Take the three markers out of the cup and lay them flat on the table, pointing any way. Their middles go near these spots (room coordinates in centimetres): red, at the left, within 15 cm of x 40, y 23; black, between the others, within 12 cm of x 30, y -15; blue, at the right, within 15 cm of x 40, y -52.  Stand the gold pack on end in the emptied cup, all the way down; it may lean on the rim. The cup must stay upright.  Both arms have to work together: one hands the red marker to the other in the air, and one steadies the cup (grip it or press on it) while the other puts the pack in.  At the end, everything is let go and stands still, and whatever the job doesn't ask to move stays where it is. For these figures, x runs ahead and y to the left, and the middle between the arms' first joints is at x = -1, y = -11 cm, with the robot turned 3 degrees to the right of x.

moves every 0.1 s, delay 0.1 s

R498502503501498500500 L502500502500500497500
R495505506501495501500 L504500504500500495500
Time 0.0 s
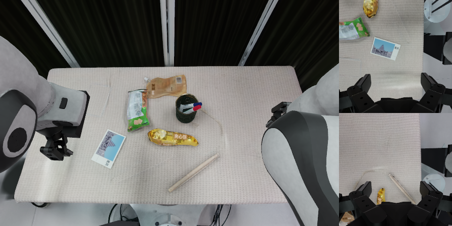C566 R563634290501600501492501400085e556551172 L437635295499600498494498400085e431551178

R489511515503489502500 L508501509500499488494
R483517522505483503500 L514501514500499482494
R479524528505478505494 L517502519499499477490
R476529530505476506494 L520504522499500475495
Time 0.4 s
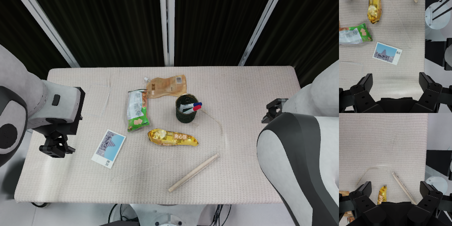C566 R561635294500600506503506400085e557550173 L439635297509600500496500400079e429550179

R476531531505475507491 L521505525498500474492
R476531532505475507500 L522506526498500474500
R476531532505475506495 L522505526498500475492
R476530532505475506500 L521505527499500475495
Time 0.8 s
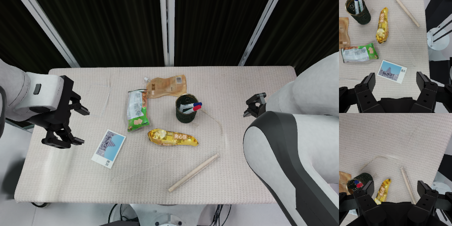C566 R554642303493599512527513405076e561547181 L444635302535594500498501400070e425548184

R476530532505475506495 L521504527499500475491
R476529533505475506500 L520504527499500475495
R477528534505475505494 L520504526499500476485
R477528535506475505500 L519504526499500476489
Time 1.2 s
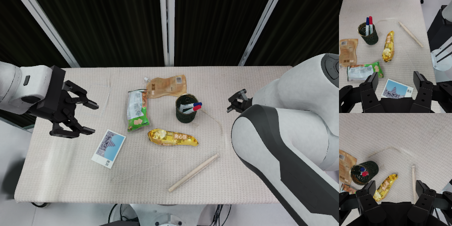C566 R547649311484597516549522415071e564544192 L449635308558582501499502400060e422546193

R477527537506475505489 L519504524498500476491
R478528537506475504491 L519503523498501476500
R479528537506476503492 L515503519498501481500
R481526535505478503500 L511503516499501487500
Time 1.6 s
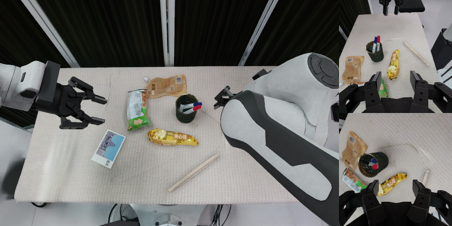C566 R540655320474595517567530432060e564543204 L454635314576565502502501400050e420544203

R485522529504482502500 L508502512499501492500
R488519526504485501500 L507500508499502494500
R491516522504488501500 L506499505499502496500
R492514519503490501500 L504499504500502497500
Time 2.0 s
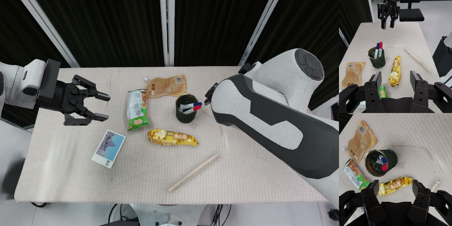C566 R535660327468593516577535447060e562543216 L456636316580560502502500400050e421543209

R493513516503491501500 L504500504500501497500
R494512515502492501500 L504501503500501497500
R495511512502494501500 L503502503
R496510512502494500500 L502502502
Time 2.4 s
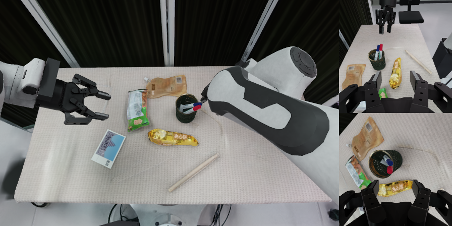C566 R533663330466592516580538454060e559543221 L456635317582558501501501400050e421543210

R496510511502494500500 L501502502
R495510511502494501500
R496510510501495501500
R498509508500497500500
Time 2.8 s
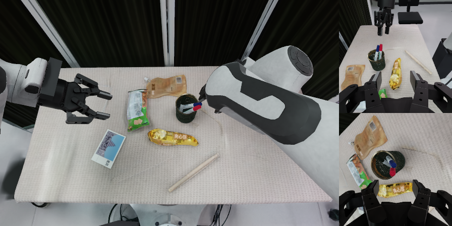C566 R532664332464592516582539459060e558544223 L457636317582557500500500400050e421543212

R499508506
R499506505
R499505504
R500505503
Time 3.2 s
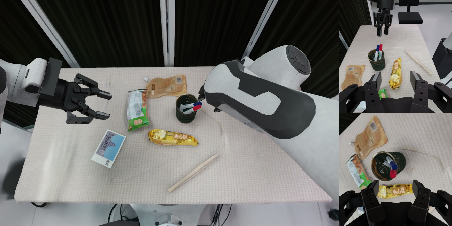C566 R531664333464592516583539460060e557544225 L457636318582557500501500400050e421543212

R500505503
R500504502
R499503501
hold
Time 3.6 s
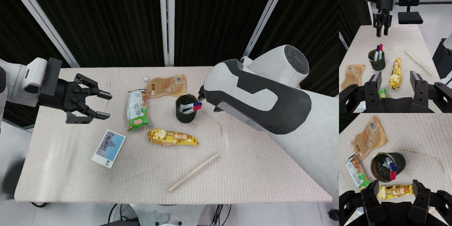C566 R532666334464592516583539461060e557544226 L457636318582557500501500400050e421543212

hold
R500498499
R500498499
R500498499
R500499498
R500499498
R500499498
R500499498
R500499498
R500499498
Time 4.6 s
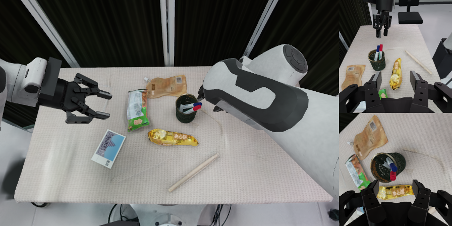C566 R531666334464592515583539461060e556545227 L457636318582557501501500400050e421543212

R500499498
R500499498
R500499498
R500499498
R500499498
R500499498
R500499498
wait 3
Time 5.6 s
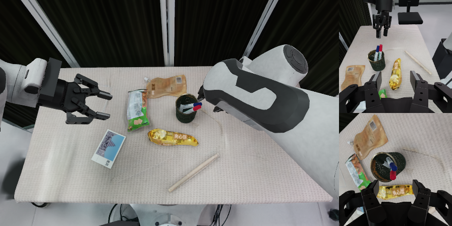C566 R531666334464592515583539461060e556544227 L457636317582557501500500400050e421543212

hold
hold
hold
hold
R497504501500502500490
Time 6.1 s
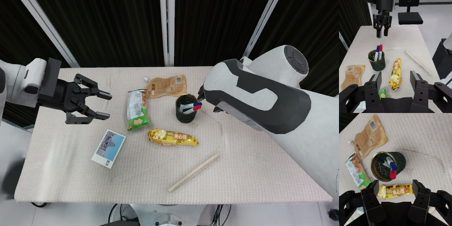C566 R531666334464592515583539461060e557544226 L457635317582557501501500400050e421543212

R493508501501504501490
R488517502501507501491
R484524504501507500500
R485526505501506498500
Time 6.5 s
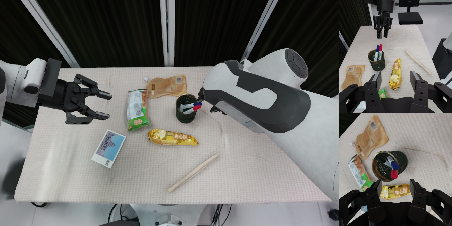C566 R529667333462591517580542457050e556544227 L457635317582557501501500400050e421543212

R488528507501503497500
R491527509501502497500
R494525510500501497500
R495523511500500497500
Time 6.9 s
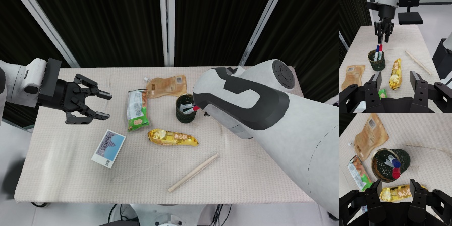C566 R526672332462590519578542454050e554545229 L457635317582557501501500400050e421543212

R495520513
R495516514
R495515514501500497500
R495516514
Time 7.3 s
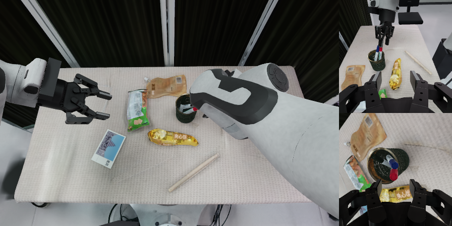C566 R525675332462591518578542454050e552546232 L457635317582557501501500400050e421543212

R494516513
R495515513
R496513512
R497510512
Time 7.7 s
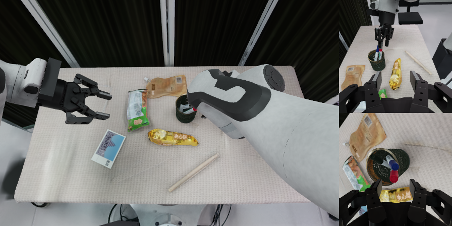C566 R524677333463591518578542453050e551547234 L457635317582557501501500400050e421543212

R498509512
R498508511
R498508511
R497508510
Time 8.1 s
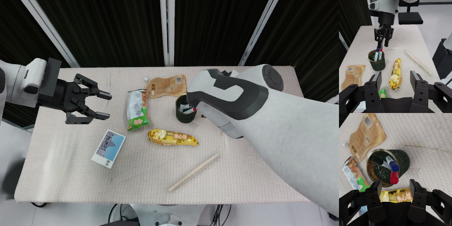C566 R524678334463591519578541454050e550547235 L457635317582557501501500400050e421543212

R498507507
R499505504
R500501501
hold
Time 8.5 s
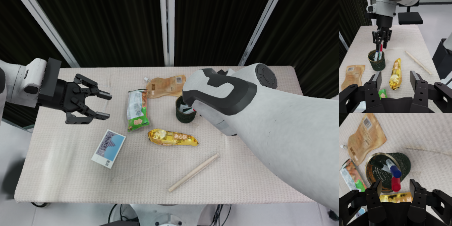C566 R523680336465592519579540454050e548548238 L457635317582557501501500400050e421543212

R500496499
R500496498
R500496498
R500497498
R500497498
R500497498
R500497498
R501497498
R501498497
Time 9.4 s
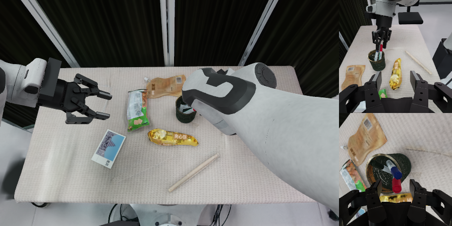C566 R523680337465592519579540454050e548549238 L457636317582557501501500400050e421543212

R501499497
R501500496
R501501497
R501501498
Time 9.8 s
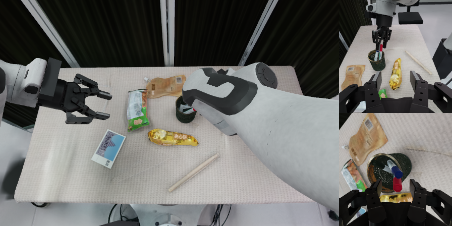C566 R523680336465591519579540454050e548548237 L457636317582557501501500400050e421543212

hold
hold
hold
hold
R501500500500500500460
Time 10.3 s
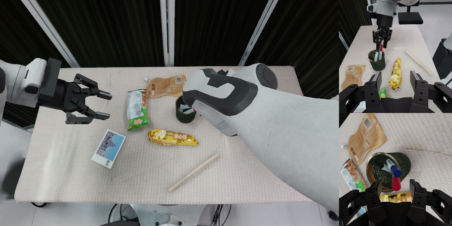C566 R523680336465592519579540454050e548548237 L457636317582557501501500400050e421543212

R501500500500500500460
R501500500500500500460
R500500500500500500466
R500500500500500500482
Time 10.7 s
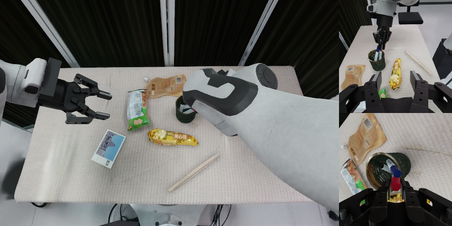C566 R523680336465592519579540454017e548548237 L457636317582557501501500400050e421543212

R500500500500500500484
R500500500500500500484
R500500500500500500484
hold
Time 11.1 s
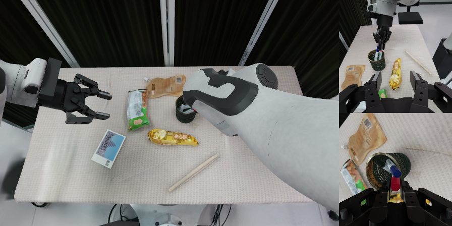C566 R524680336465592519579540454016e548548237 L457636317582557501501500400050e421543212

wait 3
R499495500
R499490500
R498477501
R498467501
R501456499
R505450497
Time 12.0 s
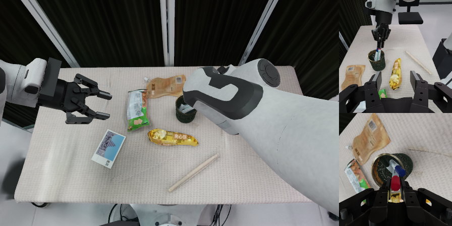C566 R523674337465591520579541455016e550547234 L457636317582557501501500400050e421543212

R506460495
R510461492499501501490
R513462489
R514465489497500500490
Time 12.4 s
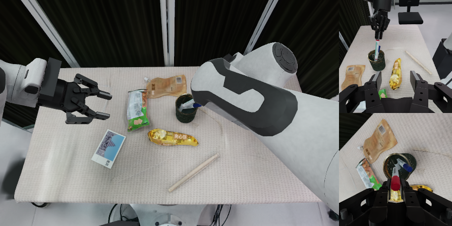C566 R524661337463591521579542455016e556544225 L457636317582557501501500400050e421543212

R504462487496500503490
R494460486495500506490
R490466488496500505490
R480472488495499506490
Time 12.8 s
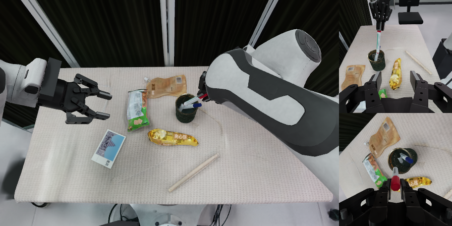C566 R524650333458589518577545455016e561543217 L457636317582557501501500400050e421543212

R472478487495499507490
R466482487494499507490
R458484487494499508490
R453484486493499509490
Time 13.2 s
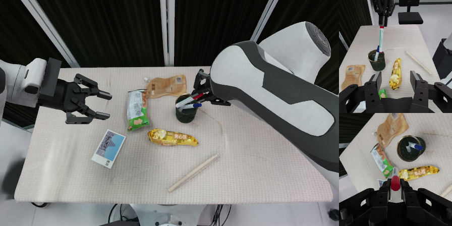C566 R518643328451586513575550456016e563543212 L457636317582557501501500400050e421543212

R453484486494500509490
R453484486494500510490
R453483486494500510490
R455483485493499510490
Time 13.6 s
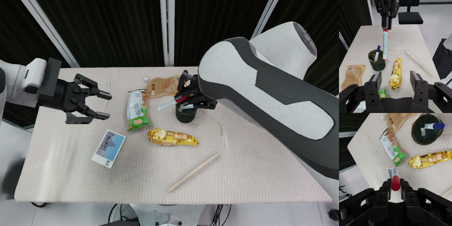C566 R505639324442581508570555455016e563542211 L457636317582557501501500400050e421543212

R458484487494499509490
R464486489494500507490
R469488492495500506490
R474490493495500505490
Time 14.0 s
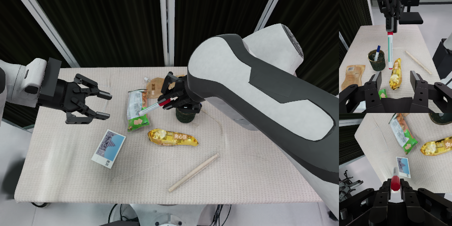C566 R493635319435576504566559454016e563542211 L457636317582557501501500400050e421543212

R478491495496501504490
R482493497496501503490
R484494497497501503490
R485494498497501502490
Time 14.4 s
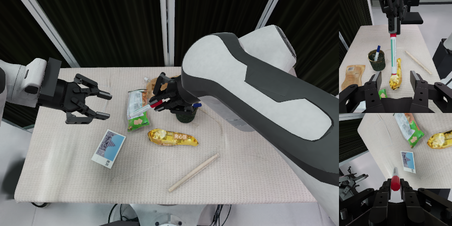C566 R488633317431573502564561453016e563542211 L457636317582557501501500400050e421543212

R485494498497500502490
R485494497497500502490
R484494497497500502490
R487496499497501502490
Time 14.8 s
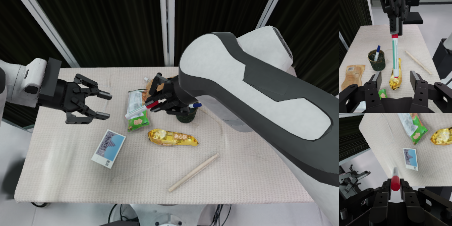C566 R486632316430571500562562453016e562542211 L457636317582557501501500400050e421543212

R490497500
R493498501
R494498501
R494498501
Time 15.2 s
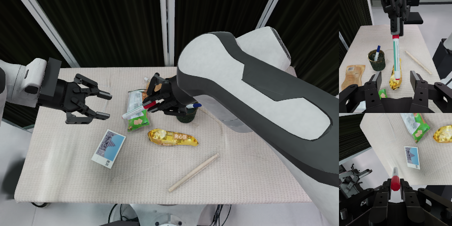C566 R484631316429570500562563452016e562542211 L457636317582557501501500400050e421543212

R494498501
R495499502
R497501502
R499502502
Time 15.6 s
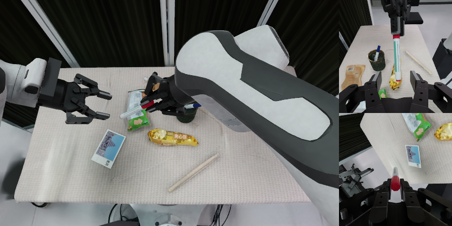C566 R483630315428570500561562451016e562542211 L457636317582557501501500400050e421543212

R500503502
R500503502
R500503502
R500503502
R500502502
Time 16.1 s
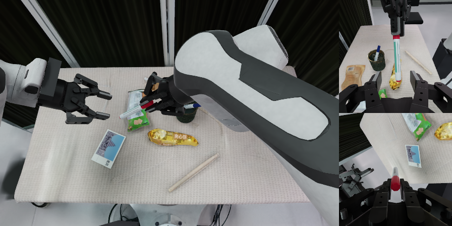C566 R483630315429570499561562450016e562542211 L457636317582557501501500400050e421543212

R501501502
hold
hold
hold
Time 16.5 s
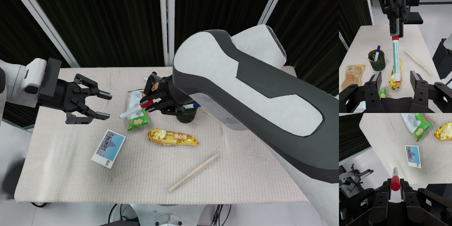C566 R483631316429570499561561450016e562542212 L457636317582557501501500400050e421543212

hold
L504502500
L508505500
L518512499
L526518499
L532521500
L536521502
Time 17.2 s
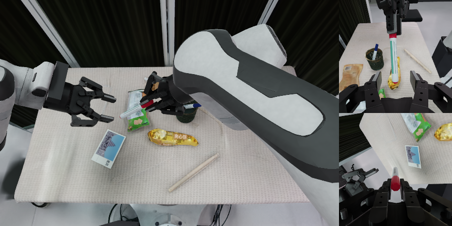C566 R483631316429570499561562450016e562542212 L460639316581559500500500400050e422543212

L532518504
L527515506
L519511507501500497500
L515508508502499497500
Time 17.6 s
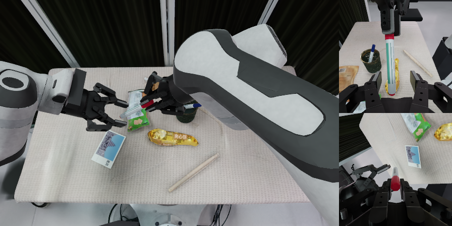C566 R483631316429570499561561450016e562542212 L468644315580560499500498400050e423543213

L511505509502499497500
L509504509502499497500
L508503508502499497460
L508502508502499497460
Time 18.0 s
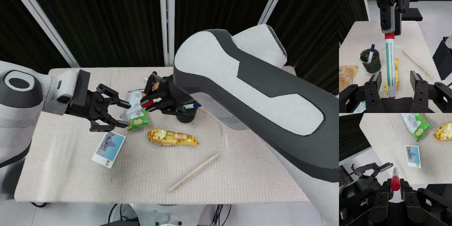C566 R483631316429570499561562450016e562542212 L469645315580560499500498400049e423543214

L508502508502499497460
L508502508502499497467
L509502504501501497482
L508501502501501497486
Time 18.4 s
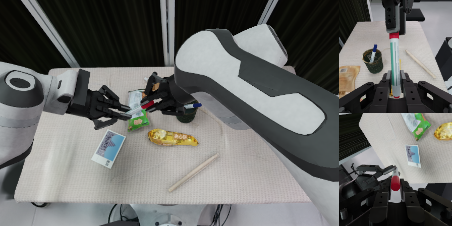C566 R483631316429570499561561450016e562542212 L469645316581559501502499400014e424543215

R498499500 L506500501501502498486
R496498500 L504499501500501499486
R496497500 L503498500
R495497500 L503498500
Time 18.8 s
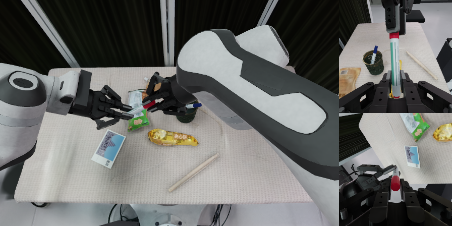C566 R484632316429570499561561450016e562542212 L470646317581558501502500400014e424543216

R495497499 L503498499
R495497499 L503498499
R495497499501500500540 L503498499
R495497499501500500540 L503498499
R496497499501500500540 L503498499
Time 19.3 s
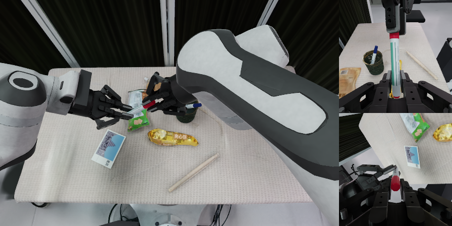C566 R484631316429570499561562450021e562542212 L470646317581558501501500400014e424543216

R497498499500500500534
R500501499500500499521 L497498501
R503502499499501499508 L494498502
R503503500 L494498502
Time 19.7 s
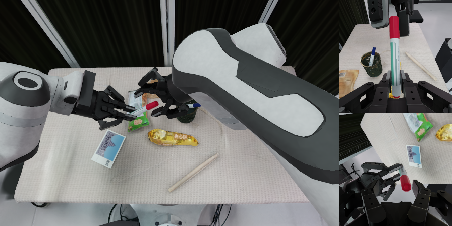C566 R482630316429570499562562452060e562542212 L472646316582558500500500400014e424543217

R503503499 L494498502
R503503499 L495498502
R503503499 L497498501
R503502499 L499498501
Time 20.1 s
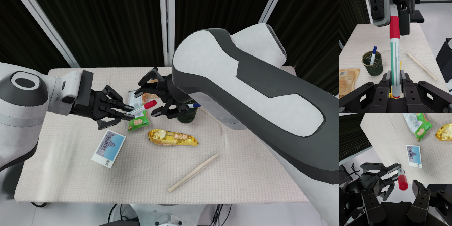C566 R482630316429570499561562451060e562542212 L471646317582558501501500400014e424543217

R503502499
R503501500
R506497500 L497497500
R510492500 L493495499
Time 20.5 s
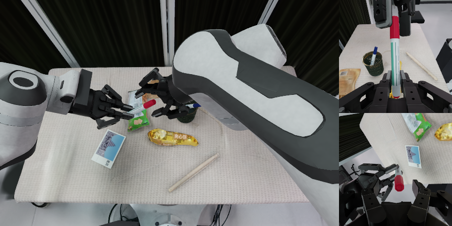C566 R483631316429570499561562450060e562542212 L471645317582557501501500400014e424543217

R518486500500501499500 L482494498500500502490
R525479500499502498500 L471495497500501504490
R525484501497505497500 L461504494500501507490
R523491502496508495500 L455513491499501510490
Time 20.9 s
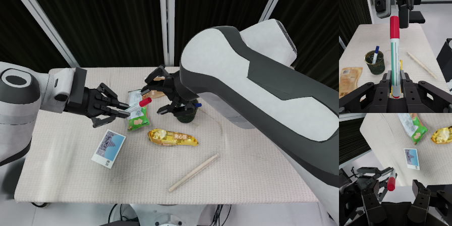C566 R487628318430572502561560449060e563542210 L466644318582558502502501400014e424543216

R518499502496509495500 L459517490499501511490
R514507503495510493500 L461522489499502512490
R512513505495511492500 L461527489499502514490
R511515506495512491500 L460532489499502515490
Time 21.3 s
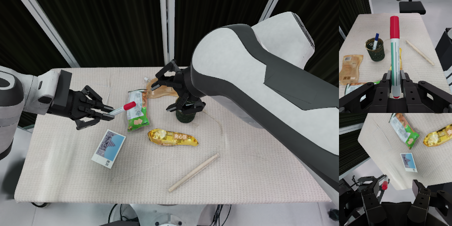C566 R493627319434575505558555440060e564543207 L454648316577564501502500400014e423543216

R511516507496513491500 L457536490499501516490
R511516509496514491500 L457538489500501516490
R512516510495513491500 L457538489500501516490
R512517510495513490500 L457537488500502516490
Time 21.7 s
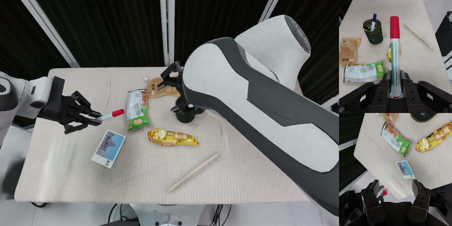C566 R497631321442581511553547429060e563542207 L443656315568573501502499400014e423543217

R512518512495514490500 L456537488501503516490
R512519513495514490500 L456536488501503515490
R511521513495514490500 L456536488501503515490
R511522514494513490500 L456537488501503516490
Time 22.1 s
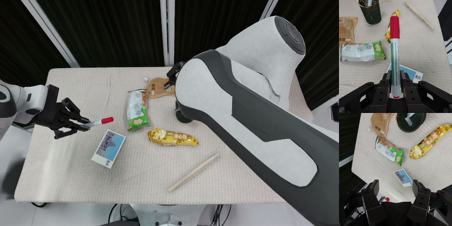C566 R501635323452586515545539420060e562542207 L431665313558581501503499400014e424543221

R511522515494513491500 L456536488501504516490
R511521516494513491500 L457536489501504516490
R511520517495514490500 L456535489500504515490
R510519518495514490500 L456535489500504515490
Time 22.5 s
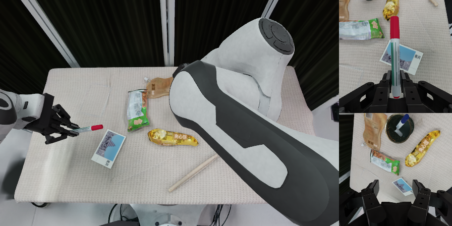C566 R505640325462591516536531412060e560542209 L419674312547588501504499400014e424544225

R509518518495514490500 L455535488500504516490
R509519519494513491500 L455535489500504516490
R509519520494513491500 L456534489500504516490
R510520521494514491500 L457535489500504515490
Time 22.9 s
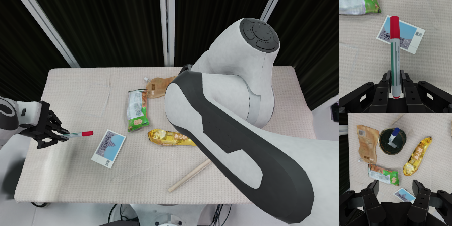C566 R509644327473595516525523406060e558542211 L406683310536593501504499400014e424545232

R511521521494515490500 L458536489500504515490
R509519519494513491500 L462533489500505514490
R511521519493515490500 L470536491500504512490
R513522520492517489500 L477539493500504509490
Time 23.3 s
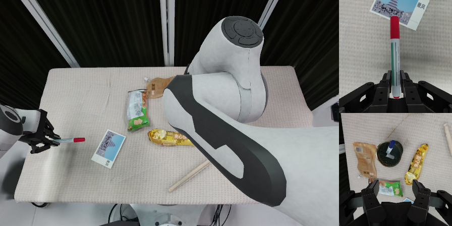C566 R513648331484597516512518402060e555543217 L395692308524597500504499400014e425547240

R515524521491519487500 L487537497501503506490
R516526522490520487500 L492535499501503505490
R515526522490520487500 L495524502501503504490
R514525522491518488500 L495514504501503503490
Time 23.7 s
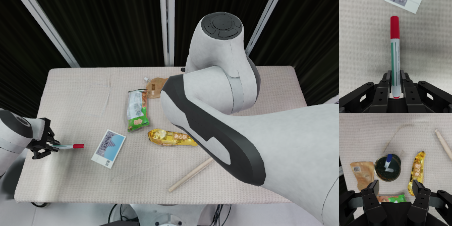C566 R518654334498599511493511401060e553544224 L392702305520598499503498400014e426551249

R511521520493515490500 L495506506502503503490
R509518518494512491500 L495501506503502502520
R508515515494510492500 L496499506503502502520
R508512513495509493500 L496499505502502502520
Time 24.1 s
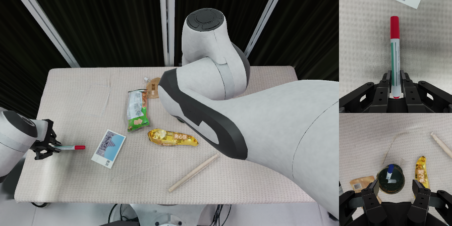C566 R521659337508600504478506403060e550546232 L391705305519598498502498400019e426552253

R508511513495508494500 L497500503502502502510
R507510512495507494500 L499500502
R508511512495507494500
R508511512496507494500
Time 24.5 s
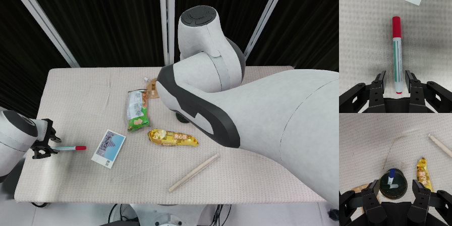C566 R523661339513599500470504405060e549548236 L390705307518598500500500400034e426553253

R507510512496505495500
R506508510497503496500 L500501498
R505506509498501497500 L500501498
R504505508498500497500 L501501498
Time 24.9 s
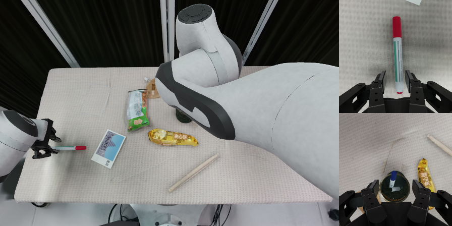C566 R524663340515599498466503406060e548549239 L390705307518598500500500400034e426553253

R504504507498500497500 L501501498
R503504507498500497500 L501501498
R502505506
R501504505
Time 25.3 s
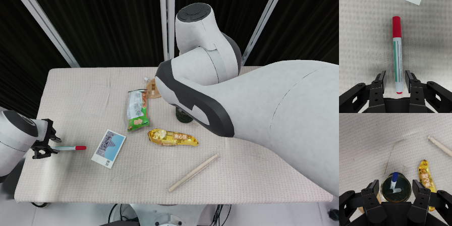C566 R525663341517599497466503406060e548549240 L390705307518598500500500400034e426553253

R500503502
hold
R498499499
R498498498
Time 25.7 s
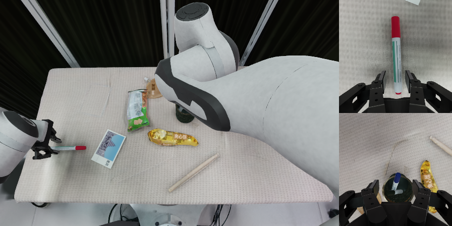C566 R525665342518598496466502406060e547551242 L390705306518598500500500400034e426553253

R499498498
R501498498
R502498498
R502498498
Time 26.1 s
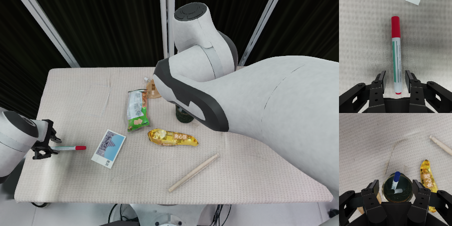C566 R524665342518598496466502406060e547551242 L390705306518598500500500400034e426553253

R501498498
R500498498
R500498498
R500498498
R500498498
R500499498
R500500498
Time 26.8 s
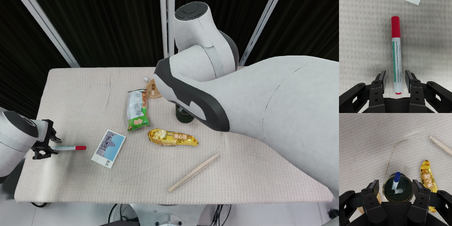C566 R525664342518598496466502406060e547550242 L390705306518598500500500400034e426553253

R500501498
R500501498
R500501498
hold
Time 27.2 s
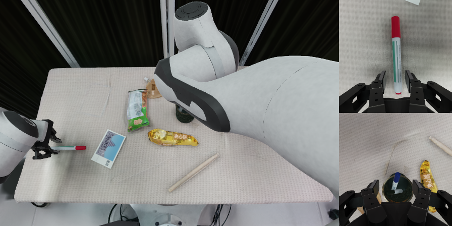C566 R525664342518598496466502406060e547550242 L390705306518598500500500400034e426553253

hold
hold
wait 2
R500506500500501501490 L500492501
R501511499500502501490 L500486501
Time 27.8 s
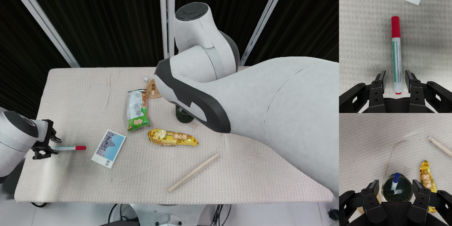C566 R525664341518598496466502406060e547550241 L390705306518598500500500400034e426552253

R502521498501504501491 L500471501
R503529498501505501500 L500457500
R503530499501505501500 L503454498
R504529502501504501500 L506453496
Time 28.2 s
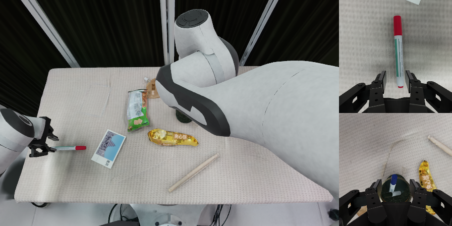C566 R525668339518598496464502407050e547550242 L389700308516599500499500400034e426551249

R504527505501503501500 L508458492
R505524508500503501500 L507465491
R505521508 L506471490
R504519509 L505476491
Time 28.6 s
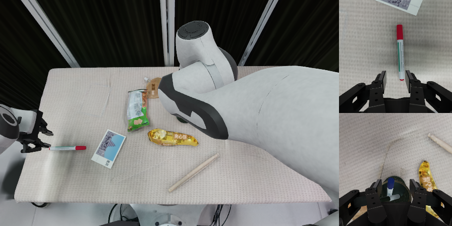C566 R526674338517598495463502407050e547551243 L389689309517599502500502400034e424546237

R503517509 L504481490497499499500
R502515508 L503484491497499500500
R502514508 L502485490497499500500
R503514508 L501485490497499500500
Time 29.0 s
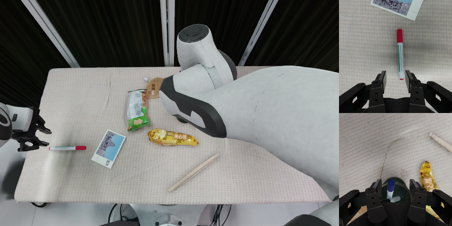C566 R526676338517598495462502407050e547552244 L390684309518598502500502400034e423545232

R503514508 L501485490
R503514508 L500485490
R503512508 L499488490
R503511508 L499491490
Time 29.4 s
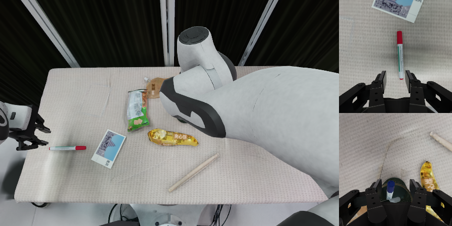C566 R526678338517598495462502407050e547552245 L391682309518598502500502400034e423544229

R502509508 L498493490
R502509508 L498494489497499501500
R502509508 L498494489497499501500
R502508508 L498494491
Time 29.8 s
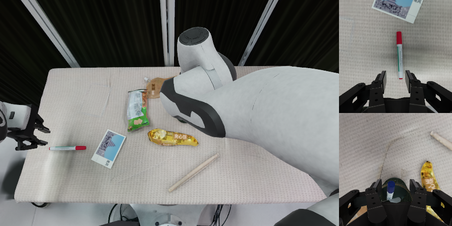C566 R526679338517598495462502408050e546552246 L391681308518598501500501400034e423544228

R502506507 L499495494
R500503506 L500497497
R499499504 L500500498
R498498503
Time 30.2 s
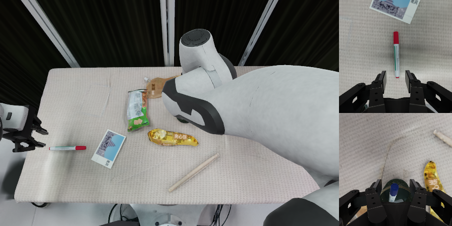C566 R527681340517598495461502408050e546553247 L391679307518598500501500400034e422544225

R498497501 L499502500
R499498499 L499502501
R499499497 L498501502
R500500497 L498501502
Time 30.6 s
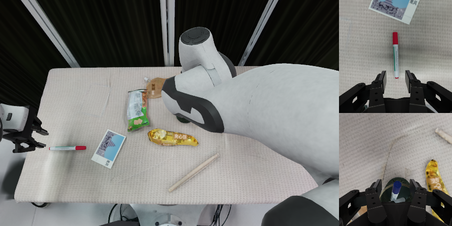C566 R527680341516599496461502408050e546554248 L391679306518598500501500400034e422544225

R500500497 L498501502
R500500497 L498501502
R500500497 L498501502
R499499497 L498501502
R499499498 L498501502
R499499498 L498501502
R499499499 L498501502
L498501502
L498501502
L498502501
L499502501
L499502501
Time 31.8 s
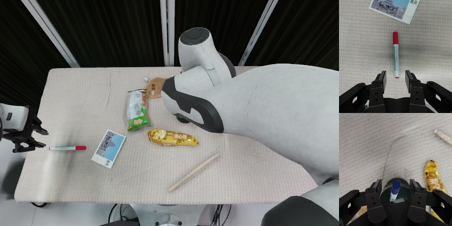C566 R527681340517598495461502408050e546554248 L391679306518598500501500400034e422544225

hold
hold
hold
hold
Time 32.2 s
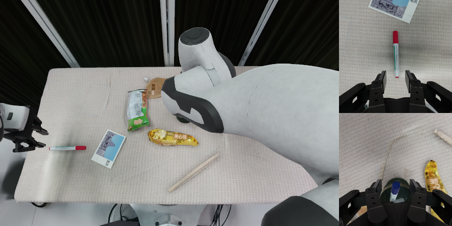C566 R527681340517598495461502408050e546554248 L390680306517599499500499400034e422544226

hold
hold
R500499499501500500460
R500499499501500500460
R500499499501500500460
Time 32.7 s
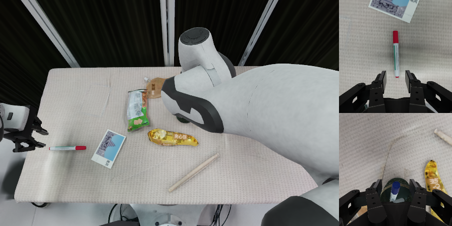C566 R527681340517598495461502408042e546554248 L390680307517599499500499400034e422544226

R500499499500500500466
R500500499500500500482
R500501498500500500485
R500501498500500500485
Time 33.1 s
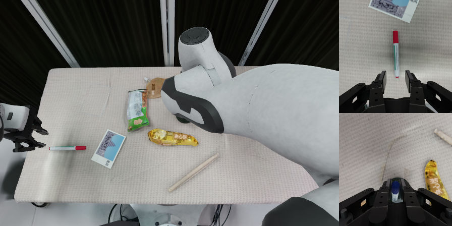C566 R527680340517598495461502408016e546554248 L390680307517599499500499400034e422544226

R500500499500500500485
hold
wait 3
R502495500 L508499502
R505491499 L516498504
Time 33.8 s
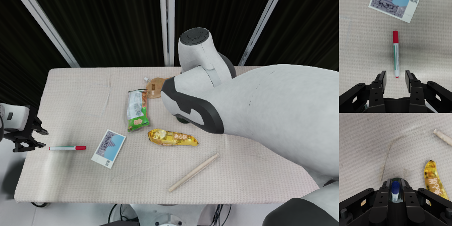C566 R527680340517598495461502408016e546553247 L390680307517599499500499400034e422544226

R509482497 L530497509500498499500
R514474495 L542496512
R517470494 L547496512501497499500
R519466493 L552495512502497498506
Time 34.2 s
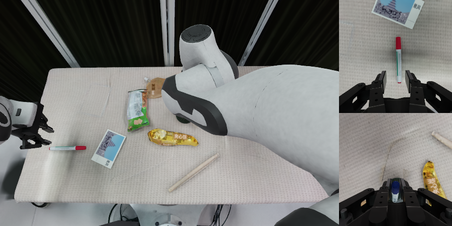C566 R528676339517598495460503408016e547552245 L396680309516599498502498400034e424544226

R520463492 L554495511502497498506
R520462491 L555494509502497497505
R516472493 L543494505502497497500
R517471492500498502490 L542494505502497498500
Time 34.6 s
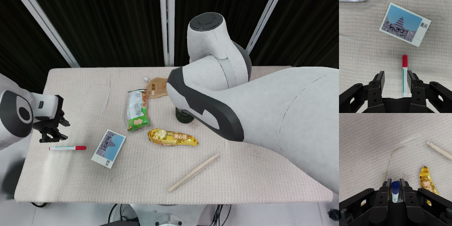C566 R532666337517598496459503409016e550548238 L410679314516599499504498400040e426544227

R519469492500497503490 L544494505502497498500
R521464490499497505490 L550494507502497498500
R518470492499497504490 L542495504502498497500
R523475491500496508490 L543495505501497497504
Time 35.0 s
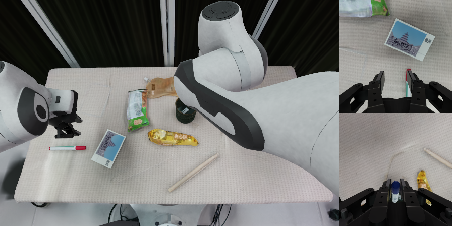C566 R537656335516599497460503408016e553546231 L421678318517599500506499400040e427543227

R529481490501494511490 L543495505501497498500
R536484488501493513490 L548495508501496498500
R531488491501495510490 L539495506501497498500
R534492492502495511490 L541495508501498498500
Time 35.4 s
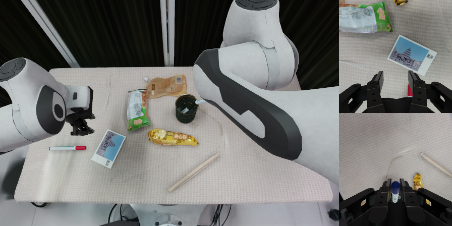C566 R544650332507600497464500407016e556544223 L433677320517598500509499400044e429543227

R534497491503494513490 L541495510501497498500
R540501491504492516490 L545494513501497498500
R534501493504494512490 L538496511
R535506493504494512490 L539497512500498499505
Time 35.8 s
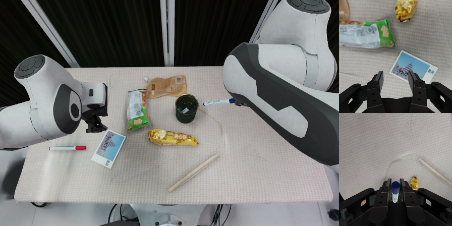C566 R554649329495600498469497405016e559543218 L444676322518598502511500401044e431543227

R532511494504493513490 L541499514500497499505
R533515494504492515490 L546500516500497499505
R527513496504494512490 L537502514
R527520498504494512490 L539503514499498500500
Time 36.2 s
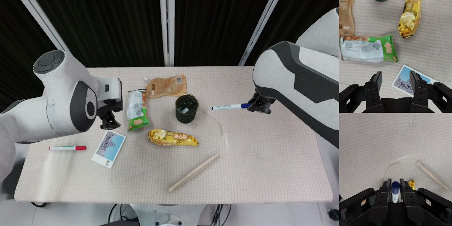C566 R564652325482598500474495403016e562543216 L455674325519598503512501401049e434544228

R524528500504494512490 L540503515499497500500
R525537501504493514490 L545501517499496499500
R523534503503495510490 L537502515499497499500
R527538504503495510490 L539502515
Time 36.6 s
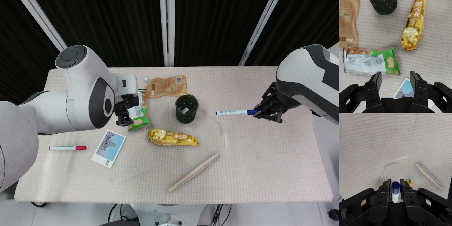C566 R569657322468595502480495402016e564543218 L466673328519598503515500401049e437544232

R527540505503494510490 L540502516499497499500
R529543505504493512490 L545501517500497499500
R526536506503494509490 L538501514
R528538505502494510490 L540501514500497499512
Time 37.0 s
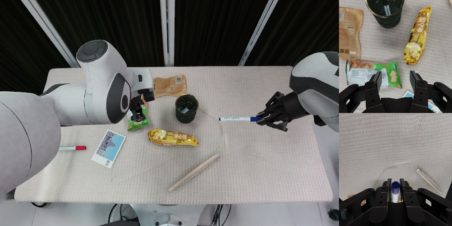C566 R575668320457590503485497401016e565545226 L477673332519598503517500401049e440545235

R528537506502493512490 L542501515499497499512
R530540507503492514490 L546500516499497499511
R528535508502493511490 L539501514
R529538508502494510490 L540502514499498500500
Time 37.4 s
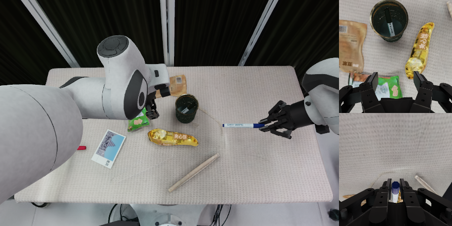C566 R581677318447585503491497400016e567548237 L488672335520598504519500402061e444547239

R528540508502493511490 L542502515499497500500
R528543507503493513490 L546501516499497500500
R524535508503494510490 L537501513
R520535509502495508490 L535501513
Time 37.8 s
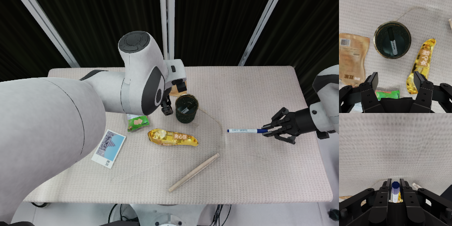C566 R587687316438578501496498400016e571554248 L500671338521598505522500402061e448549243

R514532511502496506490 L531501512499499501500
R509528512503496505490 L529500511
R508525511503496504490 L526500509498499502500
R509522510503497504490 L522501508498499502500
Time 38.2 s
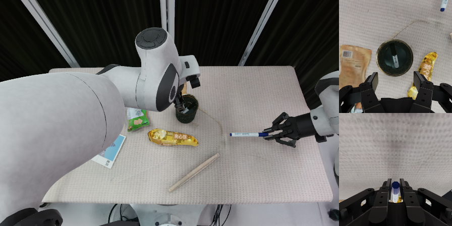C566 R590695316434575500499498400016e574560257 L509671341522597506524500403061e451551246

R509517510502498504490 L516501506498499503500
R508516510502498503490 L512501506499500503500
R507516510503498502490 L510501505499500503500
R506516510503498502490 L509501504499501503500
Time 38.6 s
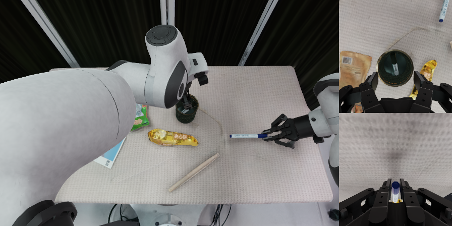C566 R591698316433574499500498400016e576563260 L514671343523597505525500403061e454552248

R505517509503499502490 L509501504499501503500
R506518509503499502490 L510501504499501503500
R506517509503499501490 L508501503499500503500
R507515509 L506501502499501504500
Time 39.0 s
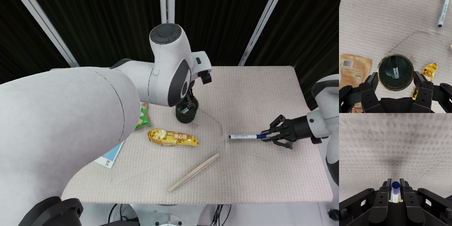C566 R590700316432573499500498400016e576565261 L517671344523597505525499403061e455553249

R507514510 L503501501499501504500
R507512510503499500519 L501501501499501504500
R508511510503499500519 L500501501500501503500
R508510510503499500519 L500501501500501503500
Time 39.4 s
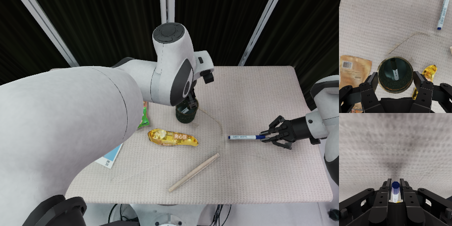C566 R590702316432573499500498400019e577566262 L518671344523597505526499403061e455554249

R508510510503499500511
R508510510
R507510508
R505508505
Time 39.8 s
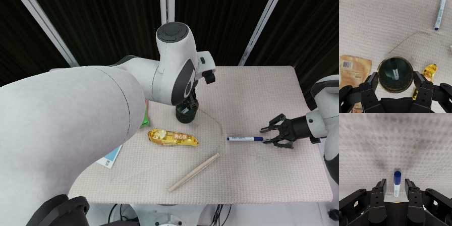C566 R591702317432573500500500400034e577567263 L518671344521598505525500403061e456554249

R502505503
hold
R499498501
R499496500
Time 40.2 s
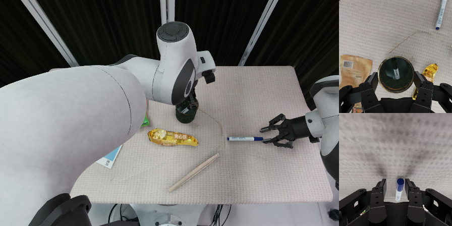C566 R593705318432573500501500400034e578569265 L518671344520598505525500403061e456554250

R499496499
R499496498
R499496498
R499496498
R499496498
R499496498
R499497498
R499497498
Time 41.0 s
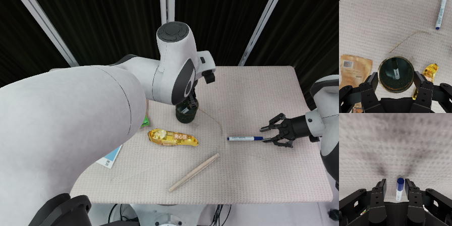C566 R593705319432573500501501400034e578569265 L518671344520598505525500403061e456554250

R499498497
R499499497
R499500497
hold
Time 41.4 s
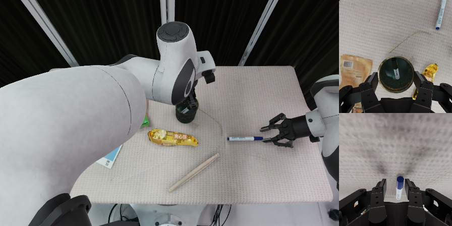C566 R592704319432573500501501400034e578568264 L518671344520598505525500403061e456554250

hold
hold
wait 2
L500502499500498500494
L500504500500497500494
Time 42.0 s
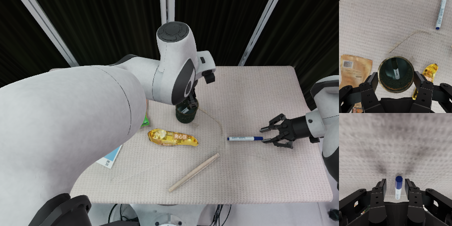C566 R592704318431573500501501400034e578568264 L518671344520598505525500403061e456554250

L500510500500493500479
L499516501500490501484
L499523502500488501470
L499528503501488501484
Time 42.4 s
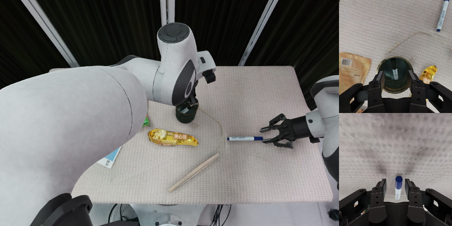C566 R592704318431573500501501400034e578568264 L518672344520598505531498405039e456554250

L498530504501491501487
L498530504502493501500
L498523504502496500500
L499520504502497500500
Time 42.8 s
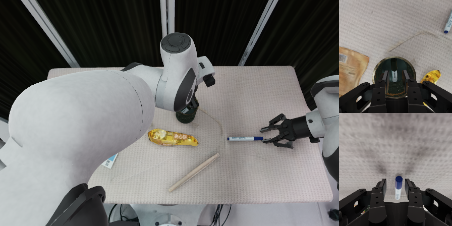C566 R592704318431573500501501400034e578568264 L518679344519598506538498408024e459557252

L499517503
L500515503
L501515502
L502515502
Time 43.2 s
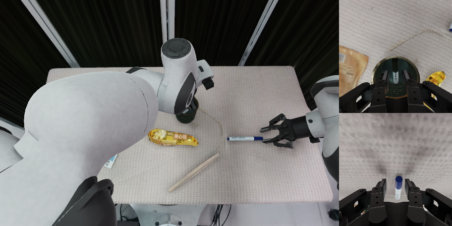C566 R592704318431573500501501400034e578568264 L518683344518598506539499408024e460558254

L502515502
L502513502
L503512502
L503511502
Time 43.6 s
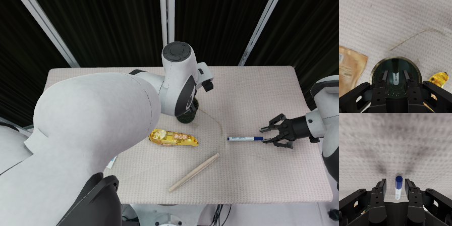C566 R592704318431573500501501400034e578568264 L518686344517598507539499408024e461559255

L503509502
L503508502
L503506502
L503505502
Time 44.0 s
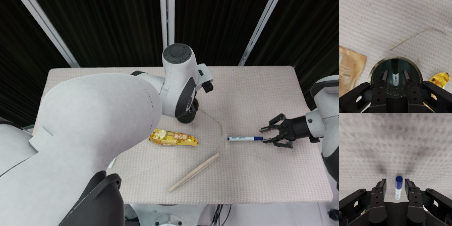C566 R592704318432573500501501400034e578568264 L518687344517598507539500408024e462560256

L503505502
L503505502
L502505501
L501504500
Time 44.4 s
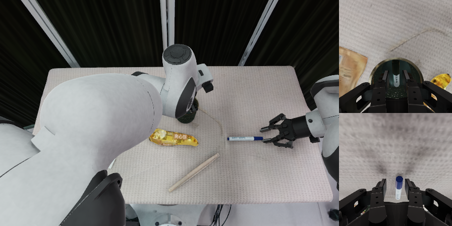C566 R592704318432573500501501400034e578568264 L518688345518598508539500408024e462560256

L501502500
hold
hold
hold
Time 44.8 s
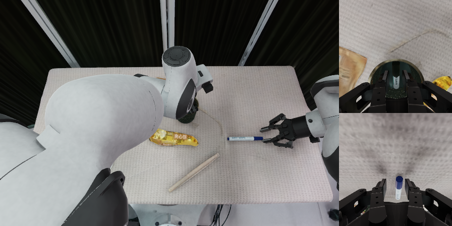C566 R592704318432573500501501400034e578568264 L519689345518598508541500409024e462561256

hold
hold
hold
hold
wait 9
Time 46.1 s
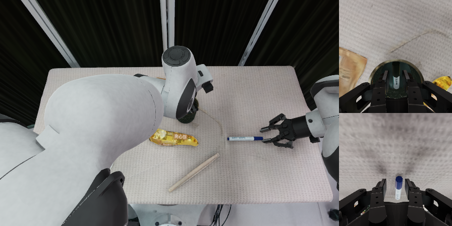C566 R592704318432573500501501400034e578568264 L519689345519598508540500408024e462560256

hold
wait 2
L499503499499500500495
L500506499499500500495
R500494501 L500509499499500500495
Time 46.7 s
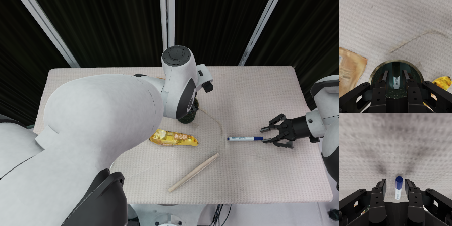C566 R592704318432573500501501400034e578568264 L519688345519598508540500408021e462560256

R500487501 L501512500
R500472500499499502500 L501514500
R499458500499499505500 L502516502
R497449499499497510512 L501515503
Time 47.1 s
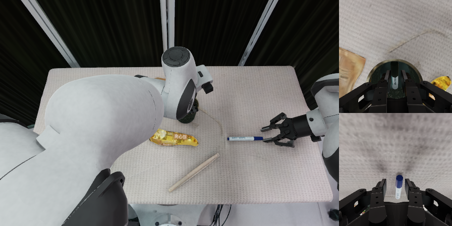C566 R593702318432573498502499400034e578567263 L519689344519598507540499408019e462561256

R497446499499496515512 L501512504
R498450498499495518524 L501510505501500500481
R501456497499494519513 L502509505501500500481
R502467498499495516512 L501506505501500500484
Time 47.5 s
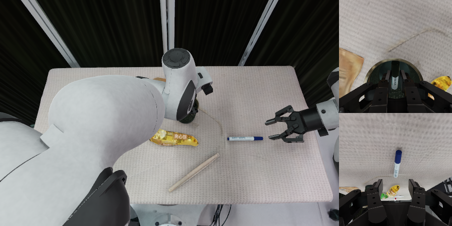C566 R591687318423564493507498400052e579565261 L519690344519598507540499408014e463561257

R502478500499496513500 L500503504501500500488
R500490501500497509500 L499495503501500500488
R498498501500498506500 L498488502501500500488
R498501501500498504500 L498476502
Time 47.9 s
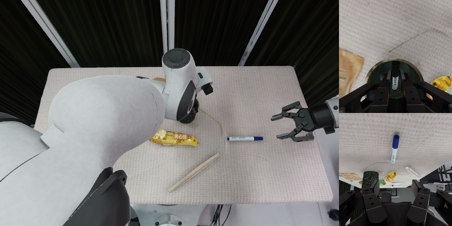C566 R593680318417555491510498401059e582566260 L519690344519598507540499408013e462561257

R498500501500499504500 L498465501
R499499501501499503500 L499454501
R499498501501499503500 L499448501
R500498501 L498455501
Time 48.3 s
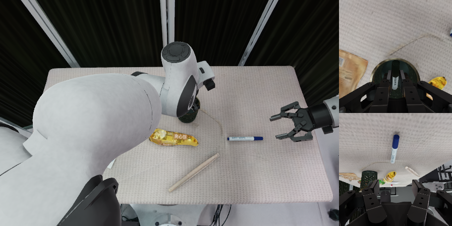C566 R592680318416554489511497401059e583567261 L520682345521597508540499408012e460558254

L498455499499499505490
L499456498498499507490
L499461498498499507490
L494467486497499511490
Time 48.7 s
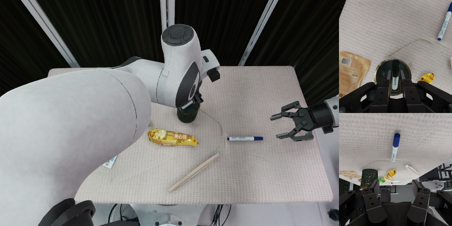C566 R592680318415552490511498401059e584568261 L522669344521598507539498408012e457554248

L486474475496499515490
L484482474496499515490
L482495470496499516490
L478507467496499517490
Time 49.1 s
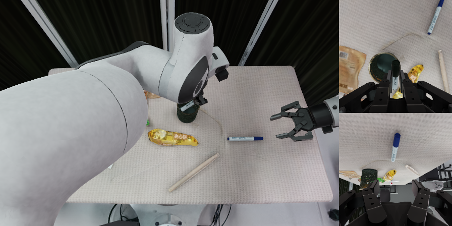C566 R592680318415552489511498401059e584568261 L521662337512599502537497407012e455551244

L475515465496499518490
L474522463496499519490
L474524464497499519490
L474525464497499519490
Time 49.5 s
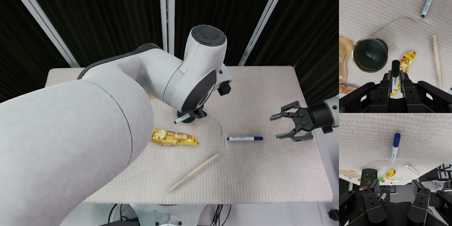C566 R592680318415552489511498401059e584568261 L517667326498600495537496407012e456551242

L478517476499499515490
L479518477499499515490
L478520477498499516490
L477525473498500518490
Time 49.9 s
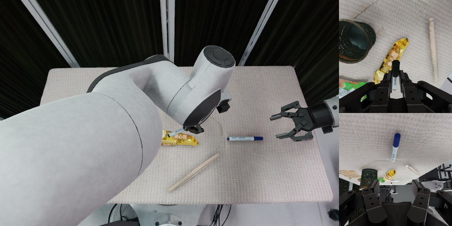C566 R592680318415552489511498401059e584568261 L513674316486599490536496407012e457551241

L482520481499500515490
L483522480499500515490
L482524478499500517490
L479527474498500519490
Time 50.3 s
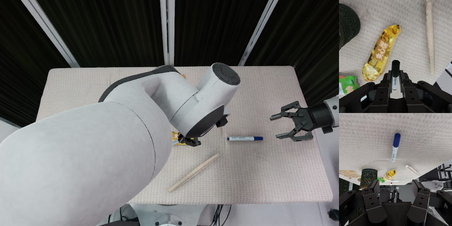C566 R592680318415552489511498401059e584568261 L509680307475596485536495407012e459552241

L483521482500500515490
L484523483500501515490
L482524483500501516490
L481525481500501517490
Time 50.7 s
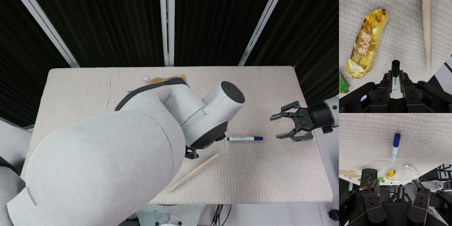C566 R592680318415552489511498401059e584568261 L506687298465592481535494407012e463554243

L484519488501501514490
L488520494502501511490
L489519500503501509490
L489519502503500509490
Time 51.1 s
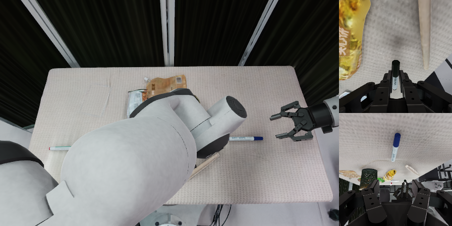C566 R592680318415552489512498401059e584568261 L504694292457587478535494407012e467556244

L490518504504500508490
L492515506504501507490
L495513508505501506490
L497512510505501505490
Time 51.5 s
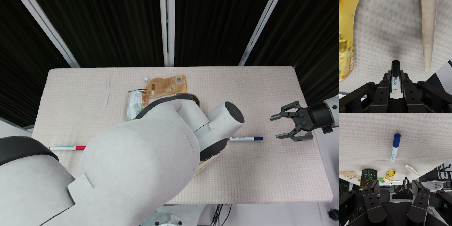C566 R592680318416552489511498401059e584568261 L502698290454585476536493407012e470558246

L498512511506501504490
L498513512506501504490
L498513512506501504490
L497511511505501504490
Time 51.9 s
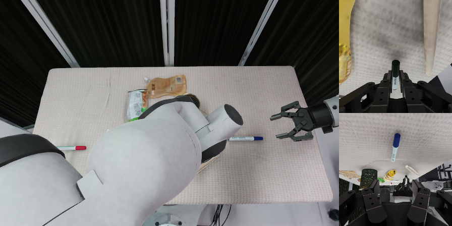C566 R592680318416552489512498401059e584568261 L502701289454585476536493407012e471559247

L498509511505501504490
L498506512505501504522
L498504512506501504522
L498503512506501504522
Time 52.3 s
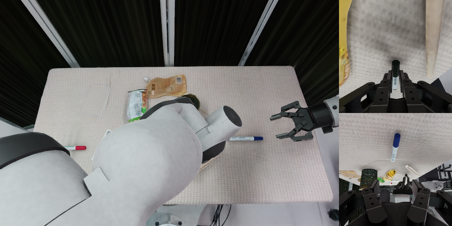C566 R592680318416552489512498401059e584568261 L501703289453585476536493407017e472560248

L498503512506501504512
L499503510504501504500
L501503507503500503500
L501503505
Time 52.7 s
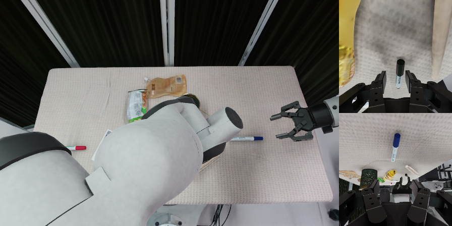C566 R592680318416552489511498401059e584568261 L501703291451585480535498406034e472561248

L501501502
L499500501
L499498500
L498497499
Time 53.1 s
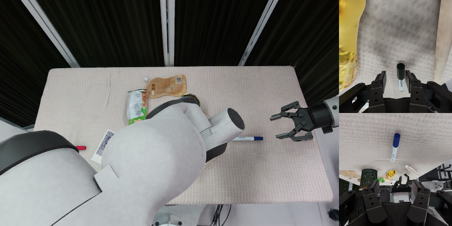C566 R592680318416552489511498401059e584568261 L501704292450585481535500406034e473562249

L498497499
L498497499
L498497499
L499497500
L499498500
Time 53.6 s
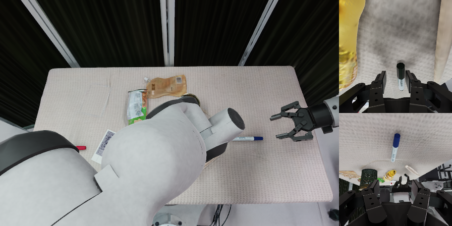C566 R592680318416552489511498401059e584568261 L501704292450584481535500406034e473562249

L499498500
hold
hold
hold
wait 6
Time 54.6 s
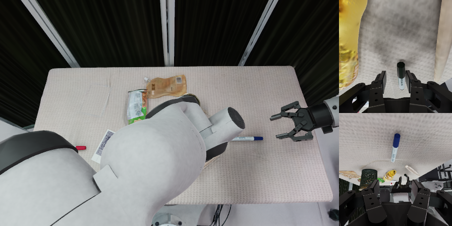C566 R592680318416552489511498401059e584568261 L501703292450584481535500406034e473561248

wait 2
R493499503500500501500 L499493499
R487498506500499503500 L499485499
R474496513499499505500 L498475501500502496500
R462493519499498507500 L498468504500503494500
R460493520499498508500 L496469504500504492500
R457492522498499509500 L492474506500506489509
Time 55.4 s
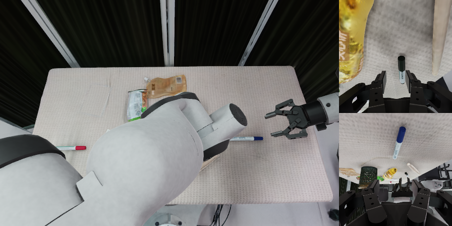C566 R586680320415551487514499401059e582568262 L502697294451586482534500406034e470559246

R457492523497499510500 L489481507500507486509
R459492524497499511500 L489488509500507484508
R459492525496499511500 L489491510501508482507
R459494527496499511500 L490493511501508480507
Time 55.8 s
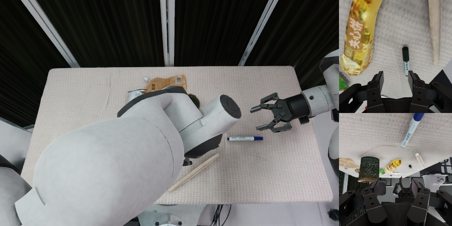C566 R573677325412544484517500402059e580568264 L500690297460590486528497404044e462553242

R461495528496499511500 L492493509501508480506
R460495529496498511500 L493493509500507480507
R459495530496498511500 L493494509500507479507
R461495529496498511500 L494495509501507480506
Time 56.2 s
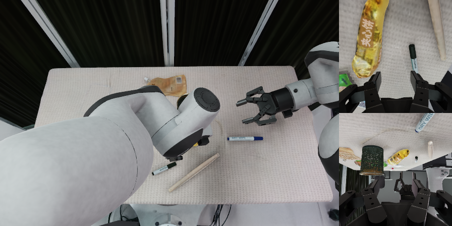C566 R560675331409537482520500402059e578570266 L497688301474596490519495402054e455549239

R460495529496498511500 L493497511501507479507
R460494530496497511500 L493498512501507479507
R461494529496497511500 L493499513502507480506
R460494530496497511500 L491499515502507480507
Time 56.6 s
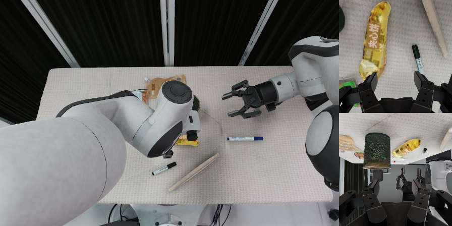C566 R548673337407530478523500403059e576574270 L495687305492599491509492401063e449547237

R462494529497498511500 L491500515503507481507
R465494527497498511500 L492500515503507482506
R477495521497499509500 L494499511503504487500
R483496519497499508500 L493499514503505485507
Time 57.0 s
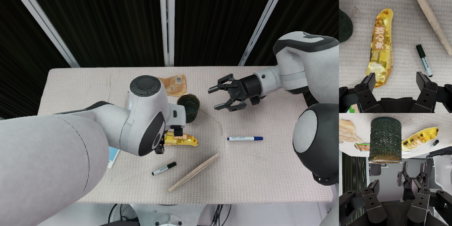C566 R536672343406523475526501403059e574578273 L492687309509599492500492400070e447547237

R487495517497500507500 L493498516503506483507
R489495516497500507500 L492499516504506484506
R492495514497500506500 L490500517504505486508
R495496512497500505500 L492501515503504488508
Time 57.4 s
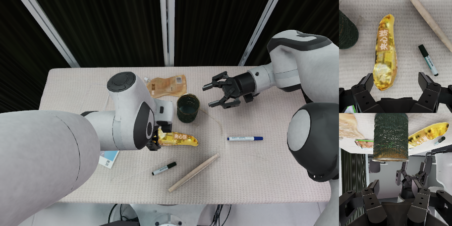C566 R532672345406520474527501404059e574580275 L490686312523597492492494401077e445547237

R498496511497500505500 L495501514503504488507
R499496510497501504500 L497502513502503489500
R499496509497501504500 L498503512501503490500
R499496509497501504500 L499503513501503491500
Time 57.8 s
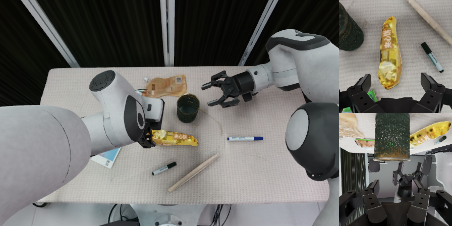C566 R531672346405519474527501404059e574581276 L487686315533594493487497401085e444547238

R500497508498500504500 L499503515501503490500
R500499506499500503500 L501503514500501492500
R501500504 L502505513500500495500
R501500502 L503506512500499497500
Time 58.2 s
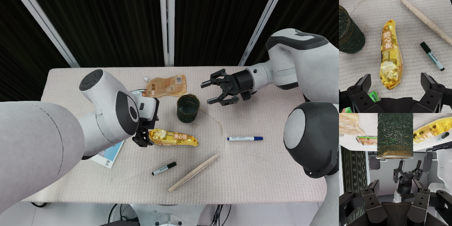C566 R531671348405516473527500404059e574583277 L486685316539592492483499401085e443547238

L505506511
R501498499 L505507511
R500497499 L505507510
R499498498 L503507509
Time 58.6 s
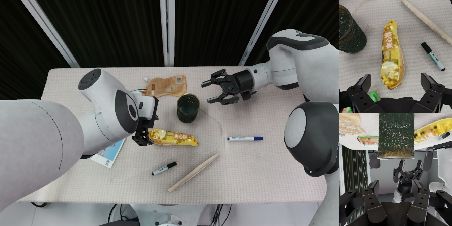C566 R531671348405515474527500404059e575585277 L486685317540591493484499401085e443547239

R499498498 L502506507
R499498498 L500503504
R500499498
R500499498 L500497500
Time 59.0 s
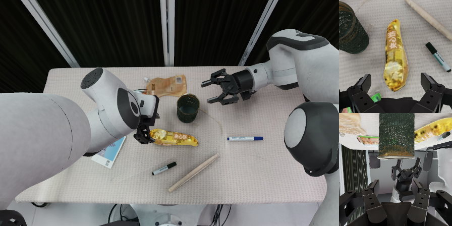C566 R531671348405515474527500404059e575585277 L487687319541591493484499401085e445548242

R500499498 L500496498
R500499498 L500496498
R500499498 L500497498
R500500498 L500497498
R500500498 L500497498
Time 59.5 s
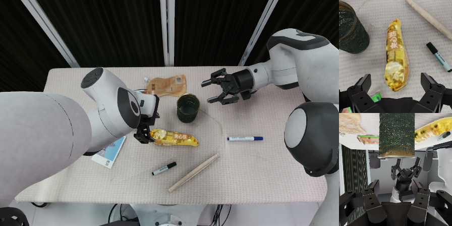C566 R531671348405515474527501404059e575584277 L487687319541591493484499401085e445548243

R500501498 L500497498
R500501498 L500497498
L499497498
L499498498
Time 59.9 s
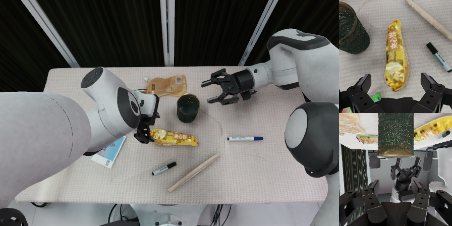C566 R531670348405515474527500404059e575584277 L487687319541591493484499401085e445548243

L499499497
R500502501 L498500497
R500502501 L498501497
L498501497
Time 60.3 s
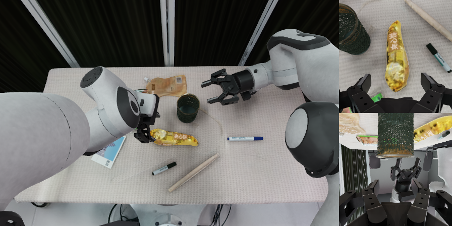C566 R531671348405515474526500404059e575584277 L487686319542591493484500401085e444548242

L499501498
hold
hold
hold
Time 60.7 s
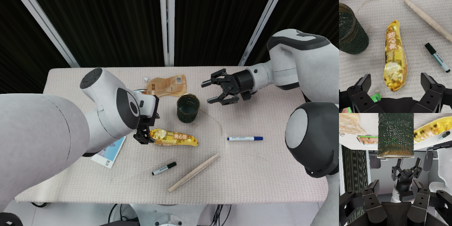C566 R531671348405515474526500404059e575584277 L487687318542591493484499401085e444548242

hold
L500505501
L501509500
L503521500
L505533500
L507543501
L507550502
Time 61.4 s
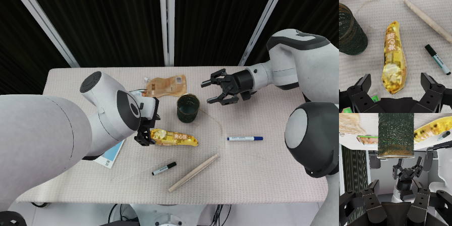C566 R531671348405515474526500404059e575584277 L488689317543590493485500401085e445549243

L507549504
L507544507
L507535511
L507528513
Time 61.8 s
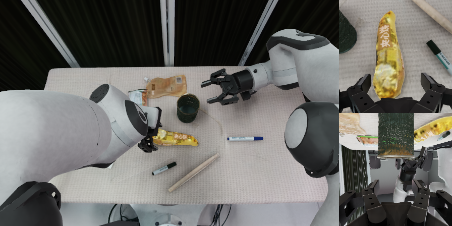C566 R531671348405515474526500404059e575584277 L489700314542590492485499401085e449552250

L506522514
L505518513
L504515512
L503513512
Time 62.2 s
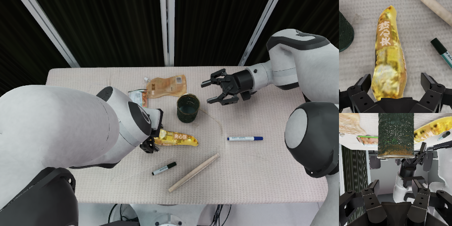C566 R531671348405515474526500404059e575584277 L490704315542590492485498401085e451555253

L503512511501500500460
L503511511501500500460
L503511511501500501460
L503512507500501501460
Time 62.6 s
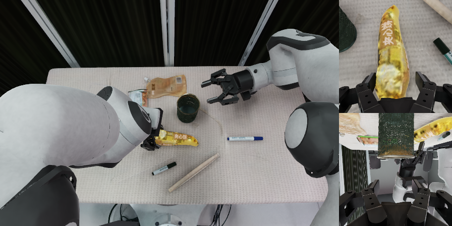C566 R531671348405516474526500404059e575584277 L490703317542590494486500401060e451555254

L503513501499501501460
L502514498499501501460
L502513498499501501460
L502512498499501501460
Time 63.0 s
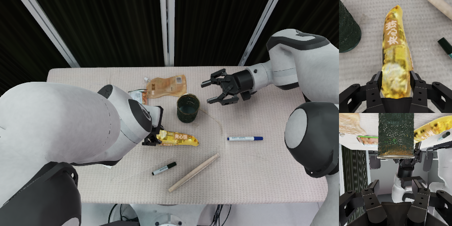C566 R531671348405516474526500404059e575584277 L491704318543590495486501401045e451555254

L502512498
L502512498
L502512498
L502512498
L502507498
L502502498
L502488500501502504490
L503473502503504506490
L503459506507506511490
L504448509511508514460
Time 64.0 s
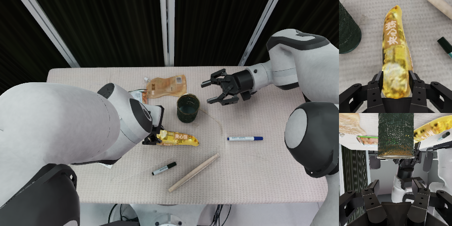C566 R531671348405516474527500404059e575584277 L491702319540591495483502401038e451554253

L503454504511506512465
L502454500512507513480
L500500500500500500494
L500500500500500500500
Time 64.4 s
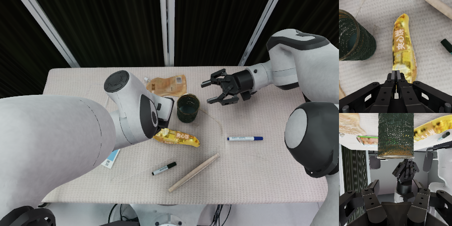C566 R531671348405516474527500404059e575584277 L494689324530595503475510404001e449550245

L497508499
L497507499
L499503501
L499501502
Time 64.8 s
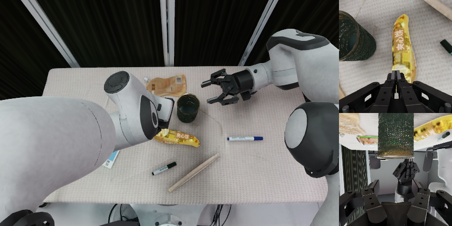C566 R531671348405516474527500404059e575584277 L494690323531595502476510403001e449550245

hold
hold
L502501500
L503501499
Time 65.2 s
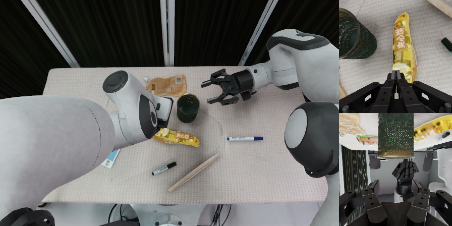C566 R531671348405516474527500404059e575584277 L493690324531595503476510403001e449550245

L503501499
L502500499
hold
hold
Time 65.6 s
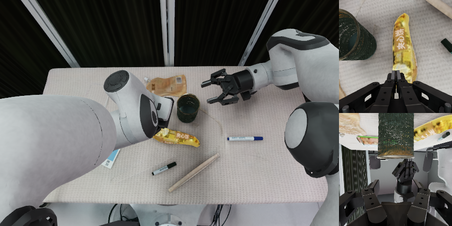C566 R531671348405516474527500404059e575584277 L494690324531595502476510404001e450550245

hold
hold
L499501499499500499514
L499502498498500499507
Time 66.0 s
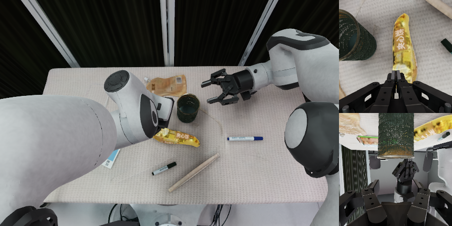C566 R531671348405516474527500404059e575584277 L494690324531595502476510404002e450550245

L497505497497500497528
L495507497495501496517
L493510498494501495540
L491510499494501496532
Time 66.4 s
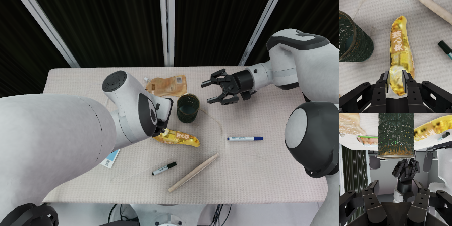C566 R531671348405516474527500404059e575584277 L494691322534594498476507403027e450551246

L491509501495500496523
L492509501495500496533
L494508500495501496522
L494507500496501497520
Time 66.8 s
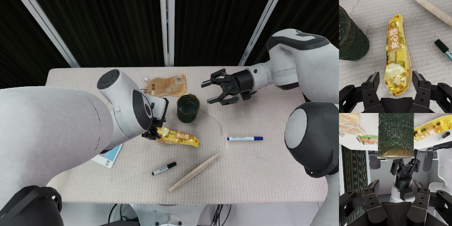C566 R531671348405516474527500404059e575584277 L492694321537592493475502403063e450552249

L495506500497500497516
L495505500497500497509
L496504500498500498507
L496502501
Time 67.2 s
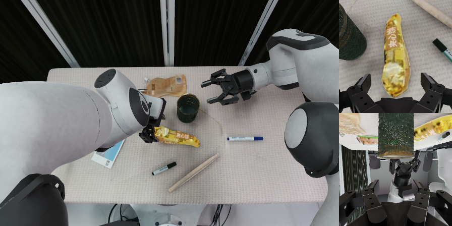C566 R531671348405516474527500404059e575584277 L491695321540591489475500403085e449553251

L497501502
L497501501
L497501501
L497501501
L498501501
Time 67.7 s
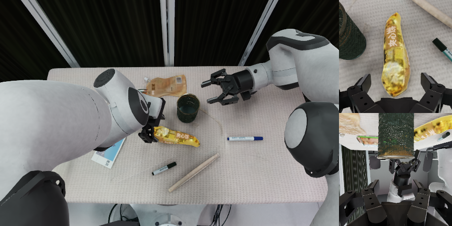C566 R531671348405516474527500404059e575584277 L491696321540591489475499403085e449553251

hold
hold
hold
hold
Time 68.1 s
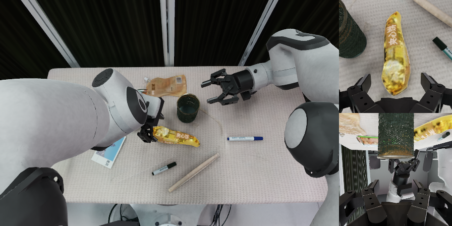C566 R531671348405516474527500404059e575584277 L490696321541591489475499403085e449553252

hold
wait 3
L500503499
L502506499
L505513498
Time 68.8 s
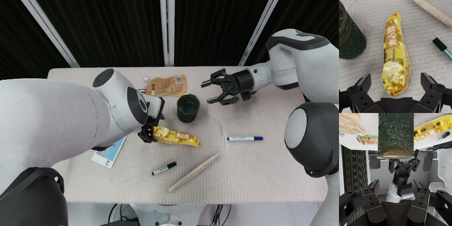C566 R531671348405516474527500404059e575584277 L490696321541591488475499403085e449553252

L507517498
L508519499
L506518501
L505516502
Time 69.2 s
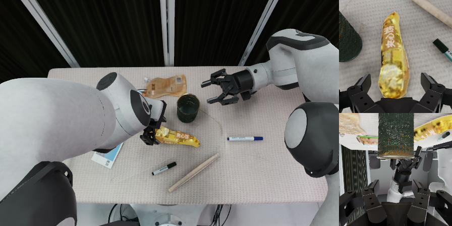C566 R531671348405516474527500404059e575584277 L492700320541590487474498403085e450555254

L504513503
L503511503
L502509503
L502509503
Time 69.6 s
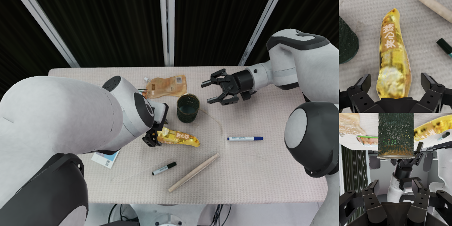C566 R531671348405516474527500404059e575584277 L494704319541590487474498403085e452557257

L502509503
L501507503
L500505503
L499503503
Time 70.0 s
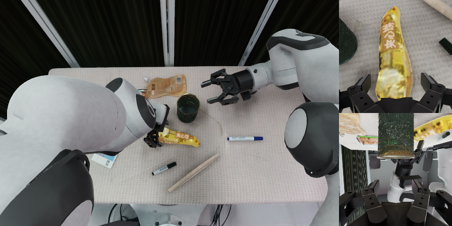C566 R531671348405516474527500404059e575584277 L495706319541590487474498403085e453558258

L499502503
L499501502502500501460
L500501501501500500460
L500500500501500500460
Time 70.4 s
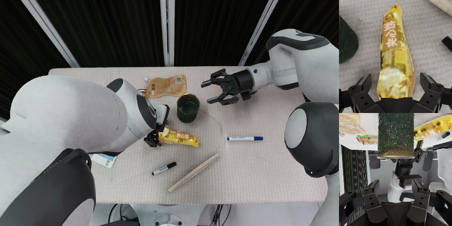C566 R531671348405516474527500404059e575584277 L495706320541591488475499403075e453558259

L500500500500500500460
L500501499500500500460
L500501498500500500460
L500500499500500500460
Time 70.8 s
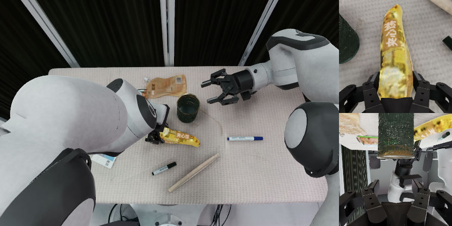C566 R531671348405516474527500404059e575584277 L495706320541591489475500403054e453558258

L500500498
L499500498
L499500498
L499500498
L499500498
L499500498
L499500498
L499500498
L499500498
L499500499
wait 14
L499495499
L499490499
L500476501502502503490
L501462503505503505490
L503449508509505509490
L506439511513506512490
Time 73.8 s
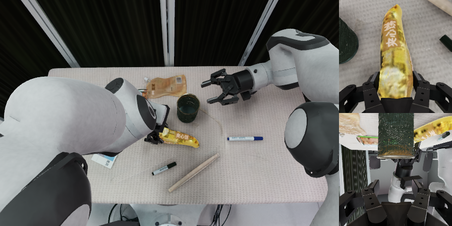C566 R531671348405516474527500404059e575584277 L494704320538592490472501404054e452557256

L507446509511504510490
L508446508512505511490
L506448508514506513490
L504459508511504511490
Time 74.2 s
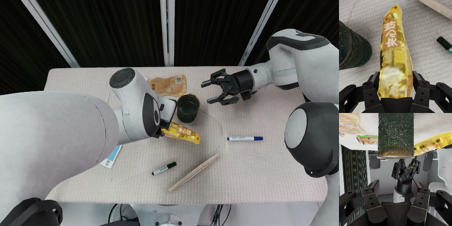C566 R531671348405516474527500404059e575584277 L495690323527596498464508407054e450551246

L507456509513504511490
L507453510514506513490
L505461509512504510490
L508457509513504510490
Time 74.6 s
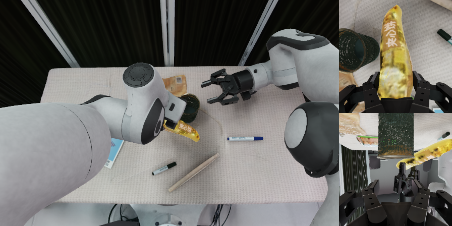C566 R531671348405516474527500404059e575584277 L496680326515599509456514411054e447547239

L508454510515505512490
L508451512517506515490
L510447512518507515490
L511447513518507516490
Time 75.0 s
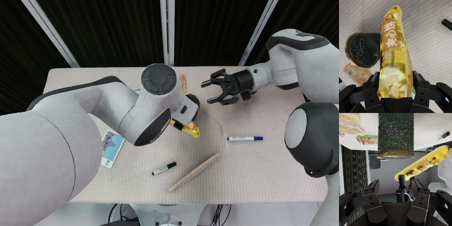C566 R531671348405516474527500404059e575584277 L499670328503597523446521418054e445545233

L511446516518507516490
L512448518519506517490
L512450519520506517490
L513453520521506517490
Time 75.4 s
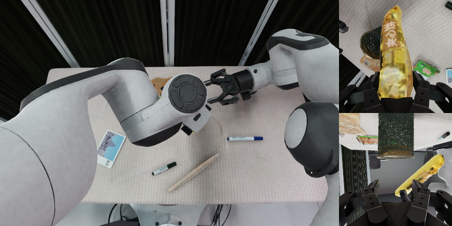C566 R531671348405516474527500404059e575584277 L502659330492592539434524429054e442544228

L513455521521506517490
L513458522521506517490
L512459523522506516490
L512462524522506516490
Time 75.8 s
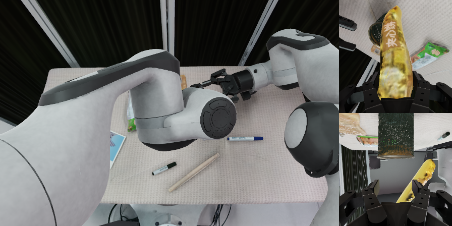C566 R531671348405516474527500404059e575584277 L505651332482581555422522441054e443544226

L513465524523506516490
R495501498 L513469525523506516490
R490503496 L515472526523507515490
R480509493 L516477528522507514490
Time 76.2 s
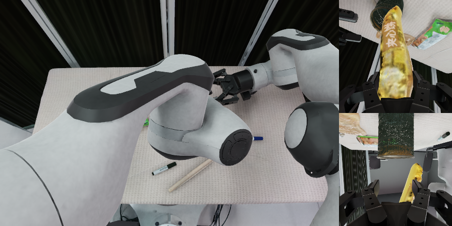C566 R531671348405516474527500404059e575584277 L507645335475566571413517453054e444544226

R473514491 L516480529522506513490
R475513493 L514482526518503509490
R476516494 L513483523515502506490
R479516497 L513482521513502503490
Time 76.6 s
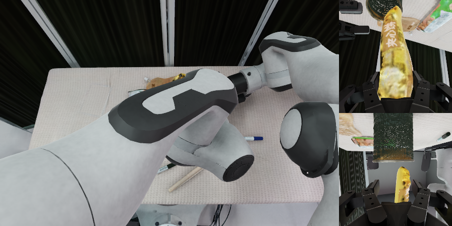C566 R526674345405515471529499404059e573584278 L508644338473552581408510463054e447545228

R484513499501503500500 L511481520512501501490
R487513500501503501500 L510480518511500500490
R489512501502504501500 L510480516509499499490
R491510502502504501500 L510480516509498498490
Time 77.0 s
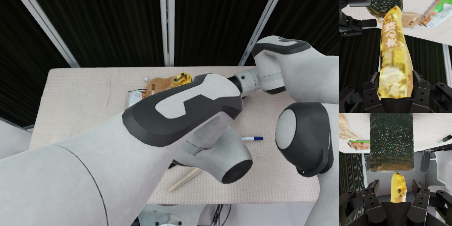C566 R522678344406516470530498405059e571585279 L509645339474548584406508466054e449545229

R492509503502504501500 L510481515509498498490
R492509503502504501500 L510481515509498498490
R492508504502503501500 L509485513507499498490
R492509504502503501500 L507491509504499499490
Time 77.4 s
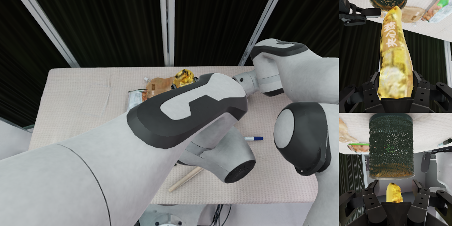C566 R522680343406516471529498404059e571586279 L510641341473544586407510465054e449545229

R493509505502503501500 L502497506
R493508505502503500500 L499500503
R494508505502503500500 L497501501
R494509505502503500500 L497501499
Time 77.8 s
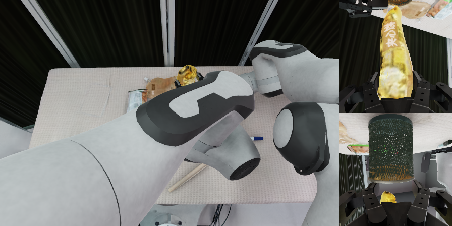C566 R522681343406515471529498404059e572587279 L512640344473542587407512465054e451546231

R494509505502503500500 L499499498
R494509505502503500500 L500499498
R494509505502503500500 L500499498
R494509505502503500500 L499499498
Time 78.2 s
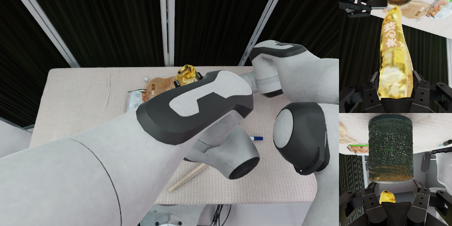C566 R522681343405515471529498404059e572587279 L512640344472542587407512465054e451546231

R494509505502503500500 L499499498
R495509505502503500500 L498499498
R495509505502503500500 L498499498
R496509504502503499500 L498499498
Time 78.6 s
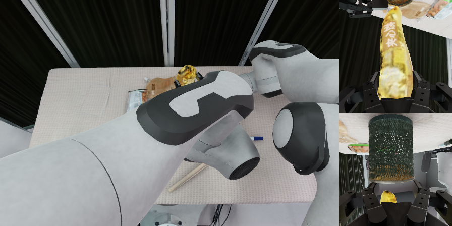C566 R521681343405515472529499404059e571587280 L512640344473542587407512465054e451546231

R496509504502502499500 L498499498
R497509503 L498499498
R498509502 L498499498
R498509502 L498499498
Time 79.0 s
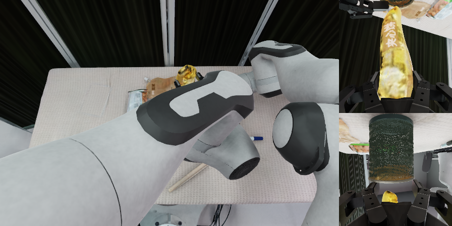C566 R521681344405514472528499404059e571587280 L512640344473542587407512465054e451546231

R499509501 L498499498
R499509501 L498499498
R499509501 L499500499
R499509501
R499509501
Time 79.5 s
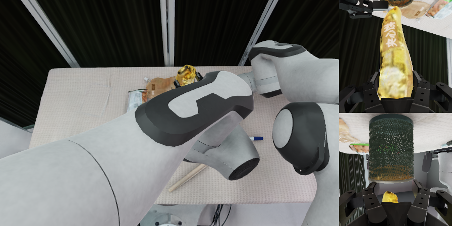C566 R521681344405514472528499404059e571587280 L511640343473542587407512465054e451546230

R499509501
R499509501
R499509501 L500505500499501499490
R499509501 L500509501498501499490
R499509501 L501521501496501498490
R499509501 L501531503495501497490
R499509501 L502542505495501497490
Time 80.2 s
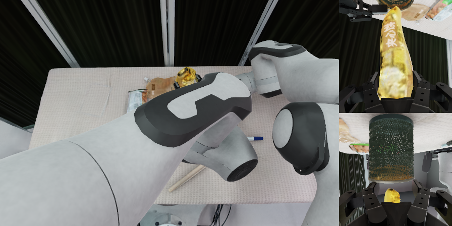C566 R521681344405514472528499404059e571587280 L511642342474543586407511466054e451546231

R499509501 L503551507496500497490
R499509501 L506557509497500498490
R499509501 L508561510
R499509501 L509558510
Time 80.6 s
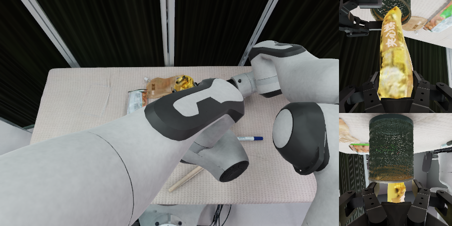C566 R521681344405514472528499404059e571587280 L511653342475547585407511466054e454548234

R499509501 L511553512
R499509501 L512541513
R499509501 L512532514
R499509501 L511522513
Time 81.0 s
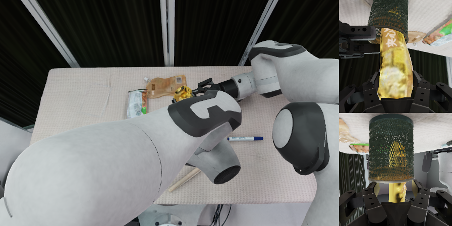C566 R521681344405514472528499404059e571587280 L511667341475548584407510466054e459551241

R499509501 L510515512
R499509501 L509510512
R499509501 L509507511
R499509501 L508507511502499498531
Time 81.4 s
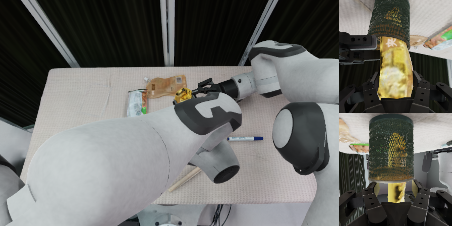C566 R521681344405514472528499404059e571587280 L512670342475549584407510466054e461553243

R499509501 L508507511502499498531
R499509501 L507507510501499498531
R499509501 L506508509501499499523
R499509501 L504507507501499500512
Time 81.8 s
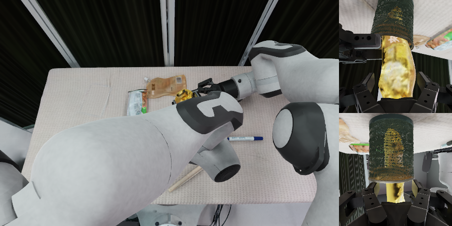C566 R521681344405514472528499404059e571587280 L513670343475548584407512466079e462554244

R499509501 L501506504
R499509501 L500503502
R499509501
R499509501 L499497499
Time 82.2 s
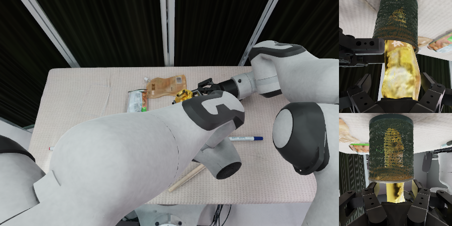C566 R521681344405514472528499404059e571587280 L514672345475548584407512465085e464555246

R499509501 L499496498
R499509501 L499496498
R499509501 L499497497
R499509501 L500494493
R499509501 L501492490
R499509501 L503486479
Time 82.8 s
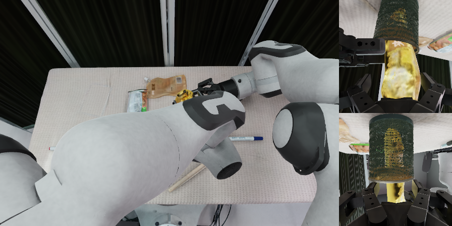C566 R521681344405514472528499404059e571587280 L514672345475547584407512465085e464555246

R499509501 L505481469
R500505502 L504475459
R501502502 L503470453
R501501502 L498475459497498501500
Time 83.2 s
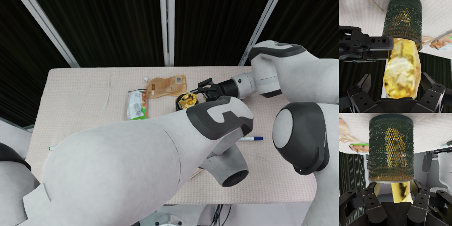C566 R521681344405514472528499404059e571587280 L518668340477546586407514467085e463553243

R510490504 L497468459497499502500
R520480507 L496463459497498502500
R529473509 L495468464497498502500
R533469509 L494475470497498502500
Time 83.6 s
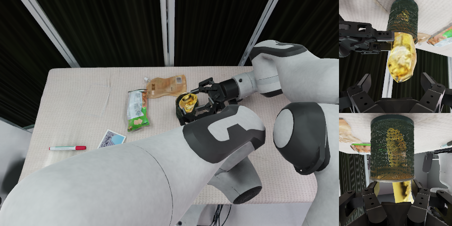C566 R522681345405515473527500404059e572587279 L521658331477546586407515467085e459549235

R533468505 L492485476497499502500
R528469500 L490493481496498503500
R523472497497497499500 L490498484496498503500
R517476495497497499500 L491499485496498503500
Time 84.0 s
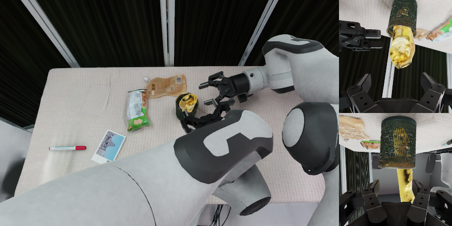C566 R530676349404516477524503403059e575586278 L522652327477545586407515467085e455547230

R514478494497497499500 L492500486496498502500
R513479494497497499500 L492501486496498502500
R513479494496497499500 L492501486496498502500
R514478494496497499500 L492501487496498502500
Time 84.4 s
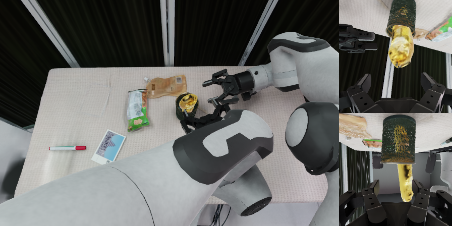C566 R533674350404515477524503403059e577586278 L522652327477546586407515467085e455547230

R515478494497497499500 L492501487496499502500
R514479493497496499500 L493499489497499502500
R511481492497496499500 L495499492
R509483492497497499500 L496499497
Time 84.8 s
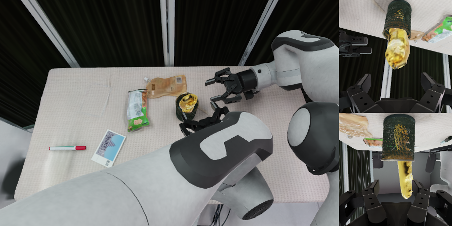C566 R535672351404515477524503403059e577586278 L520652324475548584407512466085e454546229

R507484492497497499500 L498500500
R506485491496497499500 L499501502
R506485491496497499500 L501502502
R506486493497497499500 L502502501
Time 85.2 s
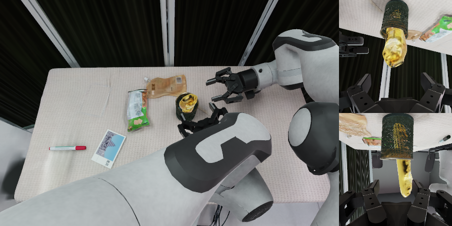C566 R536671350404515476525502403059e578586277 L519651323475548584407512465085e453546228

R504490496 L503502501
R502494498 L503502501
L503502501
R499502499 L502502501
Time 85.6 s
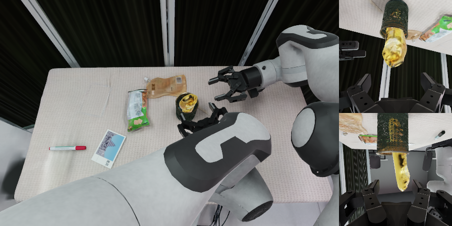C566 R537668349405516474527500404059e578584277 L519651323475548584407512465085e453546228

R499503499 L502502501
R499503500 L502502501
R499503500 L502502501
R499503500 L502502501
R499503500 L502502501
R499503500 L502502501
R499502500 L502502501
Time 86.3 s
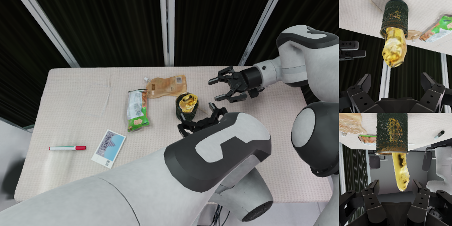C566 R537668349405516473527499404059e578584277 L519652323475548584407512465085e453546228

L502501501
L502501501
L502500501
L502500501
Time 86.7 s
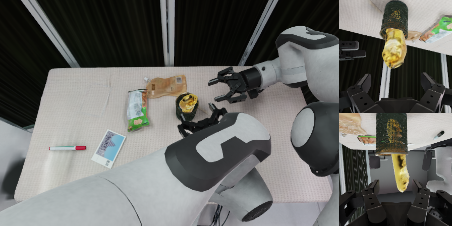C566 R537669349405515473527499404059e578585277 L519652323475548584407511465085e453546228

L502499501
hold
hold
hold
hold
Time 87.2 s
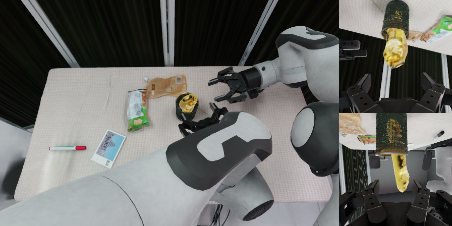C566 R537669349405515473527499404059e578585277 L520652323475548584407512465085e454546228

hold
hold
hold
hold
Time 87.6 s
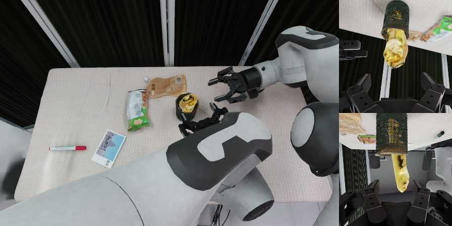C566 R537669349405515473527500404059e578585277 L520652323475548584407512465085e454546228

hold
hold
hold
hold
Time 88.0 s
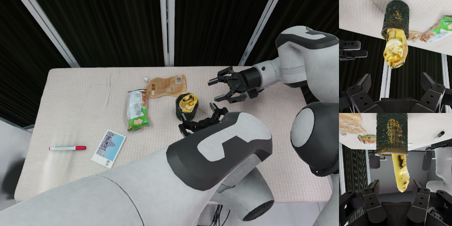C566 R537669349405515473527500404059e578585277 L520652323475548584407512465085e454546228

hold
hold
hold
hold
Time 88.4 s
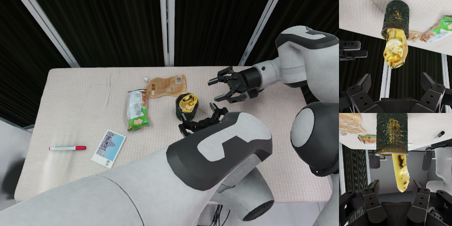C566 R537668349405515473527500404059e578585277 L520652323475548584407512465085e454546228

done
